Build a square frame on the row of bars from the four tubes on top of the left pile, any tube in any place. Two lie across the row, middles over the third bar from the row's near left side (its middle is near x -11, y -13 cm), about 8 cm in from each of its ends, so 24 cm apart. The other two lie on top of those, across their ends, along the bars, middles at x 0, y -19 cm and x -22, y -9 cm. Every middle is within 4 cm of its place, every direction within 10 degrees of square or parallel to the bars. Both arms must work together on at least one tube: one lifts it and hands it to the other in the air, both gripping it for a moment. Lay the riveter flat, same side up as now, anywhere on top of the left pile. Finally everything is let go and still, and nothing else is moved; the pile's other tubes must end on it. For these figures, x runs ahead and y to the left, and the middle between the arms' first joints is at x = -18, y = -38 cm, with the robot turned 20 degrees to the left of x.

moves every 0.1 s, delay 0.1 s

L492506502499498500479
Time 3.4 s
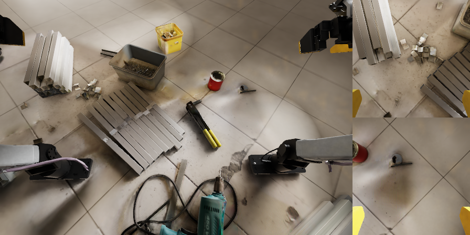C562 R607561342499590545600499505094 L385556339499586551600500502094

L485513503499497500479
L476522505498495500467
L471529505496495499476
L470530506495495499485
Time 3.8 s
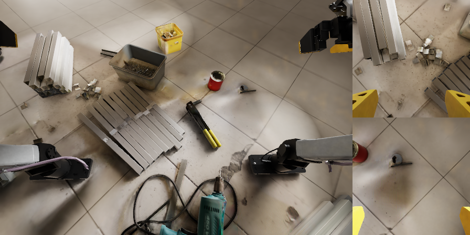C562 R607561342499590545600499505094 L381558340497586551600500506062

L470532507495495499495
L470533507496495498500
L479524503497497498500
L479524503496497498500
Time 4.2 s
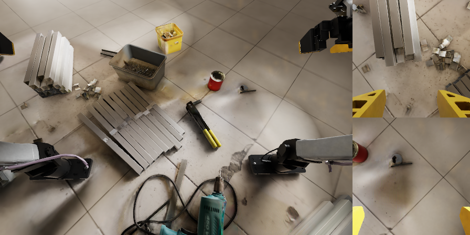C562 R607561342499590545600499505094 L369568343491588547599501516047

L477525505497497498500
L471531506496496498500
L480527503496497498500
L483527503497498498500
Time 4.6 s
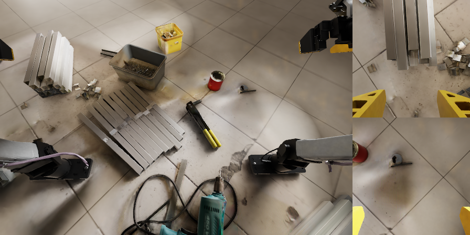C562 R607561342499590545600499505094 L361574345489589544598501522047

L484526503498498498500
L482529503497497498500
L486529501496497497500
L491521500497498498500
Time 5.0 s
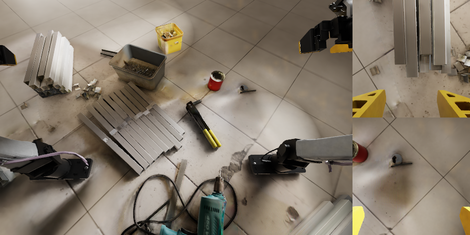C562 R607561342499590545600499505094 L354583347488590542597501526047

L496518499
L499517499
L500518498
L501516498
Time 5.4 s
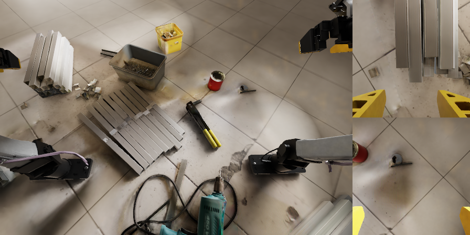C562 R607561342499590545600499505094 L353587348488590541596501527047

L501515498
L502514498
L502514498
L502512499
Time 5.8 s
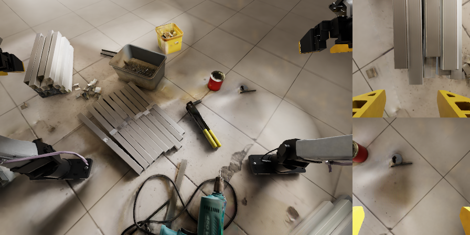C562 R607561342499590545600499505094 L353591348488590541596501527047

L502509498
L501506498
L501505498
L501505499
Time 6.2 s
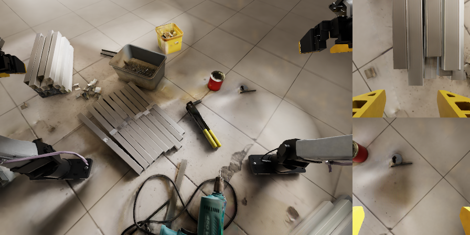C562 R607561342499590545600499505094 L353592348488591541596501527047

L501505498
L501504499
L501502499
hold
hold
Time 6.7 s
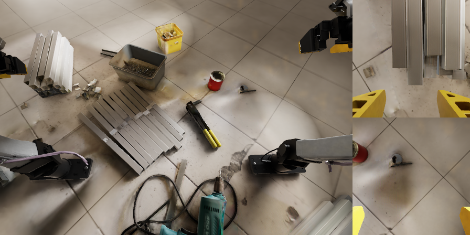C562 R607561342499590545600499505094 L353593348488591540596500527047

L502510501
L504519502
L505528501
L505531500
L503527500
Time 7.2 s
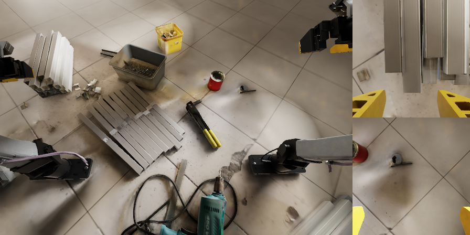C562 R607561342499590545600499505094 L354600349488590541596500527047

L502523499
L500519500
L500518501
L500513500
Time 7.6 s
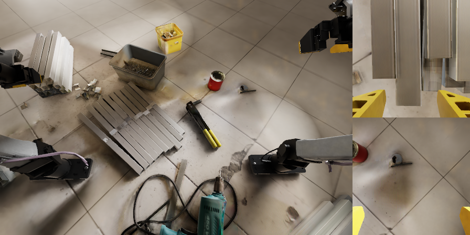C562 R607561342499590545600499505094 L354606349488590541596500527047

L501507499
L500502500
hold
hold
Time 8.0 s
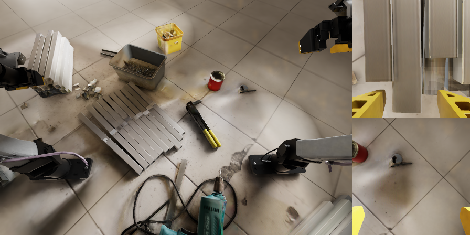C562 R607561342499590545600499505094 L354609349488591540596500527047

hold
L500501500500500500460
L500500500500500500460
L500500500500500500476
L500500500500500500478
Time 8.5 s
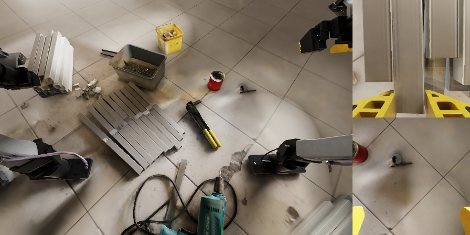C562 R607561342499590545600499505094 L354609349489591540596500527023

L500500500500500500478
L500500500500500500478
L500495500501501501490
L500491501503501501490
L499480501506501503490
L499470501508501505490
L499456501508501505490
L499445500507501504490
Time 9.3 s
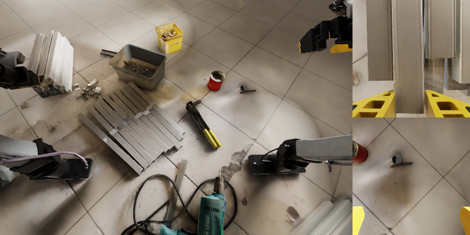C562 R607561342499590545600499505094 L354608349488590541596500527023

L497453504506501504490
L494462508508501505490
L496474505507501504490
L498479502505501503490
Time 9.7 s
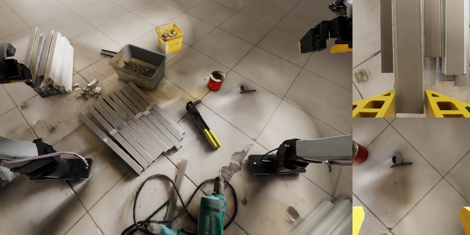C562 R607561342499590545600499505094 L355600349487589543596501527023

L498479502505501503490
L498479502505501503490
L497481503505501503490
L498486503504501503490
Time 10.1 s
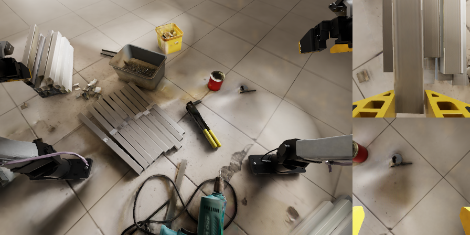C562 R607561342499590545600499505094 L355598349486589544596501527023

L500494501
hold
hold
hold
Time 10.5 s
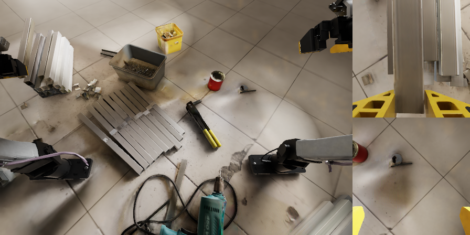C562 R607561342499590545600499505094 L354594349484587547596503526023

L513502500500502499490
L525502500500504499490
L538504499499505499490
L545510496498505498490
L545515493496503498490
L543516491495502498490
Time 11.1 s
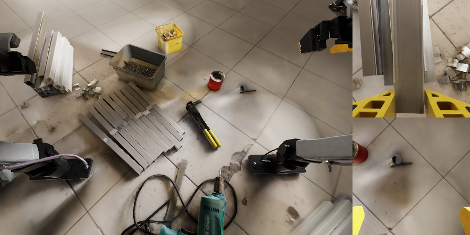C562 R607561342499590545600499505094 L367592351489585551599503517023

L541515491495501499490
L541515491495501499490
L527515491496499499490
L527516489495499499490
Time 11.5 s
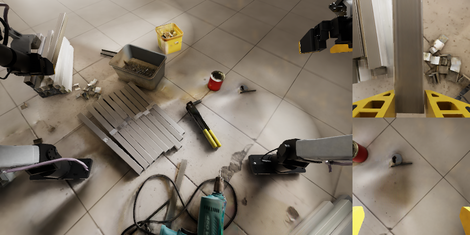C562 R607561342499590545600499505094 L382593351494586551600502508023

L530516487495500500490
L538516487495502500490
L527515488496500500490
L525515486496499501490
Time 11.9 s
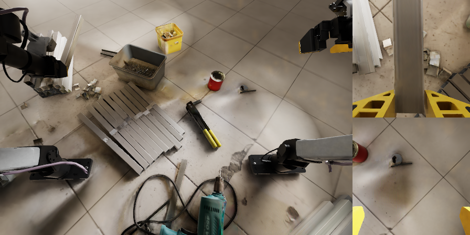C562 R607561342499590545600499505094 L394593349498586551600501502023

L528516483495500501490
L535515481495502501490
L523515484496499501490
L521515482496499502490
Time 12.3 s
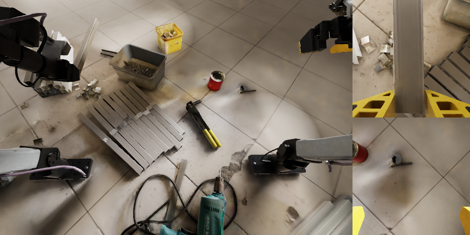C562 R607561342499590545600499505094 L405594346502586550600500496023

L523516479496499502490
L530516476496502502490
L519515481496499502490
L517515479496499503490
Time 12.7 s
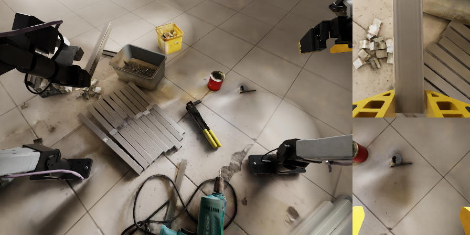C562 R607561342499590545600499505094 L418595341506587549599499488023

L518515475496499504490
L525516470496502503490
L515514478497499503490
L512515477497499503490
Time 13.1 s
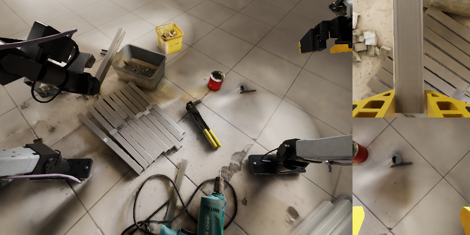C562 R607561342499590545600499505094 L427596334510587548598499482023

L513516473498499504490
L519516467498502504490
L510514476498499504490
L507514476498499505490
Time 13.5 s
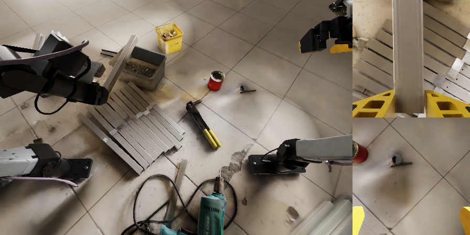C562 R607561342499590545600499505094 L437597325515588545596498473023

L507515471499500505490
L512515465499502505490
L505514476500499504490
L502514476500498505490
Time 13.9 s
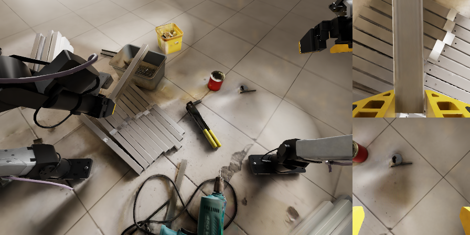C562 R607561342499590545600499505094 L443598315517589543594498467023

L500514471500500505490
L503514464500502505490
L499513475501499504490
L496513476502499504490
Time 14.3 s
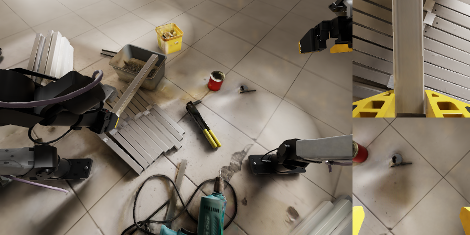C562 R607561342499590545600499505094 L448599304521589540591497459023

L494514472502500505490
L495514465502502505490
L494513477503499504490
L491513478503499504490
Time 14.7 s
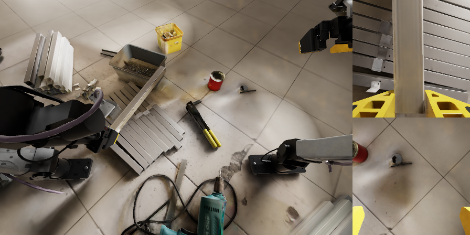C562 R607561342499590545600499505094 L450601290524590536587496451023

L488513475504501504490
L487514468504503504490
L489512480504500503490
L486512481505500503490
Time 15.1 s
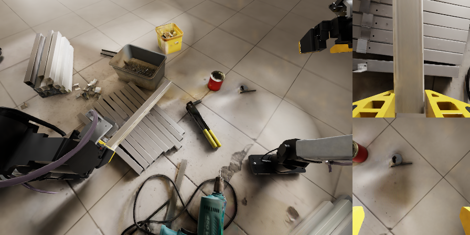C562 R607561342499590545600499505094 L449602278526591532582496443023

L482512478505501503490
L479513472505504503490
L484512484505500501490
L485517487506499501490
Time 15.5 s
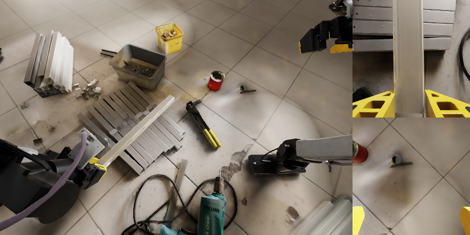C562 R607561342499590545600499505094 L446603266528592528576496435023

L483524485506500501490
L481529480506502501490
L486523491507499501490
L492531501507496500490
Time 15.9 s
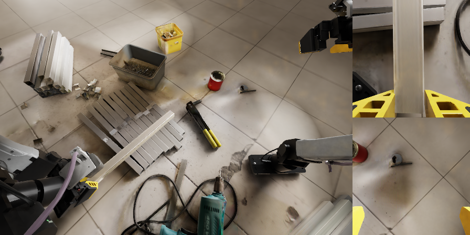C562 R607561342499590545600499505094 L441608256529592525571496429023

L497540508507495500490
L494542511508497502490
L493537514509498502490
L494532513508498501490
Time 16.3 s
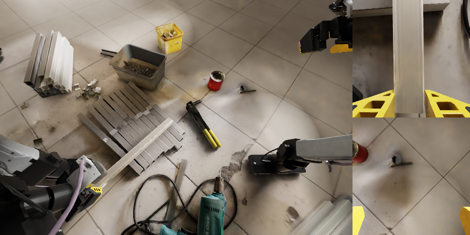C562 R607561342499590545600499505094 L441618254530592524572495431023

L494528514509498502490
L494525515509498502490
L494518514508499502490
L492514514508499503490
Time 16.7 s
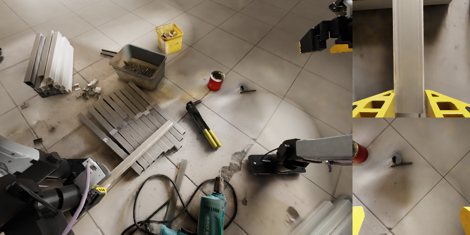C562 R607561342499590545600499505094 L441624254531592525572494431023

L491512513507499503490
L491512512507499503490
L491511512507499503490
L492511512506499503490
L494508510505498502523
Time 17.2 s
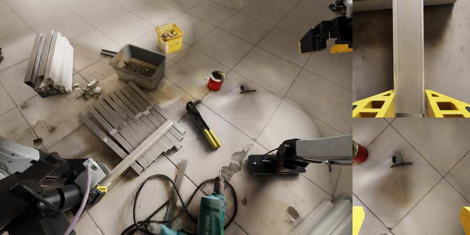C562 R607561342499590545600499505094 L441625255531591527572496431023

L496505506503498501523
L498503503501499501519
hold
hold
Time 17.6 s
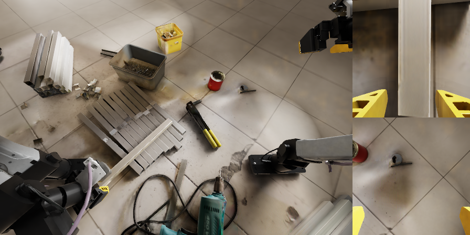C562 R607561342499590545600499505094 L439627257528591531573501432044

hold
L501487500
L501474500
L503462497
L509456492497500495500
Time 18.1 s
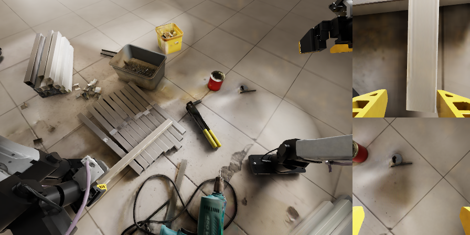C562 R607561342499590545600499505094 L437624259525591533573505432044

L509469493497500496500
L508482494497500496500
L505490496498500497500
L504491497
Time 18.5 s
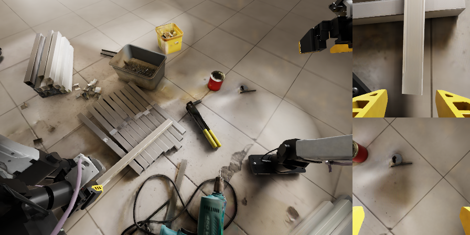C562 R607561342499590545600499505094 L439617258527591532573502432044

L504491497
L504491498
L504492498
L503495499
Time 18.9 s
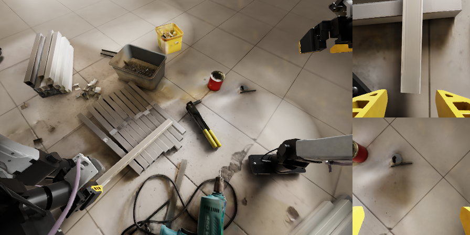C562 R607561342499590545600499505094 L439616257528591531573501432044

L501497499
L500499500
hold
hold
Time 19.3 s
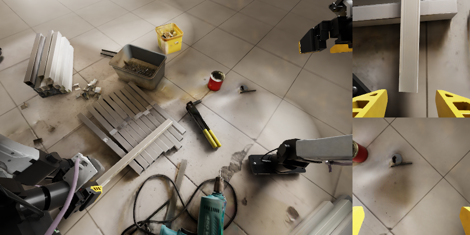C562 R607561342499590545600499505094 L439615257529591531573500432044

hold
L504497512500497500500
L509495523500495500500
L513492533500493500496
L514491537501495501500
L515491537501496502500
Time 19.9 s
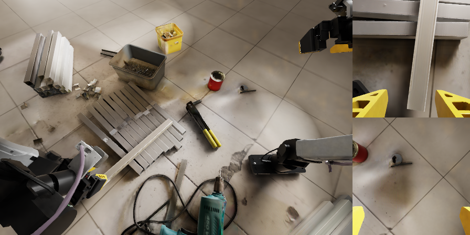C562 R607561342499590545600499505094 L442613266526590534580499441042

L511494522
L509495522500501502500
L510495528499499502500
L511493536498497501500
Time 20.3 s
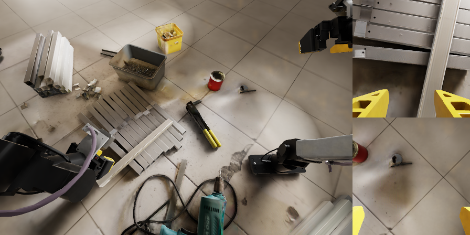C562 R607561342499590545600499505094 L445610277523590538585500448041

L509495524498500502500
L505497523498501502495
L504497528497500502495
L503496536497498502500
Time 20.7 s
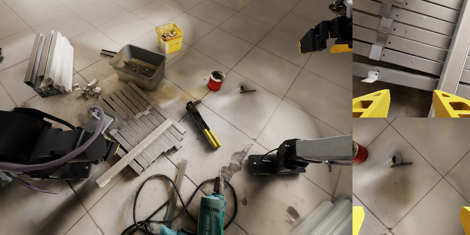C562 R607561342499590545600499505094 L447607287520590540589500454039

L505497525497501502500
L503499524497502502500
L501498528497500501500
L499496536497498500500
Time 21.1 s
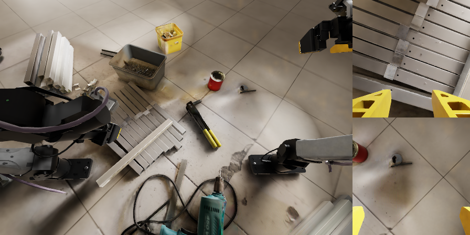C562 R607561342499590545600499505094 L446605300516590541593501462037

L502498525
L500499525497502500500
L498498528497501500500
L495496536497499500500
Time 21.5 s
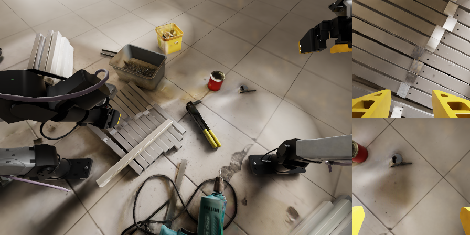C562 R607561342499590545600499505094 L444603309513590542595501468037

L499498526
L497499526498501499500
L494498529498500498500
L490496536498498498500
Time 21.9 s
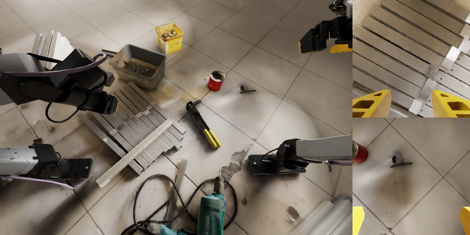C562 R607561342499590545600499505094 L441602320509590542596502474037

L495498526
L494499525497502498500
L490499528497501498500
L485497535498499498500
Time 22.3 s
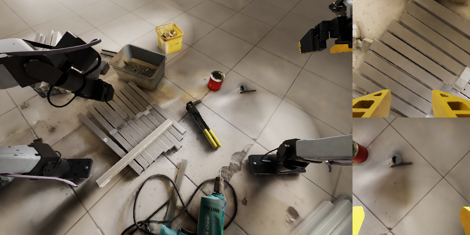C562 R607561342499590544600499505094 L435600332506590542598502481037

L492498525
L490499525499501498500
L487498527499500497500
L481498533499498498500
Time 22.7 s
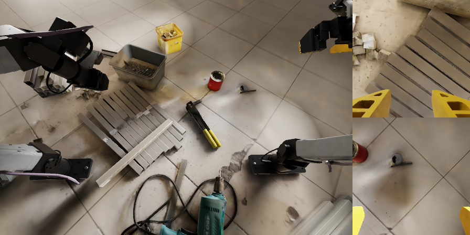C562 R607561342499590544600499505094 L428598341503590543599503487037

L488499525
L487499524499501497500
L483499526499501497500
L477498531499499497500
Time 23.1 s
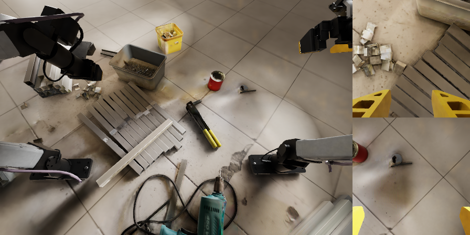C562 R607561342499590544600499505094 L420596350501590543600503492037

L485500524498501497500
L484500522498501497500
L481500523498501497500
L473500525498499497500
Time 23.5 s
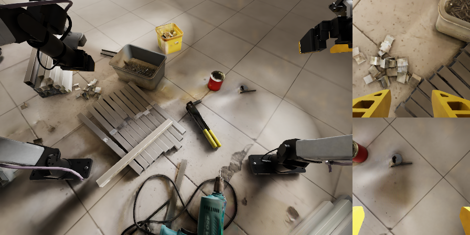C562 R607561342499590544600499505094 L413595357498590543600503497037

L482503518498500497500
L481503517498501497500
L478501518498500496500
L469500522499499497500
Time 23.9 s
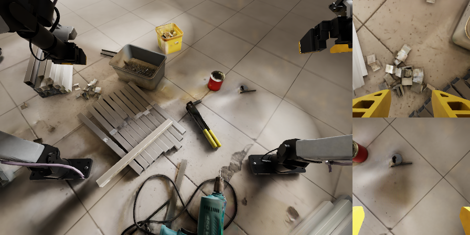C562 R607561342499590544600499505094 L403593364496590543600504503037

L479503516499500497500
L479503515498501497500
L476503515498501496500
L467501519499499496500
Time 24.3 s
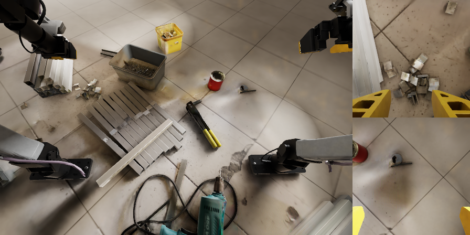C562 R607561342499590544600499505094 L393591369493590542600504508037

L476504514499500496500
L477504513499501496500
L474503513499501496500
L466502515499499496500
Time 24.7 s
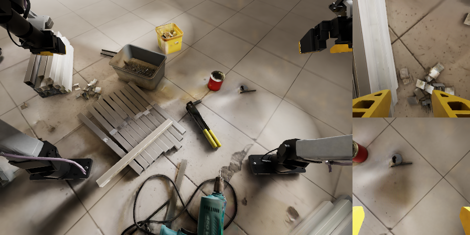C562 R607561342499590544600499505094 L380590374491590542599504514037

L475504512499500496500
L476505511499501496500
L473504511500501496500
L465503512500500496500
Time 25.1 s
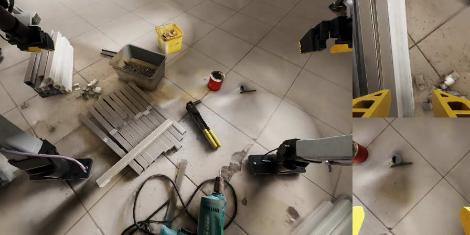C562 R607561342499590544600499505094 L371588377489591541598504518037

L474505509500500496500
L475506510500501496500
L472505511500501496500
L464504513500499496500
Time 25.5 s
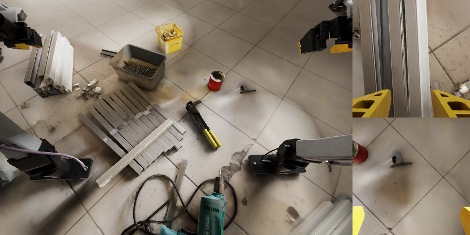C562 R607561342499590544600499505094 L358587379487590541597504523037

L473507510500500496500
L474509511500501496500
L476509511500501496500
L474509512501500496500
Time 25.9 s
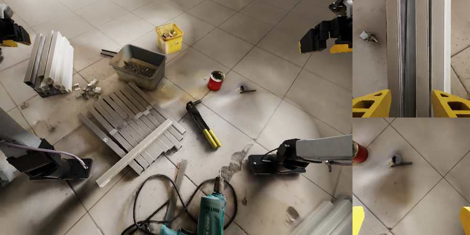C562 R607561342499590544600499505094 L346585381485591540596504528037

L476511509500500496500
L484511508500502496500
L493515508500503496500
L499519506500503495500
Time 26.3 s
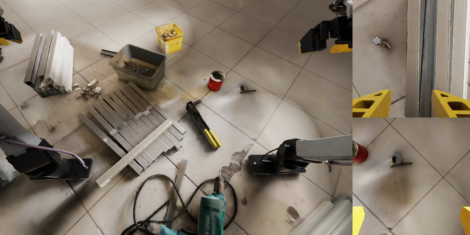C562 R607561342499590544600499505094 L338585383483590539595504531037

L501522506500503495500
L500524505500503495500
L501527503499503495500
L501526502499503495500
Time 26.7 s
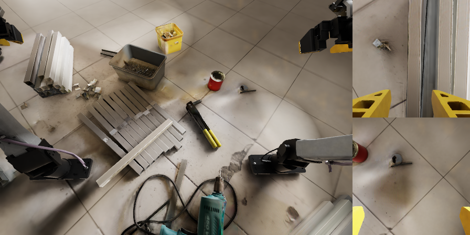C562 R607561342499590544600499505094 L337587384483590540595504531037

L502524502499503495500
L502521501499503495500
L503517501500503495500
L503515501500503495500
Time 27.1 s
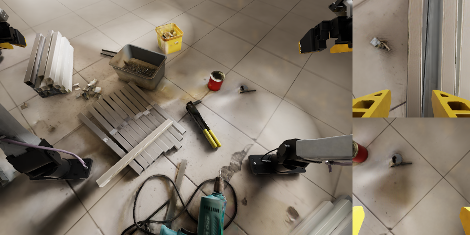C562 R607561342499590544600499505094 L337591384483590539595504531037

L503513501500503495500
L503512502500503496500
L503512502500502496500
L503511501500502496500
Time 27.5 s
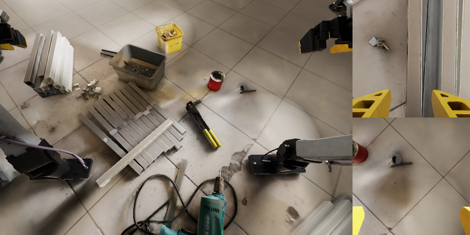C562 R607561342499590544600499505094 L337592384485591540595503530037

L502509501500502497500
L501506501
L501504501
L501504500
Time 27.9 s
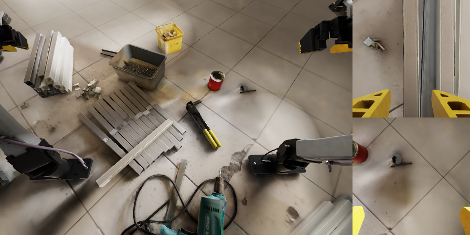C562 R607561342499590544600499505094 L337593384488591540596500528037

L500503500
L500503500
hold
hold
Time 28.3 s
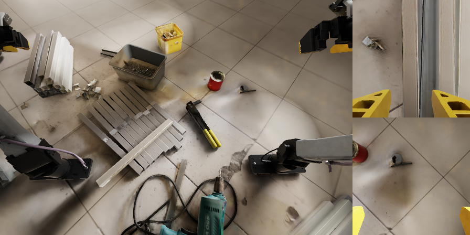C562 R607561342499590544600499505094 L338594384488591540596500528037

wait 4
L499512500500499500500
L497525499
L499530496498498500500
L500525495
L498516497
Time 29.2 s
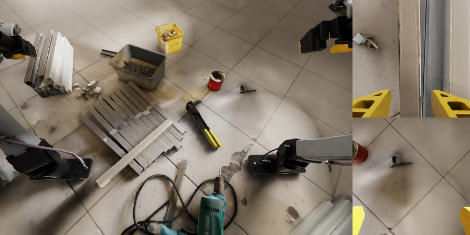C562 R607561342499590544600499505094 L337604385489591539596500528037

L499513497
L498503498
L498497498
L498492499
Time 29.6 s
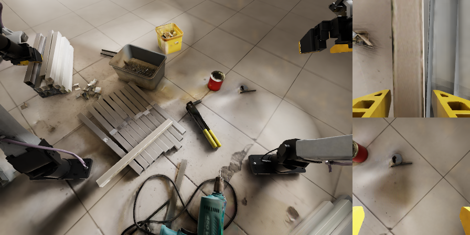C562 R607561342499590544600499505094 L337611384489592538596500528037

L498492499
L498492499
L498491499
L498491500502498501464
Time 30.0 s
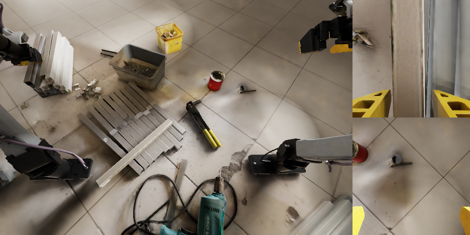C562 R607561342499590544600499505094 L337611384489592538596499528037

L498491500502499501464
L499491500502499501479
L499491500502499501479
L499491500502500501479
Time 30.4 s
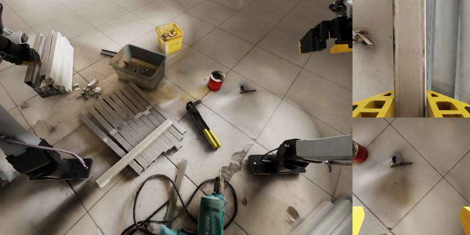C562 R607561342499590544600499505094 L337611384489592538596499529022

L499487500
L499483501503500502490
L499474501505500503490
L499467501507500504490
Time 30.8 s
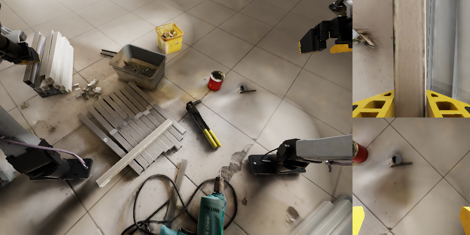C562 R607561342499590544600499505094 L337610384489591539596500529022

L499458501505500503490
L499454500503500502490
L498465503
L495476507504500502490
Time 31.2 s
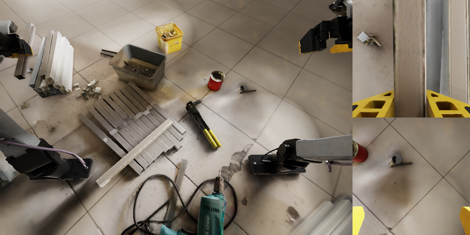C562 R607561342499590544600499505094 L338600383487590541596500529022

L497489504
L498494502
L498493502
L498494502
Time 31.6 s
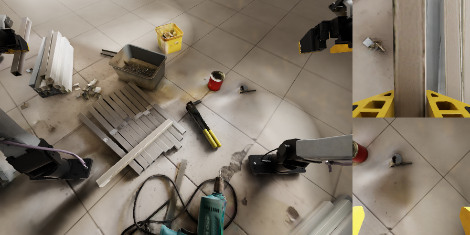C562 R607561342499590544600499505094 L337596384486589543596501529022

L498494502
L498497502
hold
hold
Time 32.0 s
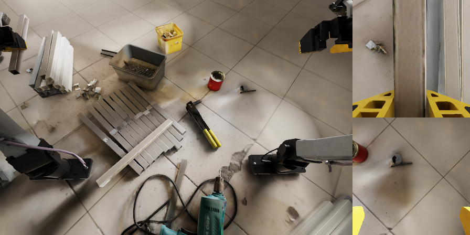C562 R607561342499590544600499505094 L337593384485588545595501530022

L500502500
L500502500
L500502501
L500503500
L500503501
L500503500
L500503500
L500503500
L500503500
L500503500
L500503500
L500503500
L500503500
L500503500
L500503500
L510504493499504500490
L520504485499508500490
L531503476499512500490
L538490473502515501490
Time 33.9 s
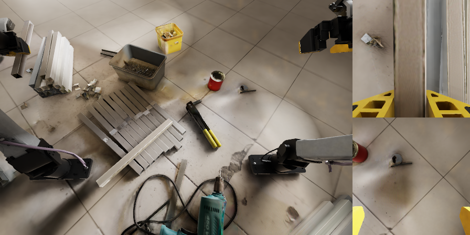C562 R607561342499590544600499505094 L339599381487590541596501528022

L540479475505517502490
L544479477506518501490
L546486477505519500490
L547492476503519499490
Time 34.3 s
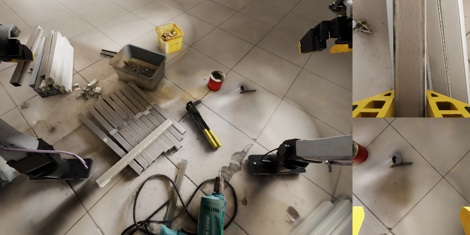C562 R607561342499590544600499505094 L348597371491590542599502516022

L536493484503515499490
L536492484504516500490
L538493480504516500490
L545493474503518499490
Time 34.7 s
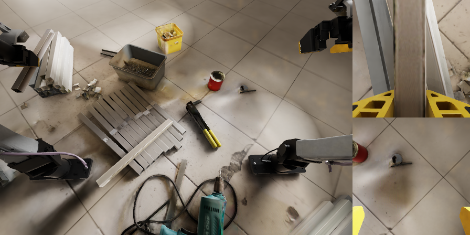C562 R607561342499590544600499505094 L358598364497591542600501503022

L535491483504515499490
L535492483504515499490
L539497478502516499490
L546499472501518499490
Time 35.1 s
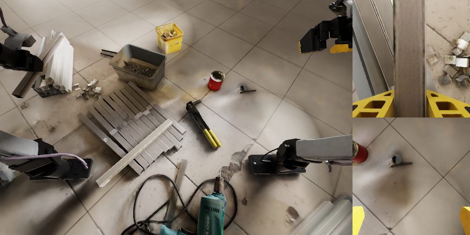C562 R607561342499590544600499505094 L367597358502590543600502491022

L536496480502515498490
L535496479502515498490
L538499476502515498490
L545500470501518498490
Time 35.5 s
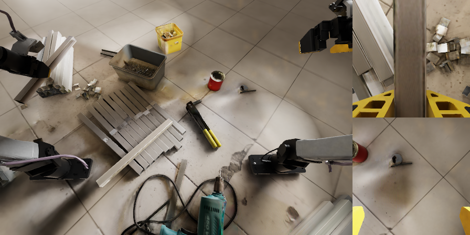C562 R607561342499590544600499505094 L376597351507591541598502479022

L535497478502514498490
L534498479502514498490
L538501475501515498490
L544503469500517497490
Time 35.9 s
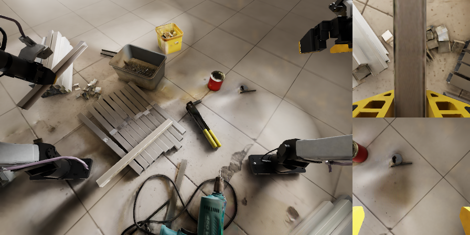C562 R607561342499590544600499505094 L384597345511591541595503469022

L534500477502514497490
L533501477502513497490
L537503474501515498490
L543504468500517498490
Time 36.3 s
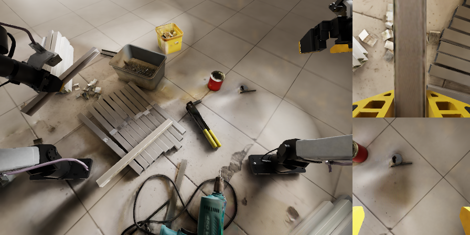C562 R607561342499590544600499505094 L395598337517591538590502456022

L532502476500513498490
L530505477500512498490
L532510474499513498490
L538513468499514498490
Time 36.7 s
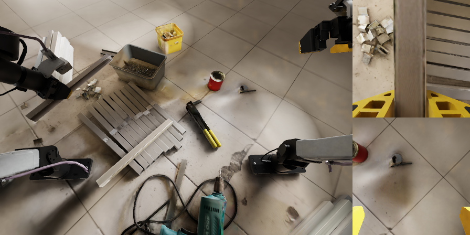C562 R607561342499590544600499505094 L405598330522591536582502443022

L526509476499510498490
L518520482499506498490
L514533485499504499490
L516542482498505499490
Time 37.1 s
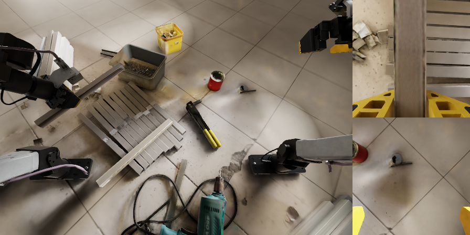C562 R607561342499590544600499505094 L412601325526591534576502435022

L511544486498503499490
L506544490
L503536492
L502531491497501500490
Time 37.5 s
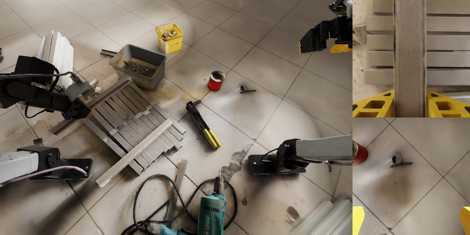C562 R607561342499590544600499505094 L415616323528590533574502433022

L503527492
L503524492
L503521491
L503514493
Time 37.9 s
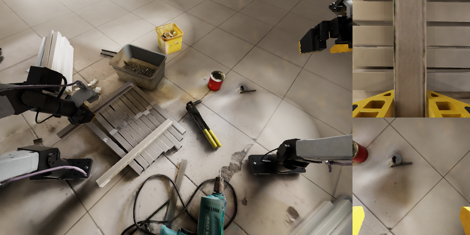C562 R607561342499590544600499505094 L415623322527591532574502433022

L503510493
L503507494
L503506493
L503506493
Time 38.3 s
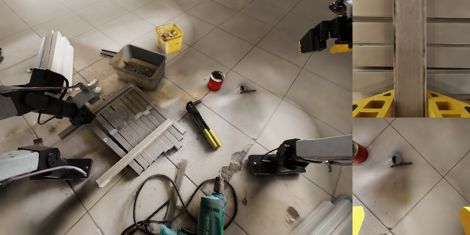C562 R607561342499590544600499505094 L415625322527591532574502433022

L503506493
L502504495500501499524
L502501498500501499524
L502499500501501499519
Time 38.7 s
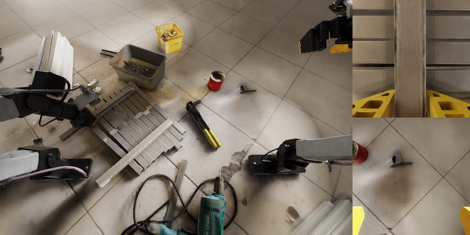C562 R607561342499590544600499505094 L416627321527591530574501432034

L502499500
L502499500
hold
L501488499
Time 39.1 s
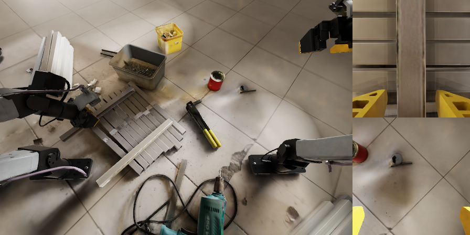C562 R607561342499590544600499505094 L416626321528591531573501432044

L501475499
L501463502
L502453511504500499500
L502465511504500499500
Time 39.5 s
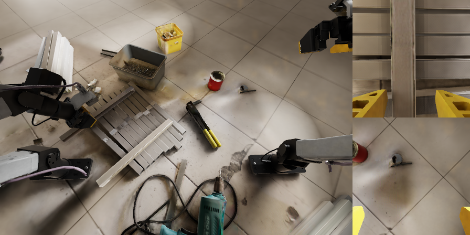C562 R607561342499590544600499505094 L416621318528592528573499432044

L501480509504500499500
L500490505
L500492504
L500493504
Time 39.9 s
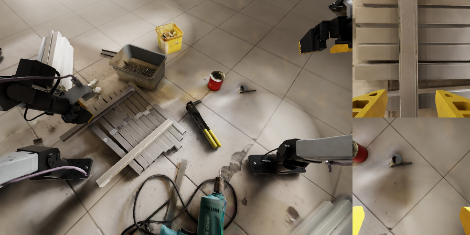C562 R607561342499590544600499505094 L416616320528591530573500432044

L500493504
L500493504
L500495503
L500497502
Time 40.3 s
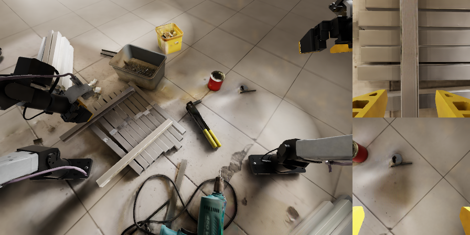C562 R607561342499590544600499505094 L416614320529591531573500432044

hold
hold
hold
hold
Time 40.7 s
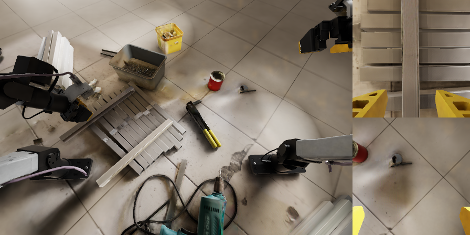C562 R607561342499590544600499505094 L416613321529591531573500432044

hold
L492497505499496500500
L485493510499492500500
L475488517500486500500
L470486520500483500500
L476489516500486500500
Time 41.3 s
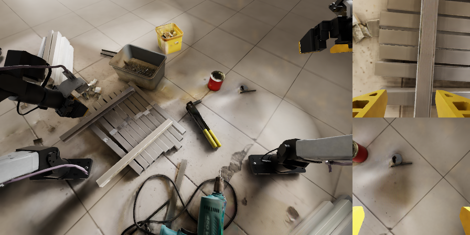C562 R607561342499590544600499505094 L412611323526591533578500438044

L475489516499485500500
L471489517499483500500
L472489516499484501500
L471489517499482501500
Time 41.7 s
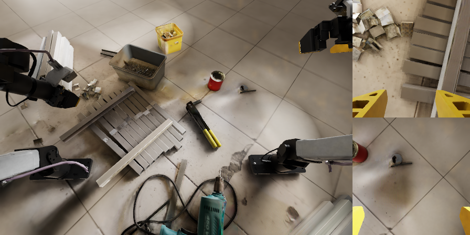C562 R607561342499590544600499505094 L403605331520590538588500452044

L467488518498480501500
L469490516498481501500
L467490516498481501500
L465489517498479501500
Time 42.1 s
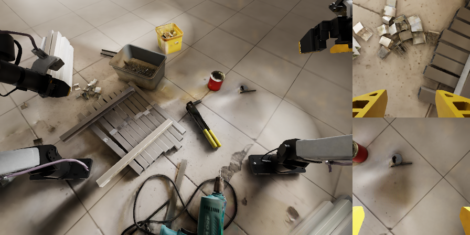C562 R607561342499590544600499505094 L394601337515590541595499468044

L468491515498481502500
L467490515498480502500
L465489516498479501500
L467491515498480502500
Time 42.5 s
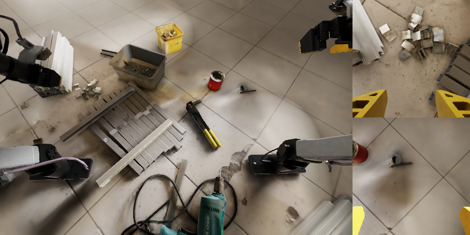C562 R607561342499590544600499505094 L385596343508590543599499484044

L466491515498479501500
L464490516497478501500
L466491514498480501500
L468494513498480502500
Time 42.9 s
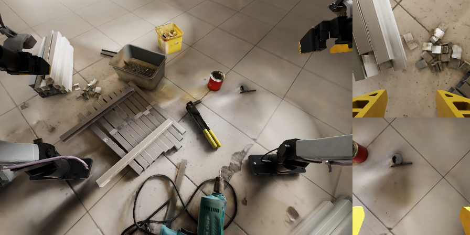C562 R607561342499590544600499505094 L376591350500590544600499502044

L471496511497481502500
L472498511497482502500
L476500508498485501500
L483507503498488501500
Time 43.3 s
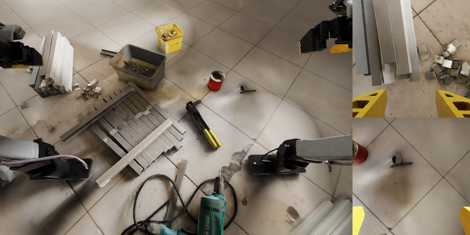C562 R607561342499590544600499505094 L369588355494590543599498516044

L489511501498491502500
L492514500498493502500
L494517500497495502500
L496522497496495501500
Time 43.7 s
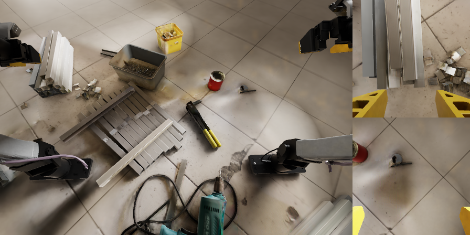C562 R607561342499590544600499505094 L367587356492589544598498522044

L497524496495496501500
L498524496495496501500
L498521497496496501500
L498518496496497501500
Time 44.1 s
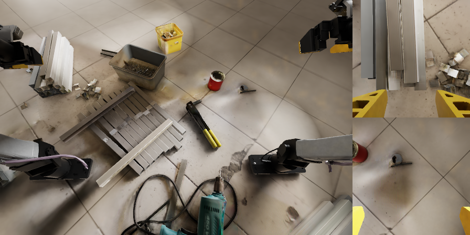C562 R607561342499590544600499505094 L366590357491589544597498524044

L498516495495497501500
L498515496496497501500
L498515496496497501500
L498515496496497501500
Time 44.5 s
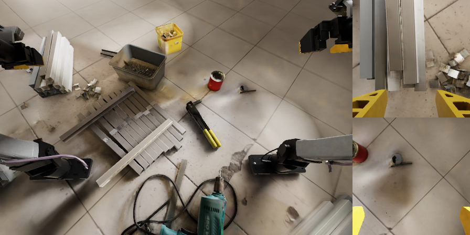C562 R607561342499590544600499505094 L366591357490589544597498525044

L498512496496498501500
L498507498
L499503499
hold
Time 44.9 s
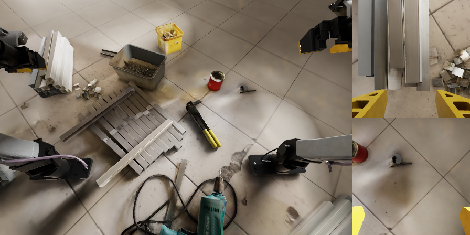C562 R607561342499590544600499505094 L366594356489591540596500526044

hold
hold
hold
L502512503
L503524506500499500500
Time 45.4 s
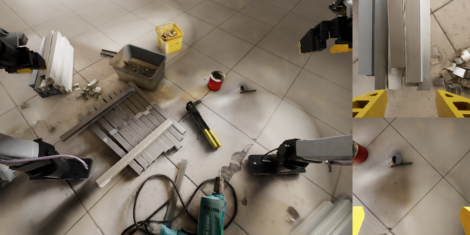C562 R607561342499590544600499505094 L366595356488591541596501527044

L504532504
L503534501
L501529500
L500524500
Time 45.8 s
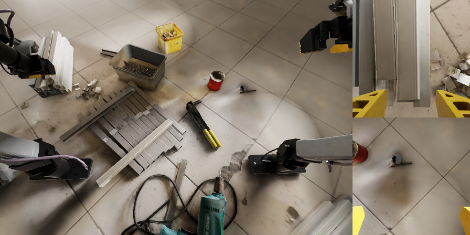C562 R607561342499590544600499505094 L367605358488591541596501527044

L500514500
L500507499
hold
hold
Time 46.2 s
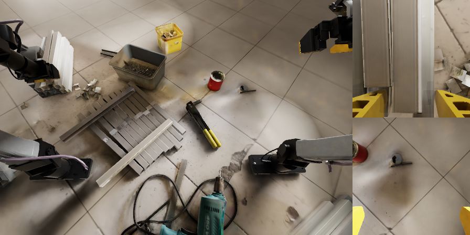C562 R607561342499590544600499505094 L367609358488591540596500527044

hold
hold
L500500500500500500460
L500500500500500499460
L500501500500500499478
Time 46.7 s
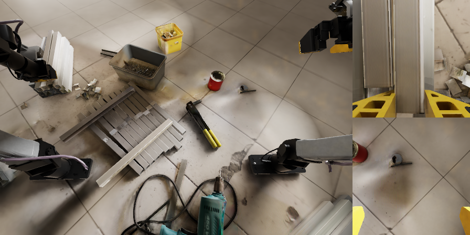C562 R607561342499590544600499505094 L367609358488591540596500527022

L500500500500500500478
L500500500500500500478
L500496500502501500490
L500491500503501500490
L500481500506501502490
L500470500509501503490
L500456500509501503490
L499444502508501503490
L499451505507501502490
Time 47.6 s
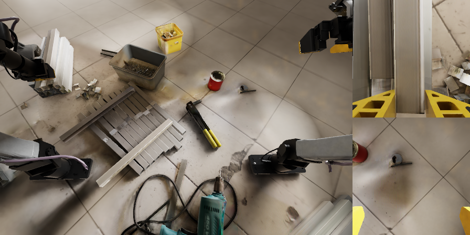C562 R607561342499590544600499505094 L367606357488591541596501528023

L497459510509501503490
L498470507508501503490
L499475505506501502490
L498475505507501502490
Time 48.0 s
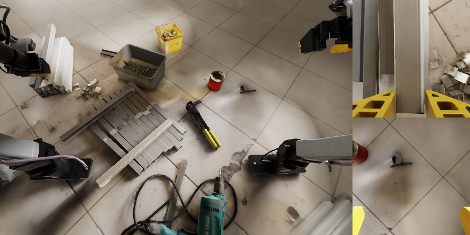C562 R607561342499590544600499505094 L367601357488590542596501528023

L498475505507501502490
L499478505506501502490
L499485504504501502490
L500495501
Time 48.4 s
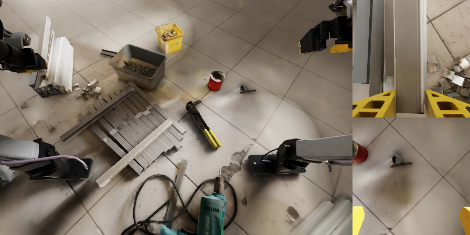C562 R607561342499590544600499505094 L367595359486587546596501527023

hold
L501502499
L501502499
L501502499
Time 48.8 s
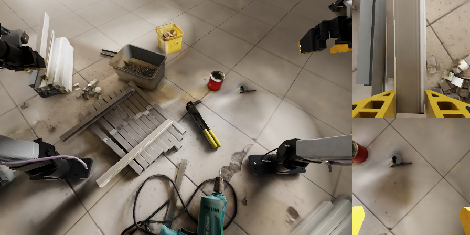C562 R607561342499590544600499505094 L367594359486587547596501527023

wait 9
R493501500500497501500 L504501496500504499490
R487502499501494501500 L508501493499509499490
R473504499501488502500 L515502487499516499490
R461505498502482503500 L518502484499520500490
R453505496503479504493 L520502482499523500490
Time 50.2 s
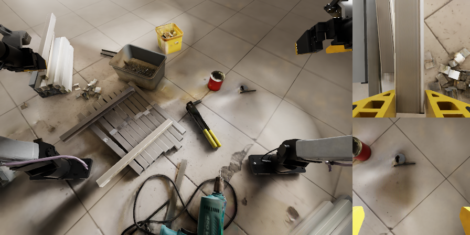C562 R603562343496589544599499511094 L370594356490588547598501518023

R451505495503478505493 L520502483499524499490
R460505495502482505500 L516502487500520499490
R460505496502481505500 L517503488500520499490
R456506496502480504500 L518503486500521499490
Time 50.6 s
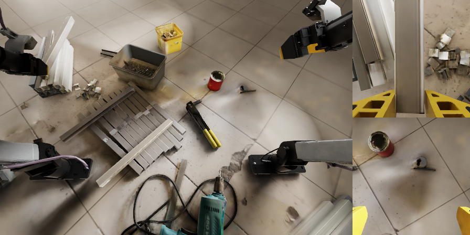C562 R590563342484588545595502531088 L375594351500588547600502497023

R460505495502482504500 L516503487499518499490
R460505493502481504493 L517502488500519499490
R458505493502480505493 L518502487500520499490
R461504493502482504500 L517503488500518498490
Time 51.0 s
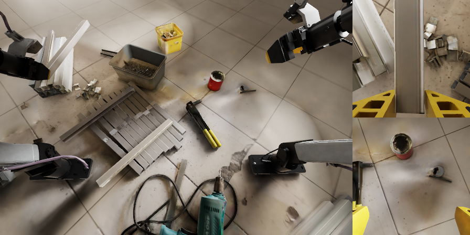C562 R578565342473586543588503548083 L380594347508589545598502479023

R459505493501481505500 L518502488500519498490
R457507494501480505500 L519503486500521498490
R461508494500482504500 L517503488500518498490
R460511494499481503493 L518502488501520499490
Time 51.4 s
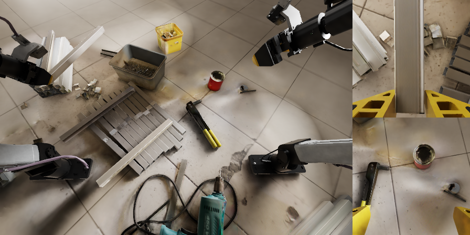C562 R566565341462583540577504564081 L384594342516590541592501461023

R456511494500479503493 L520502487500521498490
R461511494499481503500 L519503488500519498490
R460511493499480503500 L520502488501520498490
R457511493500479504500 L522502486501521498490
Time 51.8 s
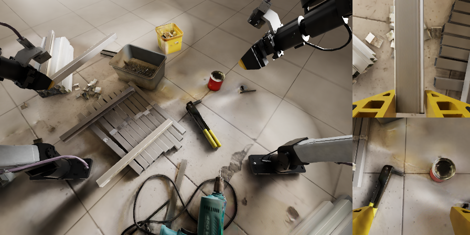C562 R554567341453582534564505577075 L388594338522590537584502446023

R461510493500481504500 L521502488500519498490
R460510492499480503493 L522502489501520498490
R457510491499479503493 L523503487500521497490
R460508493500481504500 L521502488500519497490
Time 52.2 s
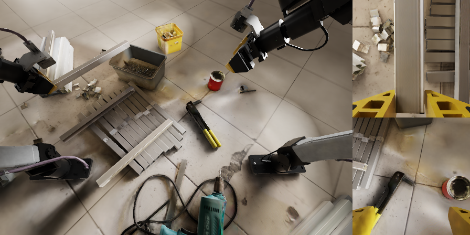C562 R544569340446580527551505586071 L392594334527591533574502433023

R458502494502480505500 L521502487500520497490
R456498494503479506500 L522502486500521497490
R459498494502480505500 L521502488500519497490
R458499494502479506493 L521502488501519497490
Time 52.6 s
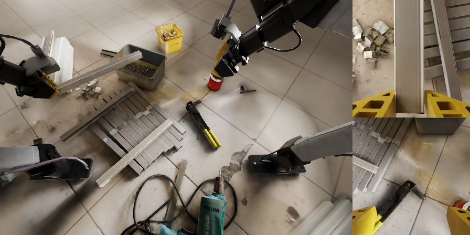C562 R532573339441579516533506594068 L397594329532591526560502420023

R454498494503478506493 L522502485500520497490
R458497493503480506500 L520502486499518497490
R457498492503479506500 L521502487500519497490
R455497493503478507500 L521502486499519496490
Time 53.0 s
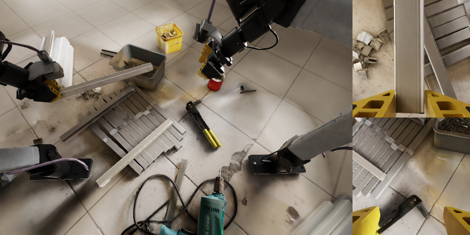C562 R519575339437577504513505599062 L402594325535592519542502409023

R459497493503480507500 L519502487499517496490
R460503491502481506493 L516502490500514496490
R463504491502483505493 L514502492500511496490
R463504492501484505500 L514503492499509496490
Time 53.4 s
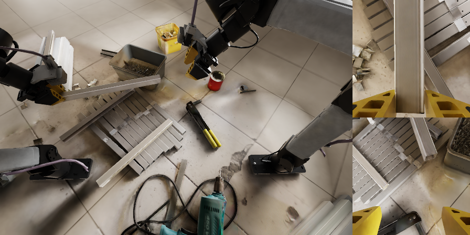C562 R508577338434575495495503600057 L406593322537592513527503404023

R468504492501486505500 L513503493498508496490
R478500493500490505500 L511503494497505496490
R482501493500493504500 L508503495497503496490
R483502494500495504500 L507503497498502496490
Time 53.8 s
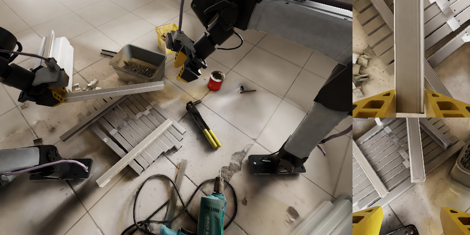C562 R501580337434574489485502599056 L408594320538592511521503402023

R483505493500496503500 L507502497498502496490
R486507493499496502500 L507502497498501496490
R488510492498497501500 L507503497498501496490
R489513492497497500500 L506502497498501496490
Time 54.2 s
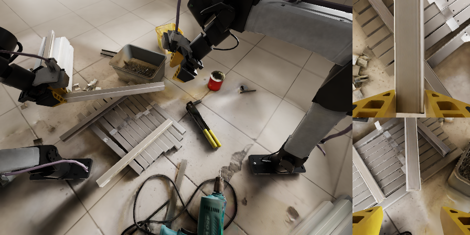C562 R498580337432572489483499599056 L408594320538592511520503402023

R490516491497497500500 L504501499498501497490
R491517491496498499500 L503501500
R493515491496498498500
R494512492496498498500
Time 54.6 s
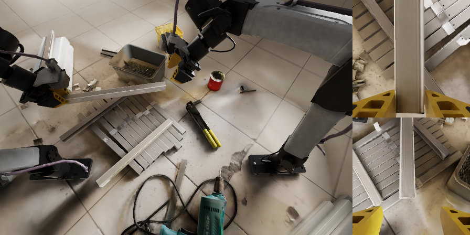C562 R496581337431571489482497598056 L410594319541591509519501402023

R495511493496499499500
R495510493496499499500
R496509493496499499500
R496509493496499499500
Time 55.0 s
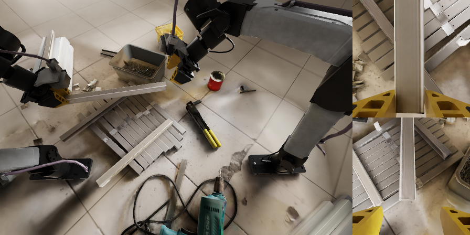C562 R495582337431572489482498598056 L410594319541591508519500402023

R497509494496499499500
R498506495497499499500
R498502497
R499500498
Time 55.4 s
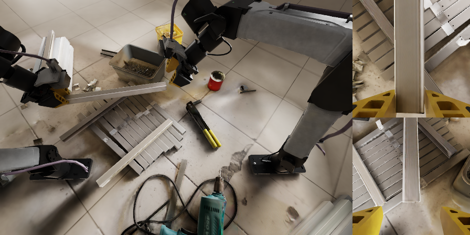C562 R495584336432572487481501598056 L410594319541591508519500402023

hold
hold
hold
hold
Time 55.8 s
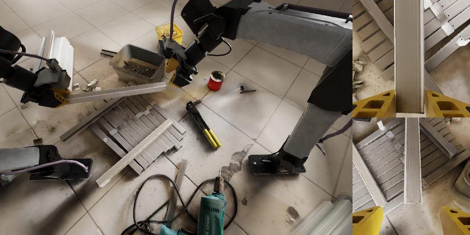C562 R494584335432572486481501598056 L410594319541591508519500402023

R495507499
R489515498
R484523497
R484528497
R485527498
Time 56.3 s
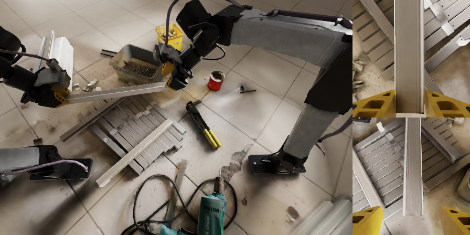C562 R490588334431571485479501598056 L410594319541591508519500402023

R486526499
R492517501
R498510503
R501504505
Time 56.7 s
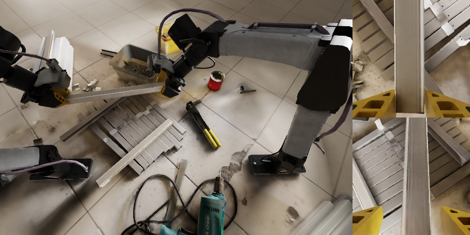C562 R486595333432571483479503598056 L410594319541591508519500402023

R501502505502502499500
R501502505503501499460
R502502504502501499460
R502501503502501500466
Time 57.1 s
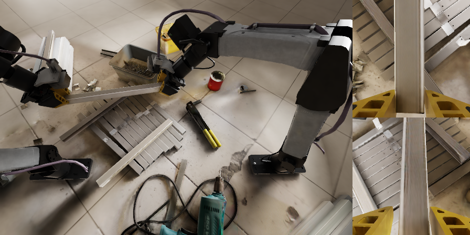C562 R486596333432571484480502598034 L410594319541591508519500402023

R501501502501500500477
R502500502501500499477
R502499502501500499477
R502499502
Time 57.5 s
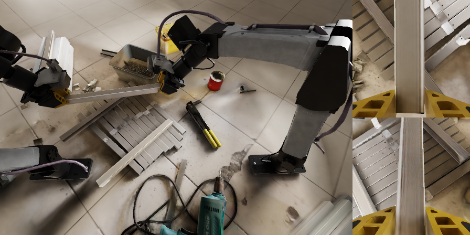C562 R485596333432571485480502598023 L410594319541591508518500402023

R502499502
R501499502 L500499500500499500518
R501499502 L500499500500499500518
R501498502 L500499500501499500515
R497494502500500503490
R496494500499499504490
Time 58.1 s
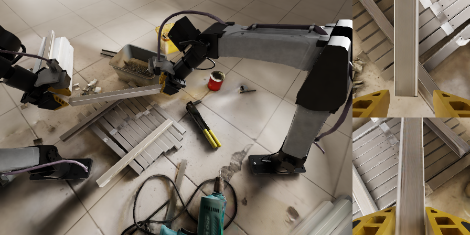C562 R487598334434574486481501598023 L410594319541591508519500402039

R496494499499499504490
R496494498499499503490 L494488499
R498495497 L488476498
R498496498 L479472510502494500500
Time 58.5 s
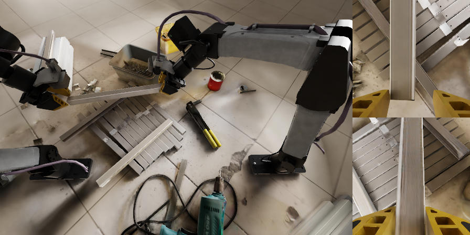C562 R486597334433573486481501598023 L409592318541591507520499402039

R498497499 L472477523503489501500
R499497499 L478489521500490500500
R497500489500504501490 L478496523498487500500
R494503478500508501490 L476500527498482500500
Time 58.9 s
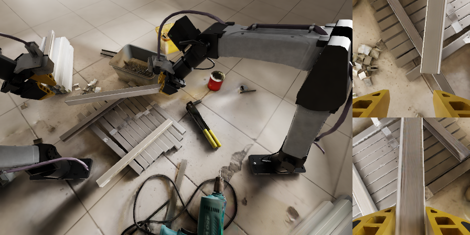C562 R486597333433572485480501598023 L403585323540591514528502404039

R499505476499508498490 L480501523498484500500
R499503466499511497490 L481502521498484500500
R498500466501515498490 L480501522499484500500
R499501461500518497490 L477501526499482500500
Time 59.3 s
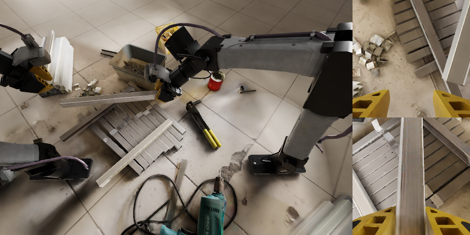C562 R483599328430571488484501599023 L398585329538591518542500409039

R498504459500519497490 L477502526498482500500
R498506462500521497490 L477502526498482500500
R499508465500523496490 L476502526498481501500
R502505479501520497490 L481502518498485501500
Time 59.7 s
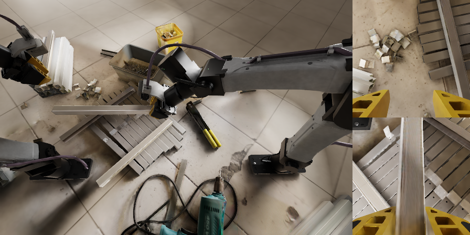C562 R479601312429570496496501600023 L392585338536590525557501417039

R500503481502520498490 L480503518498485501500
R498502480503522499490 L477503520498484502500
R495503471503522499490 L473503524498482502500
R499502479503518499490 L478504517497486502500
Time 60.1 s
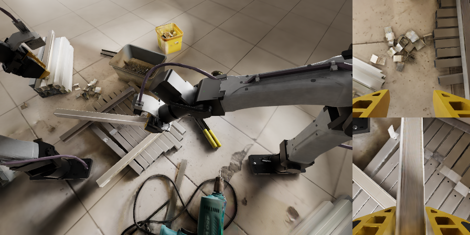C562 R475604300431572506512502599023 L388585345532589531569500428039

R497504484503520499490 L478504518497485502500
R494507485504522499490 L476504521498484502500
R489509476504523499490 L472504524498482502500
R490507484504519500490 L477505517497485502500
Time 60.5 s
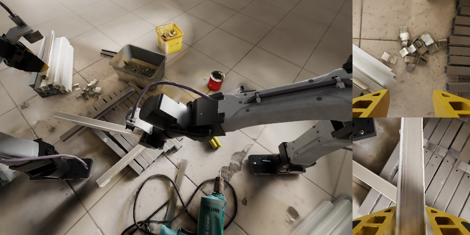C562 R472605289433573514524503597023 L383585352528589535578500438039

R487504487504520500490 L477505517497485502500
R484502488505522501490 L475504520498484503500
R479502479505523502490 L472504525498482503500
R486502484505519501490 L476505517497485502500
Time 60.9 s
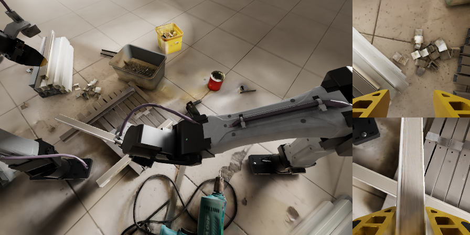C562 R467609279437574523536502593023 L378585358523590538586499449039

R486501486505520502490 L475505517497484502500
R483500487506521502490 L473504520498483503500
R478501480506522503490 L471504524498481503500
R485500485506518504490 L475506517497485502500
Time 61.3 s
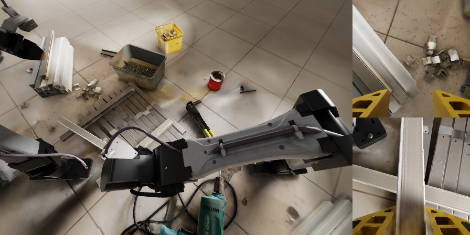C562 R462611271442576530547501588023 L374585363519590540591499460039

R486505487506518505490 L474507518497484502500
R485508488507519504490 L472506521498482503500
R482512485507519504490 L469505524498480503500
R489522488507514503490 L466506528497477503500
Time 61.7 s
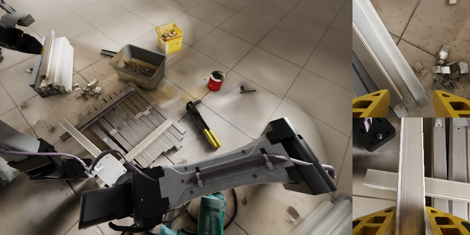C562 R455615262448576538559501581023 L369585370513590542597498475039

R494526495507511504490 L463506532497474503500
R500519502506508502490 L470508522497479503500
R503515505506506500490 L470509521497478502500
R505511504505504499490 L468507525497477502500
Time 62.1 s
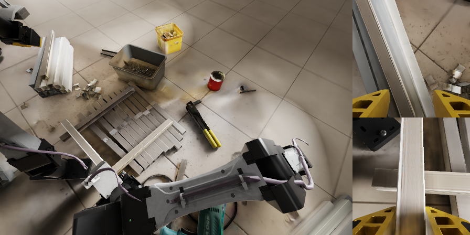C562 R452620258448574543565502576023 L361585380504590544600498495039

R505510504505503499490 L472506522497481503500
R505510503505503499490 L473512518496481502500
R505510504505503499490 L474513516496482502500
R505509504505503498490 L474513518497482503500
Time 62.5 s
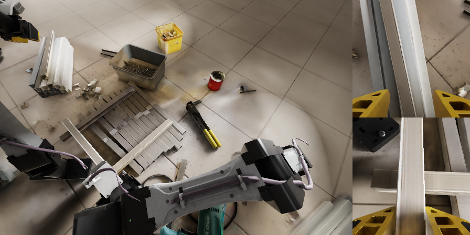C562 R452620258448573544566502575023 L355585387497590544599497512039

R505508503504502498490 L478514512496485503500
R504505502503501499490 L483517506496489503500
R503503501 L486518502496493503500
R503502501 L488519501497495503500
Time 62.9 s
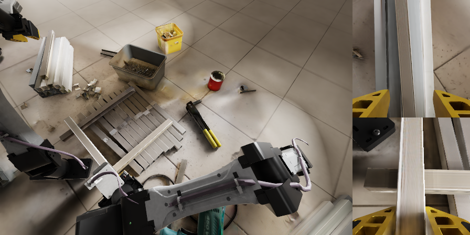C562 R452622259449572547568500574023 L351587391493590543597496523039

R502501500 L490522501496496503500
L491525498495496503500
L491523498496497503500
L492522497495497503500
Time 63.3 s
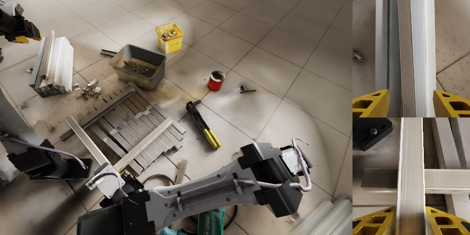C562 R453623259450571549568498573023 L350590393492590543597496526039

L492516496496497503500
L492512497497497504500
L493511496497498503500
L493508496497498503500
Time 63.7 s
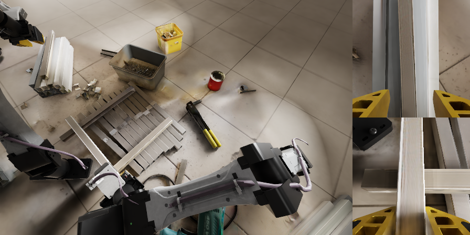C562 R453623259450571549568498573023 L350593393492590542596496527039

L493505497497498504500
L492505497497498504500
L492505497498498504500
L494505498498498503500
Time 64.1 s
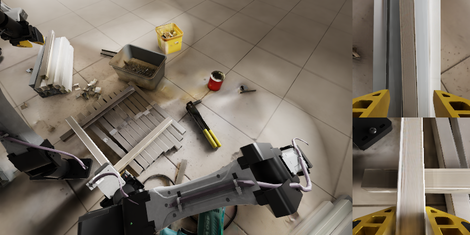C562 R453623259450571549568498573023 L350594392491591541596497527039

L496505498
L497503498
L499503499
L500503499
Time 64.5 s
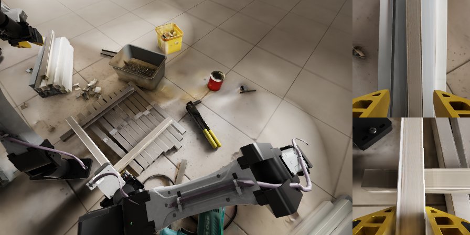C562 R453623259450571549568498573023 L348594392488591540596500528039

L500502500
hold
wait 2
R499499500500500500520 L502513501
R499499500500500500520 L504525502500499500500
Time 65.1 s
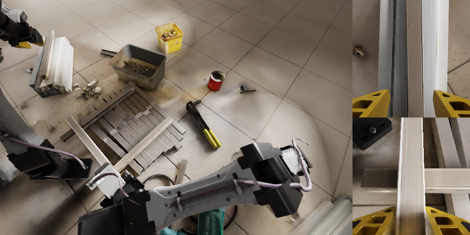C562 R453623259450571549568498573023 L348594392488591540596500529039

R499498501500500500516 L505532499
R498495503 L506525498
R497494504502502502500 L505515499
R498495505503502502500 L504510499
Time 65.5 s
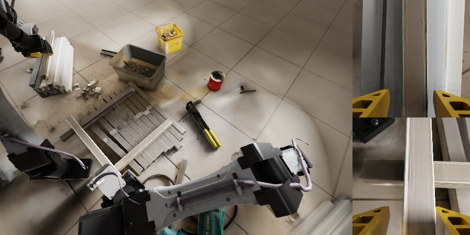C562 R454624258450574546567499575042 L348608392488592538595500530039

R503484499502502502500 L503500499
R508473494502501502500 L503492500
R512461487501501503500 L503492499
R512447480500501506500 L503492499
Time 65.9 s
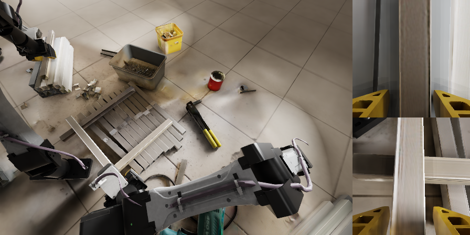C562 R457624258454575548567494574042 L349611392488592538595500530039

R512441478499501508500 L503492499
R504452484499502509500 L503492499
R511459496498504508500 L503492499
R521466507499505507500 L502492500
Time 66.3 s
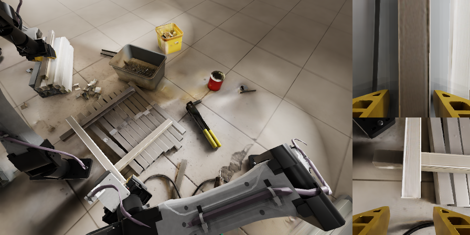C562 R461612253453574548566494575042 L349611392488592538595500530039

R530469513500506505500 L501492501
R532477519500506505500 L500493501502499500460
R532486523500507504500 L499494501501499500460
R533494528500507503500 L499496501501500500479
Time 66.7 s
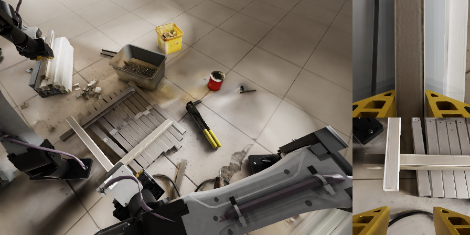C562 R471605256453573549569496572042 L349610392488591539595500530021

R524496523500506503500 L499497501501500500479
R523495527500507503506 L499497501501500500479
R526494530500507503506 L499497501
R531495534500508503500 L499498501
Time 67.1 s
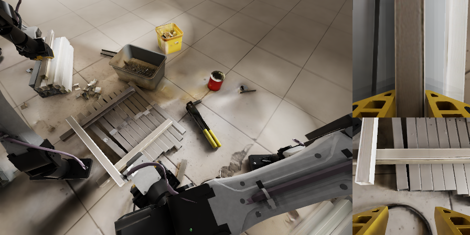C562 R481605263455573551571496570046 L349610392488591539595500530021

R523493528500507504500 L499497501
R523494527500507504500 L499497501
R526497528501507503500 L499498501
R532498533501508502500 L499498501
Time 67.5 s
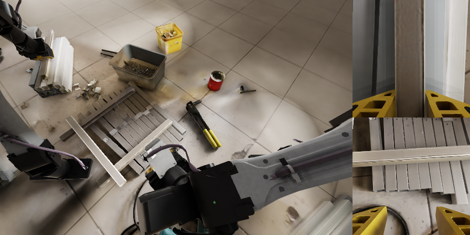C562 R490604271457573553575497566047 L349610392488591539595500530021

R523496527501507503500 L500498501
R523496527501506503505 L500496501
R526498528501506503505 L500493501501500501490
R532499533501507501500 L499491501
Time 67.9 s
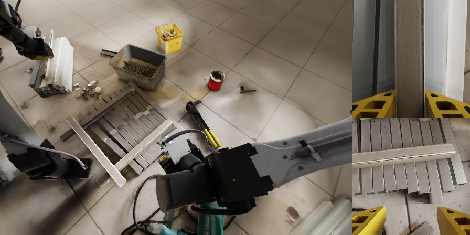C562 R499604279459573555579498562050 L349610392488591539595500530021

R524498525501505501500 L499491501
R524499525501505501500 L499486501503500501490
R527501526501505501500 L499481502504500502490
R533501531501506500500 L499477502505500502490
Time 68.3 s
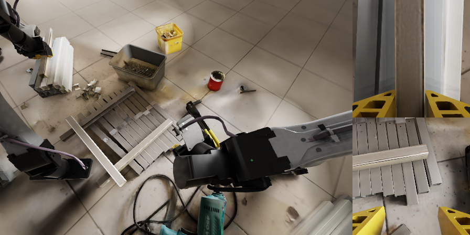C562 R507604286461572557582498558051 L350608392487591540595500530022

R524500523500504501500 L499481502504500502490
R523501523500503500505 L499481501
R526503524500503500505 L499478502
R532504528500504499500 L499473502
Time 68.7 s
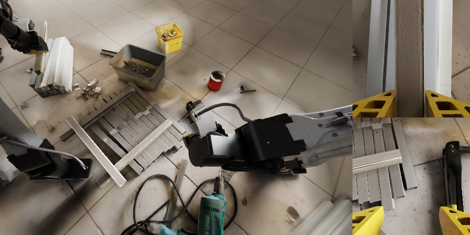C562 R518603296464571560585499552055 L350601391486589543595500530022

R524502521 L498477505
R522509519499502499500 L499490504
R521515517499502499500
R522519517499502498500 L499504501
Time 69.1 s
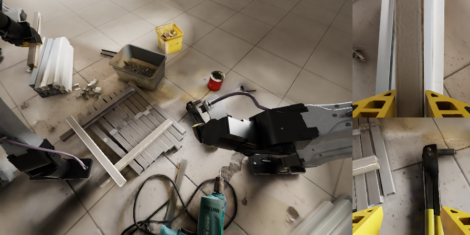C562 R526604303467571563588499548056 L349593392485588545595501530022

R518516515 L499504501
R512511510 L499504501
R507513504 L499505501
R502514501 L499506501
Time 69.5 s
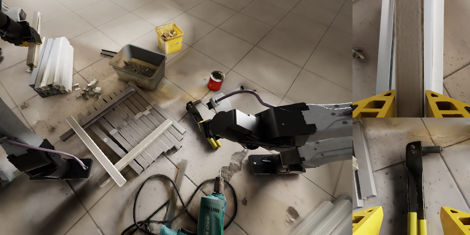C562 R532608308469571563589499546056 L349593392485588545595501530022

R502516500 L500506501
R502516501 L500507501
R502516501 L499508500
R502517501498501498500 L499508500
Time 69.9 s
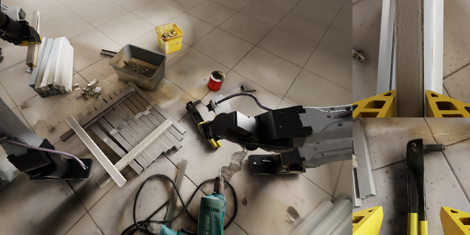C562 R532610308467570563589500547056 L349592392485588546595501530022

R502518500498501497500 L500508500
R502517500498501498500 L500506500
R502513500 L500503500
R502510501
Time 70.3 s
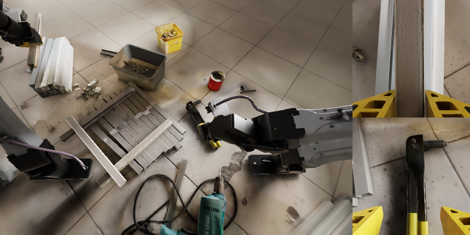C562 R532613308468571563588499547056 L349594392485588545595500530022

R502509501
R502509501
R502509500
R501508500
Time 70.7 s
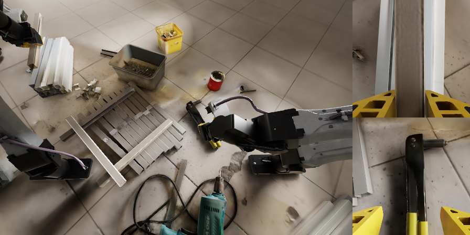C562 R532613308468571563589499546056 L349594392485588545595500530022

R501507500
R501504500
hold
hold
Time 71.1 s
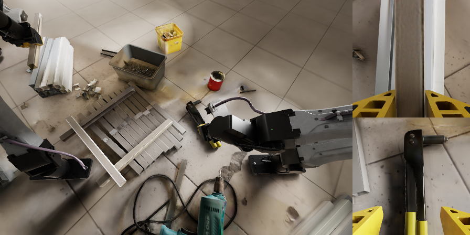C562 R533615308469572562589498546056 L349594392485588544595501530022

hold
hold
R499509504 L511501494500499500490
R499518508500498500500 L522502487500497500490
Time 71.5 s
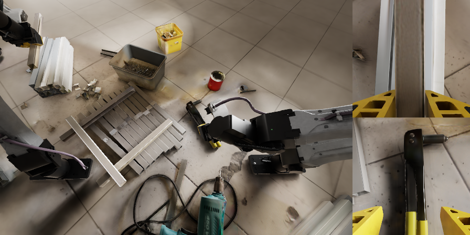C562 R532615308468572562589500546056 L349594392485588544595501530022

R501522508500497498500 L535503480500496500490
R502522505500496496500 L541490477502495500490
R500518504500496496500 L541479477505494501490
R500512502500496496500 L525477484506495502490
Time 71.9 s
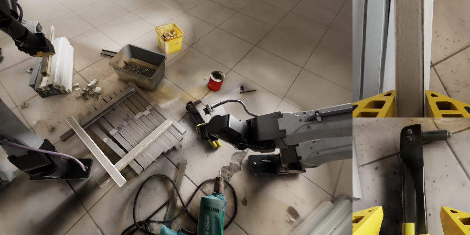C562 R532621311467571562589502545056 L358602387486591538595501532022

R501511501500497497496 L524483483505494502490
R500511500501497498500 L528489480504494501490
R500514500501497498500 L535493475503493501490
R501511500501498497500 L528488482504494501490
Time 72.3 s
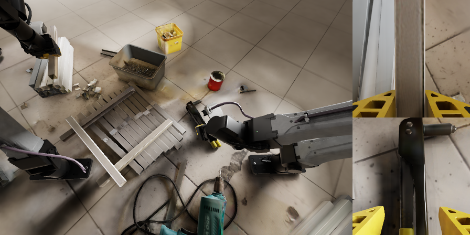C562 R532626312467571562589501546053 L370600381484591539593501536022

R501511500500498497500 L527487482504494501490
R500511500 L528490479504493501490
R501513500 L533492475504492501490
R502510499 L527491481504494501490
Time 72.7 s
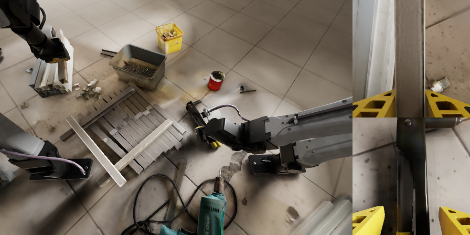C562 R532630312467572562588500547053 L381600375482591538592502539022

R501505499 L525490481505493501490
L526492479504492501490
L531494475503492501490
L525493480504493501490
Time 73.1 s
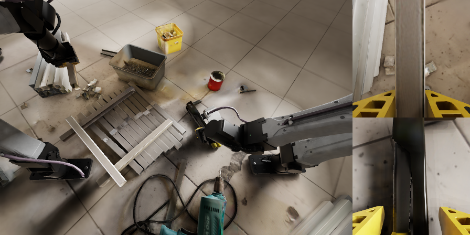C562 R532632312468572561588500547053 L392601370481591538590501543022

L524495478503492501490
L525496476503491501490
L531497473502492501490
L522495478503493500490
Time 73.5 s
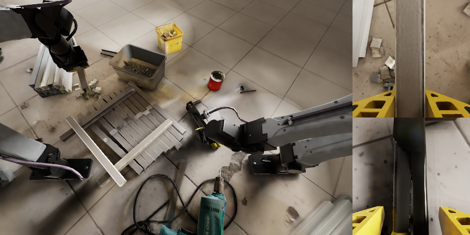C562 R532632312468572561588499548053 L403601364479591537589502546022

L521495479503492500490
L524496476503491501490
L530497473503491501490
L522496479504492501490
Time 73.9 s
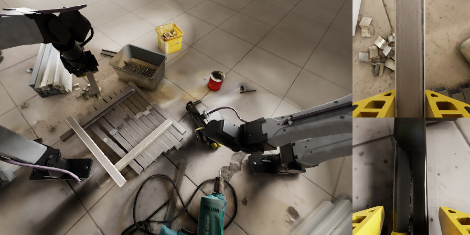C562 R532632312468572561588498548053 L413602358478591535587502549022

L519496480504491500490
L521497478504491501490
L528498475503491501490
L521498481503492500490
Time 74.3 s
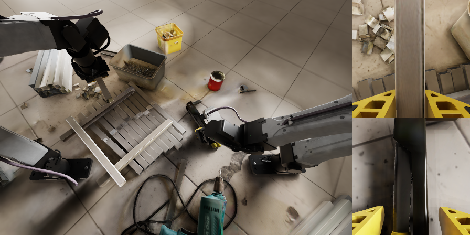C562 R532632312468572561588498548053 L422602353476591534585502553022

R499500500500500501460 L521499484504491500490
R499500500500500501460 L524499484504491501490
R500500500500500500469 L532500482503492501490
R501500500500500500469 L525499488504493500490
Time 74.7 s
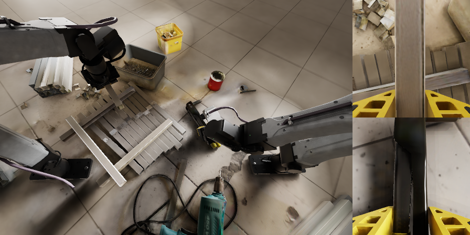C562 R532632312467572561588499548032 L433604344475591533582503557022

R501500500500500500469 L524498489504492499490
L526498486504491500490
L533499484504491500490
L526500488504493500490
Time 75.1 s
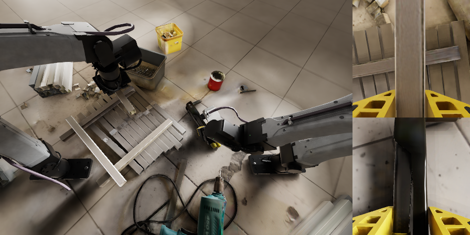C562 R532632312467572561588499548032 L444604338473591531579503561022

L525500488504492499490
L527499486503492500490
L533500483503492500490
L527501487503493499490
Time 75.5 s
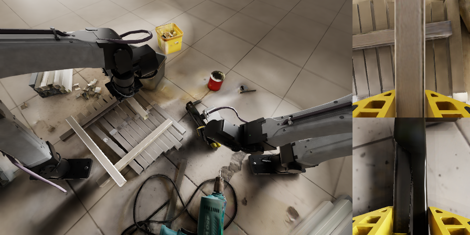C562 R532632312467572561588499548032 L454605333471591530576503565022

L526502486503493499490
L528502484502493499490
L535504481502493499490
L527504484502494499490
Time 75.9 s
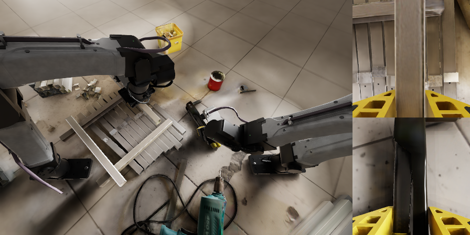C562 R532632312467572561588499548032 L464606328470591530573502568022

R500490500 L522515486501494498490
R500479500 L518524488501494498490
R498476501 L515524490500495499490
R491463503502501504490 L510522492500496499490
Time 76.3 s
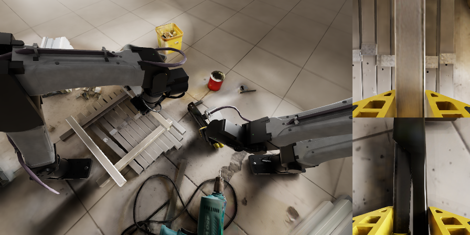C562 R534631311470574560587497548032 L471610324469590529570501571022

R486450505503501506490 L504519495
R483442507504501508490 L500517498
R478435511506502511490 L495519496
R477432513507503512490 L493519495498500503490
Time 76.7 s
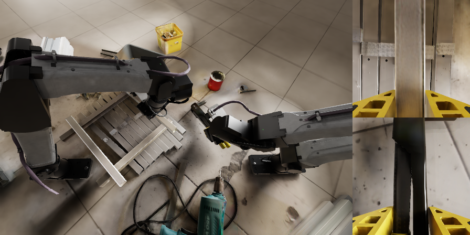C562 R538625309474579556586493550032 L475616323471591530568497573022

R480445513507503511490 L494515495498500503490
R482458512507503510490 L494511495498500503490
R486468511507503508490 L495508495
R488471510506503507490 L495507496
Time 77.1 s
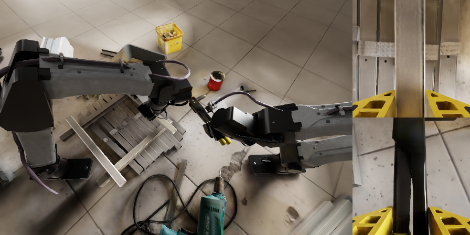C562 R535617309471577556586496551032 L475619323471591529568498573022

R487470511507503508490 L495507496
R487470511507503508490 L495506496
R488472511507503507490 L495505496499500502524
R493479509506503505490 L497503497500500501524
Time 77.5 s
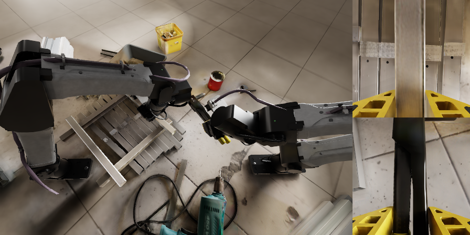C562 R534615310470577556586497551032 L474620322470591529568500573022

R497489506504503503490 L499502498500500500519
R500497503
hold
hold
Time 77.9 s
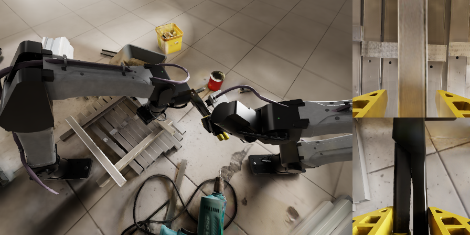C562 R532610312468572561588498548032 L474621322469591528568501573044

L500489500
L500481500
L501475501
L506476503501500497500
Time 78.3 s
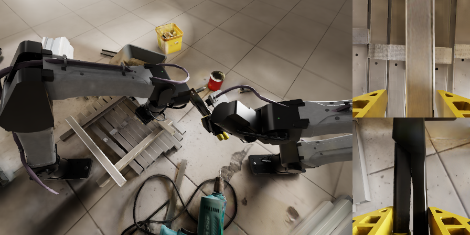C562 R532609312468572562588498548032 L472620321466590527568503573044

L507476503502500496500
L505476503502500496500
L505476503502500496500
L506476503502500496500
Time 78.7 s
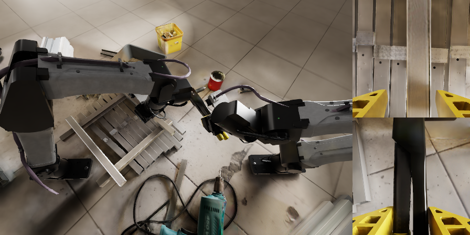C562 R532609312468572562588499547032 L472617321466590527568504573044

L506475503502500496500
L505476503502500496500
L505477503502500496500
L504479502502500496500
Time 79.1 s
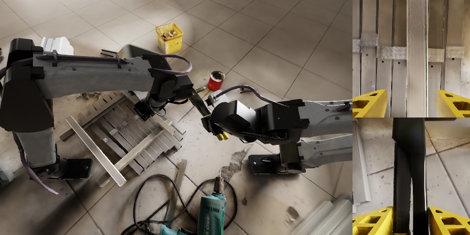C562 R532609312468572562588499547032 L473613321465590527568504573044

L504481502502500496500
L504483502502500496500
L504484503502500495500
L504484502502500495500
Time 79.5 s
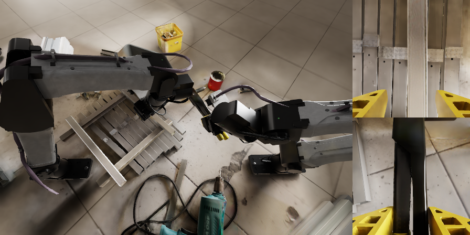C562 R532609312468572562588499547032 L473612321465590527568504573044

L504484502502500496500
L504484502502500496500
L503486502502500496500
L502489501502500497500
L501494501
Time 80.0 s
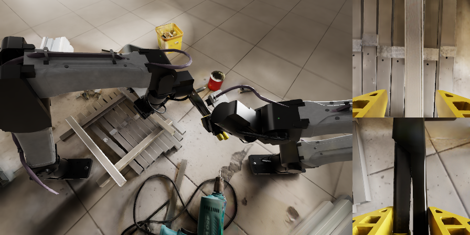C562 R532609312468572562588499547032 L474610322467590528568502573044

L500498501
hold
hold
R500500500500497499490 L502494499501505501500
R500499501500494499490 L504487498501509501500
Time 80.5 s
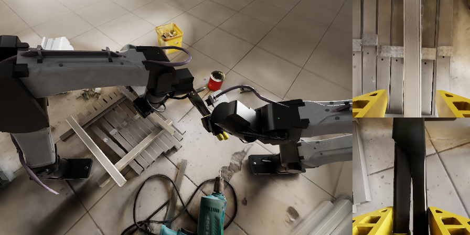C562 R532609312468572562588499547032 L474608322469591528568500573044

R500498501500488499490 L508476497503516502500
R502497502500484499490 L510467496504522502500
R504497501500479498490 L511464496505526502500
R503498500500474497490 L512465497506528503500
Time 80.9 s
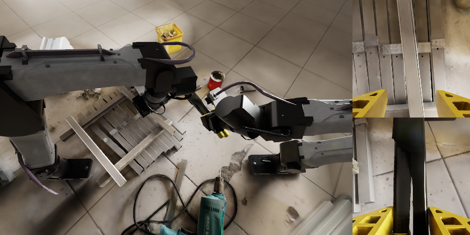C562 R531608314461571559583500555032 L477601319473590534578499563044

R501499498499471497490 L512470497506529504500
R499499495499468498490 L512475497506529504500
R496499492499466499490 L513480496506529504500
R494498490499465500490 L514482496507529503500
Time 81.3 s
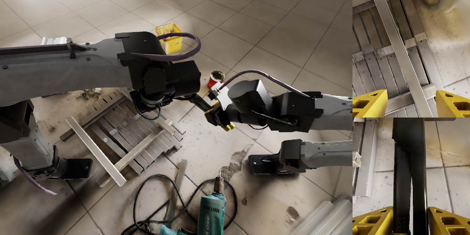C562 R533606317452572550570498571032 L481591317484588545592497539044

R493496489498464500490 L513486495507529504505
R492494488498464502490 L510490494507529505505
R490490488498463503490 L510494494507529506500
R485485488498462505490 L510495493507529507500
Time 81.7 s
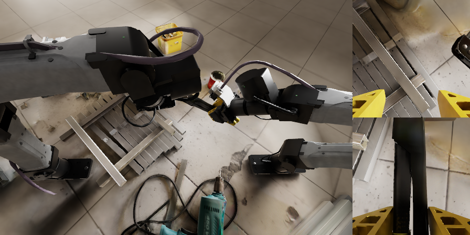C562 R536608318445575535551497586032 L487585314501585553599491512048

R483480489498462507490 L510496493508529507500
R483478490499462509490 L510497492508529506500
R483477490499462510490 L510498492508529506505
R483477489498462510490 L510499492508529506505
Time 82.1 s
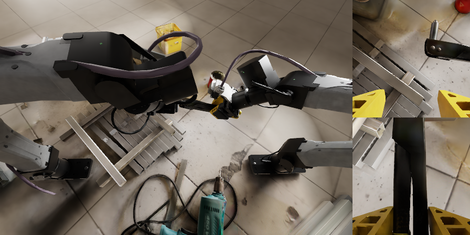C562 R536607320440578518526498597032 L492581311518580557598489484049

R483476488498462511490 L511501490507529507500
R483475489498462513490 L512503488506530507500
R484475490497462514490 L513503487506530506500
R484475490497463515490 L514504486506531506500
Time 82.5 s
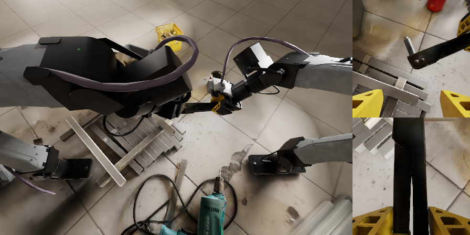C562 R536606320441580500501500600031 L496578309532576557592491461052

R484474491497464516490 L514504485506531506506
R484473491496465517490 L515505485506531505506
R483474492496468518490 L516509485505531505500
R483476492496472518490 L516511486505530505500
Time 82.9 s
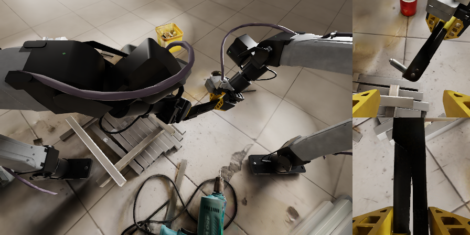C562 R536604321446582480471505595031 L501575306547572552578494437057

R484478491495480518490 L511513489504523505500
R485480490494486517490 L508517493502516505500
R486481489492491516490 L506518497501510504500
R486482488490494515490 L505518500500507503500
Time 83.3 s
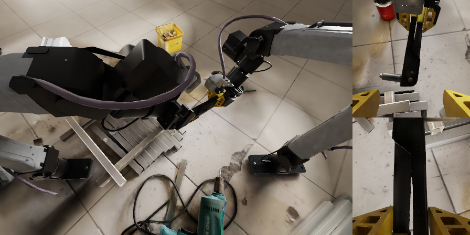C562 R535602322450581470449500586031 L506575302557570543561499420057

R486482488489496514490 L505521502500505503500
R486482488489497514490 L504522503500504503500
R486482488488497514490 L505524503499504504500
R486483489489497513490 L504525504499503504500
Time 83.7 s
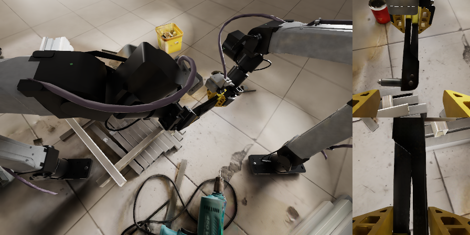C562 R536602322451581468445500584031 L507576302559569541558499418058

R486484491491498513490 L504523503499503504500
R487486492493499511490 L502524503499502505500
R489488493494500509490 L502523502499502505500
R491490494494501507490 L502523502499502505500
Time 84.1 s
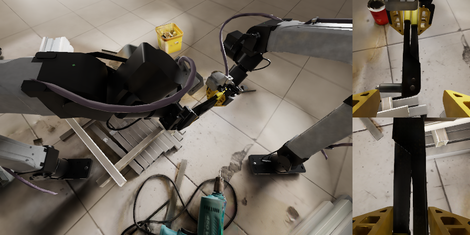C562 R534600321447576463443501582031 L508576302560568541557499418058

R493492495495501506490 L502523502499502505500
R495494496496501504490 L502523502499502505500
R497497498498500502490 L501520502499502504500
L501513501499501503500
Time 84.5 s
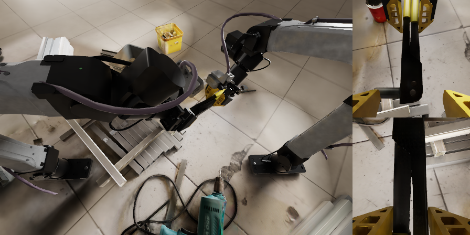C562 R532597319443572460443501582031 L508580303559570540556500417058

L501505500
hold
hold
hold
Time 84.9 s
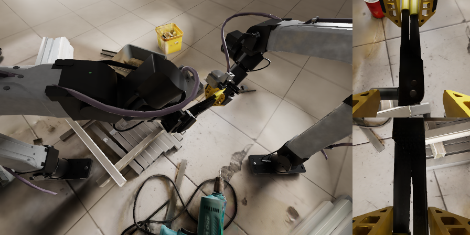C562 R532597319443571460443501582031 L508583303558571539555501417058

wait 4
L500498500
L500498500
L501498500
L500498500
L500498500
L500498500
L500498500
L500498500
L500498501
L506507504
L511515508
L515524512
L513529512
L510529510499500502500
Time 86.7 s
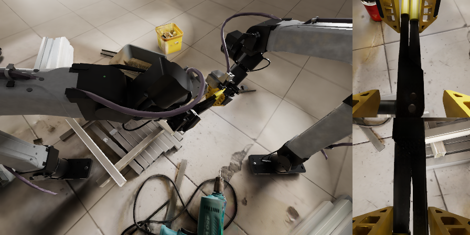C562 R532597319443572460443501582031 L512586305559570540556500417058

L507527507
L504522504
L502521503500501503500
L501520503
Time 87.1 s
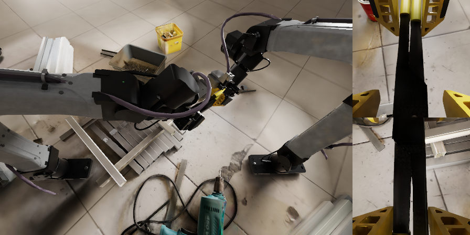C562 R532597319443572460443501582031 L516590308559570540557499418058

L501520503
L500521504499500503500
L499521503499500504500
L500520503499501503500
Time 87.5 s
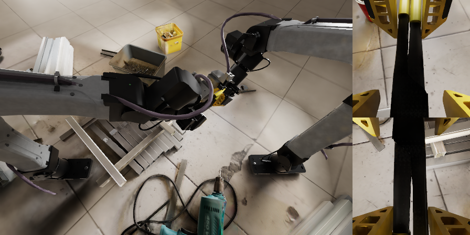C562 R532597319443572460443501582031 L518592309559569541557499418058

L500518503
L499515502499501502460
L497514500499501503460
L496513499500501503463
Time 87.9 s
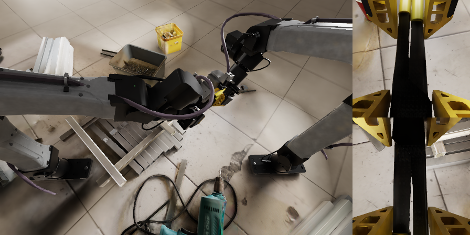C562 R532597319443572460443501582031 L519595310559570541557499418036

L496513499500501503467
L496513499500501503467
L496513499500501503467
L496512499499501503490
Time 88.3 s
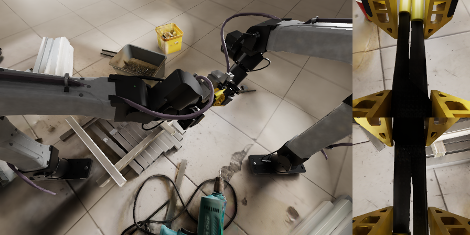C562 R532598319443572460443501582031 L519595310559569541557499418034

L496511499499501503490
L496511499499501503490
L496510499500501504490
R499498499 L496509499500501504490
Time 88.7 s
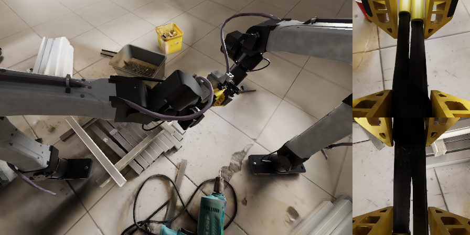C562 R532598320444572460443501582031 L519595310560569541557499418034

R499498499 L496509499500501503490
R499498499 L497508499
R499498499 L497507499500501503490
R499497499 L497506499500500503490
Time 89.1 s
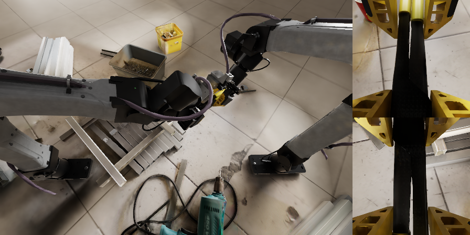C562 R532598320444572460443501582031 L519596310560569541557499418034

R499497499 L497506499500500503490
R499498499499500502524 L497506499500500503490
R499498499499500502524 L497506499
R499498499500500501520 L498505499
R506507501502500495500 L512477503502499491490
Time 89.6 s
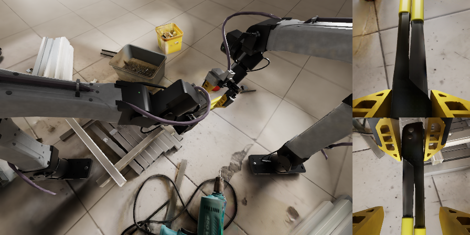C562 R530595319439567458443500582054 L513608309549579537555505417034

R509511502503500493500 L520449507504498483490
R509511503503500493500 L518448507504497484490
R513501505503500493500 L512453506503497487490
R516490507503500494500 L509462505503497489490
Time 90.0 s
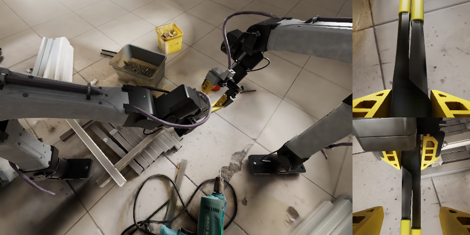C562 R530595319439567457443501582054 L516607309552577537555503416034

R519477513504502496500 L505476504502498493490
R521470517505504498500 L501493503
R519474515505505499500 L499504501
R522482512505510499500 L488503494
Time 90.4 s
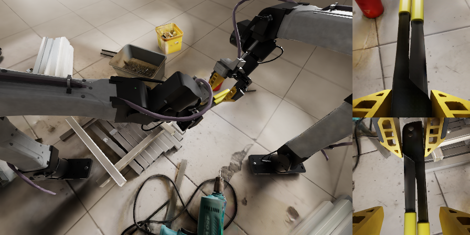C562 R536587321440569459447504585054 L518597310559571540556500417034

R526489508504515498500 L478499487
R527493504502517497500 L464498491500497502490
R525499501498518496500 L454499498500495503490
R522505501496517496500 L453504503499493503490
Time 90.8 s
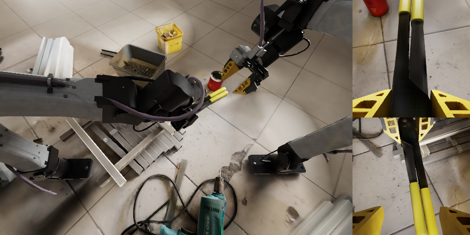C562 R544579323433569473459497591054 L512593309559570541558499419034

R521507502495517496500 L453511509499492504490
R521506502496517496500 L452515516499491505490
R520505502496516496500 L451517520499490506490
R515506501496512496500 L463517513499493506490
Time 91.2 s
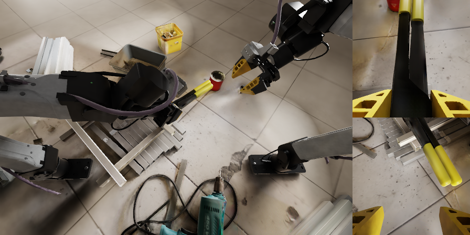C562 R549578323430569482473497596054 L501591311557569545564498423034

R515508502496512496500 L465516512498493505490
R516508502496513496500 L462516512498494505490
R519507503496515496500 L455517515498492505490
R515508502496511496500 L465517510498495505490
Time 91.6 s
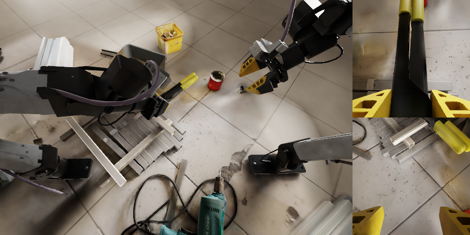C562 R553576323428569491485498599054 L490590318552569551571499429034

R512509502496509496500 L466517509497495505490
R511511502496508496500 L463519510497495505490
R512510502496509497500 L456520513496494506490
R510510503496507497500 L467520508497496506490
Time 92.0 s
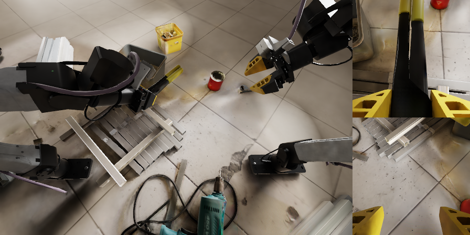C562 R557574323428569498495498600054 L477589325546568557578498438034

R507510503496505497500 L469520507496497505490
R505511502496503497500 L467521507496497505490
R504511502497503497500 L459521511496496506490
R504511502497503497500 L469520506496498506490
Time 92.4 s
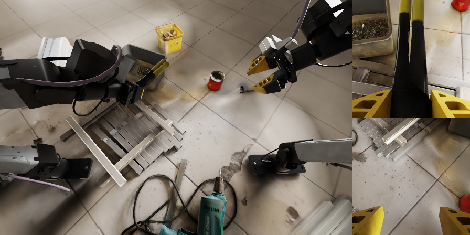C562 R558574324428569500498498600054 L466589330541568561584498446034

R504511502497503497500 L470520505496499505490
R504509502497502497500 L469521506495499505490
R503507501498501498500 L462522510494497505490
R501505501 L472521505495499505490
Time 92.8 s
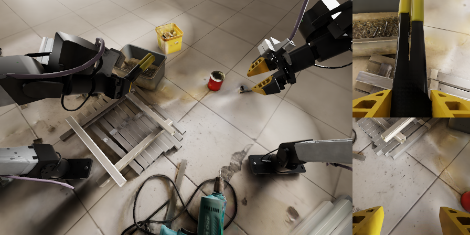C562 R559576324429570500500500600054 L454589336535568565588499453034

R500504501 L474522504494500505490
R500502501 L472523504493499504490
L464523509493497504490
L474522504494499504490
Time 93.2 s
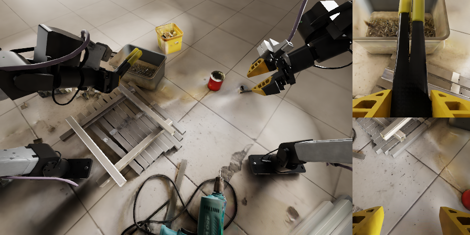C562 R559577324430571500501501600054 L443588342529568568592499461034

L475522503494500504490
L474522504493500503490
L466522508493498503490
L476521504493500502490
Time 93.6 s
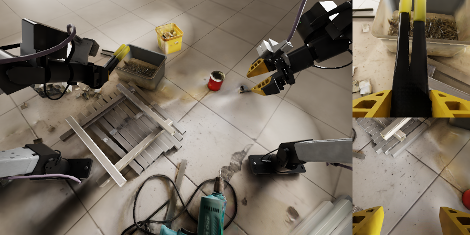C562 R559577324430571500501501600054 L434588346523568569595500468034

L479521504493501502490
L478521506493501501490
L471520510493499501490
L480520508493501501490
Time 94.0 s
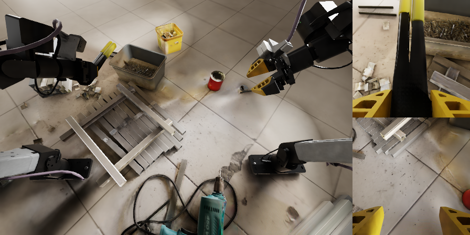C562 R559577324430571500501501600054 L421589351515569571598501478034

L482519510493501500490
L481517514494501499490
L474513518495499498490
L483509516497501498490
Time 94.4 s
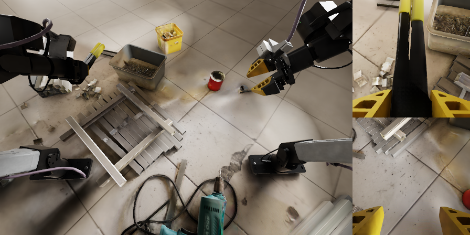C562 R559577324430571500501501600054 L409592355508571570599502486034

L484507517498501498490
L482507519497501497490
L474509523497499497490
L483509518497501498490
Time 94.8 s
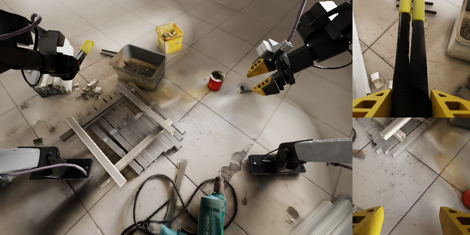C562 R559577324430571500501501600054 L401591359503571570600502493034

L484510517497501498490
L481509519497501497490
L472509523497498497490
L481510519497500497490
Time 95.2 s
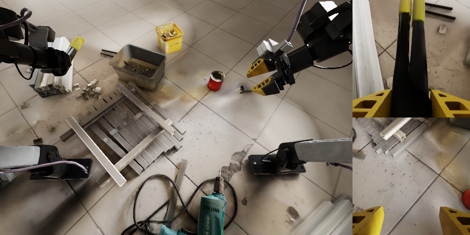C562 R559577324430571500501501600054 L389591365496572570600503502034

L482510519498501497490
L480510520498500497490
L472510524498498497490
L480511519498500497490
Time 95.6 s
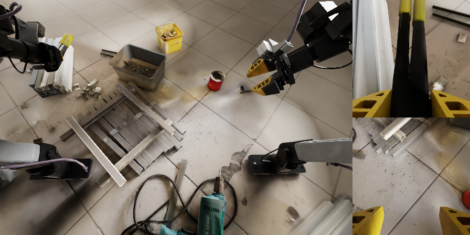C562 R559577324430571500501501600054 L378590370491572569599503510034

L480512519498500497490
L478512521498499496490
L471512524498498496490
L480513519497499496490
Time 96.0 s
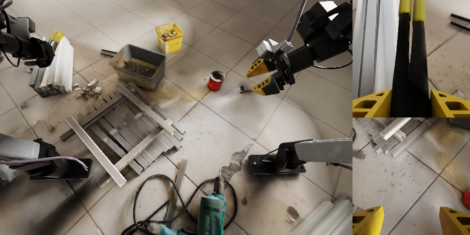C562 R559577324430571500501501600054 L370590375486571569599503516034

L480515519497499496490
L477517520497498496490
L470520522497496496490
L478521516497498496490
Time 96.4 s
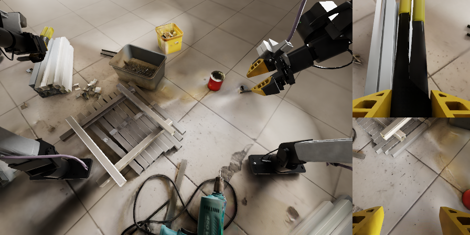C562 R559577324430571500501501600054 L360589381482571568597503523034

L486534512497499496490
L491544511497500496490
L495545510497501496490
L500551502494501494490
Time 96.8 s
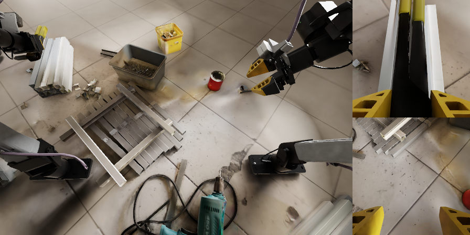C562 R559577324430571500501501600054 L351593386477569569596504528034

L504554497494502494490
L507552495494503494490
L508551494493503494490
L508544494492503494490
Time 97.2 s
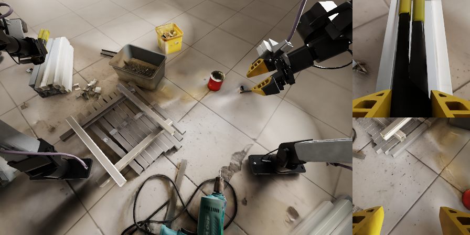C562 R559577324430571500501501600054 L350599388476568569596503529034

L507537495493503494490
L507533495494503495490
L507532495494503495490
L507532495494502495490
L507532495494502495490
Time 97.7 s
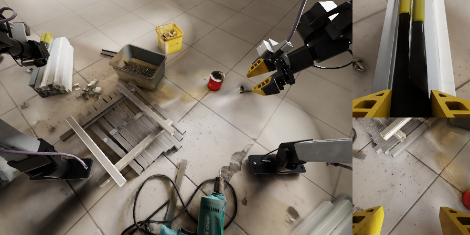C562 R559577324430571500501501600054 L350601387477569568596503529034

L507529495495502495519
L506520497497502496519
L506512497498502497516
L505514495496502497500
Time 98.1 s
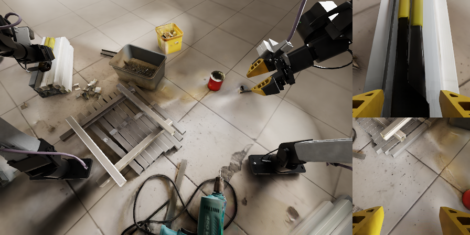C562 R559577324430571500501501600054 L350605388478570568596502528051

L504513494496501497500
L503511495496500498500
L502499496497500499500
L501484497
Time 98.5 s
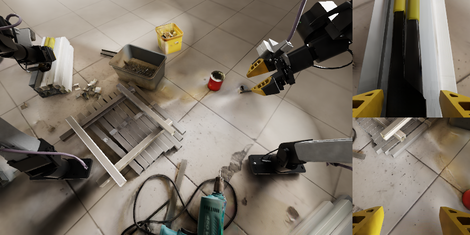C562 R559577324430571500501501600054 L351607387481572566596500527051

L499469501
L496453507504500502500
L495446510506500503500
L496448509507500503500
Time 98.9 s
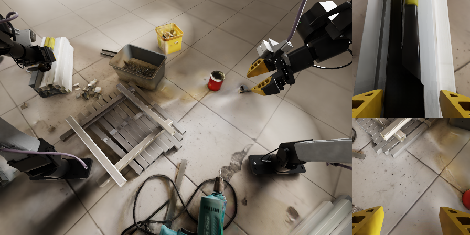C562 R559577324430571500501501600054 L352606384484578561596499527051

L496454508508500504500
L496456506508500504500
L497456505507500504500
L497455506507500504500
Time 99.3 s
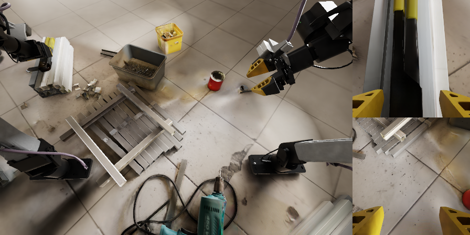C562 R559577324430571500501501600054 L352601385484578560596499527051

L497454506508500504500
L497456505508500504500
L497457505508500504500
L497457505507500504500
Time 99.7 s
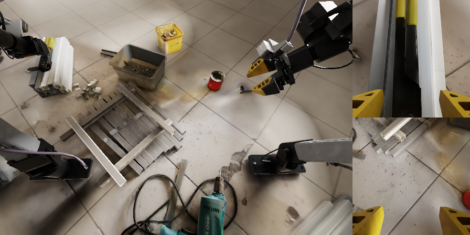C562 R559577324430571500501501600054 L352598385484578560596499527051

L498460504507500504500
L497463504508500504500
L498467503507500504500
L498467503507500504500
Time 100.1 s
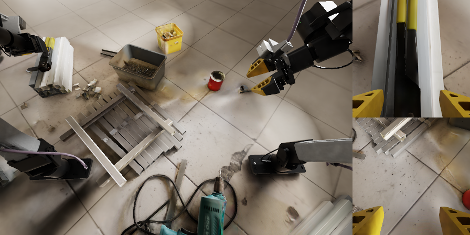C562 R559577324430571500501501600054 L352596385484578561596499527051

L498467503507500504500
L498467503507500504500
L498471503506500503500
L498481502504500502500
L499495501
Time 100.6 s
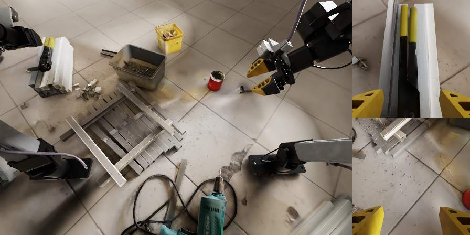C562 R559577324430571500501501600054 L351589386482574565596500527051

L500504500
L500505500
L500505499
L500505500
L500505500
L500504500
L500504500
L500504500
L500504500
L500504500
L500504500
L500504500
L500504500
L500504500
L500504500
L500504500
L500504500
L500503500
L500503500
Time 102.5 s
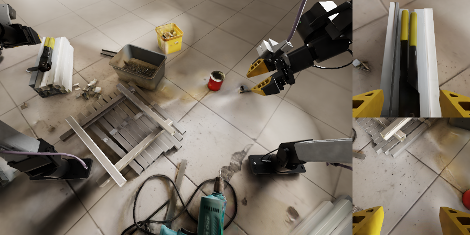C562 R559577324430571500501501600054 L351587387481573566596500527051

hold
hold
hold
hold
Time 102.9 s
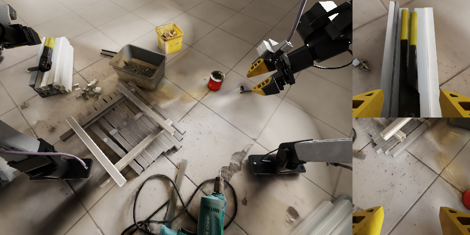C562 R559577324430571500501501600054 L351587387482573566596500527051

hold
hold
hold
hold
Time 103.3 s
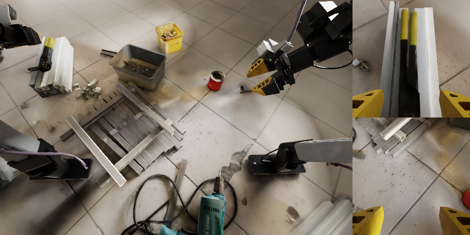C562 R559577324430571500501501600054 L351587387482573566596500527051

done
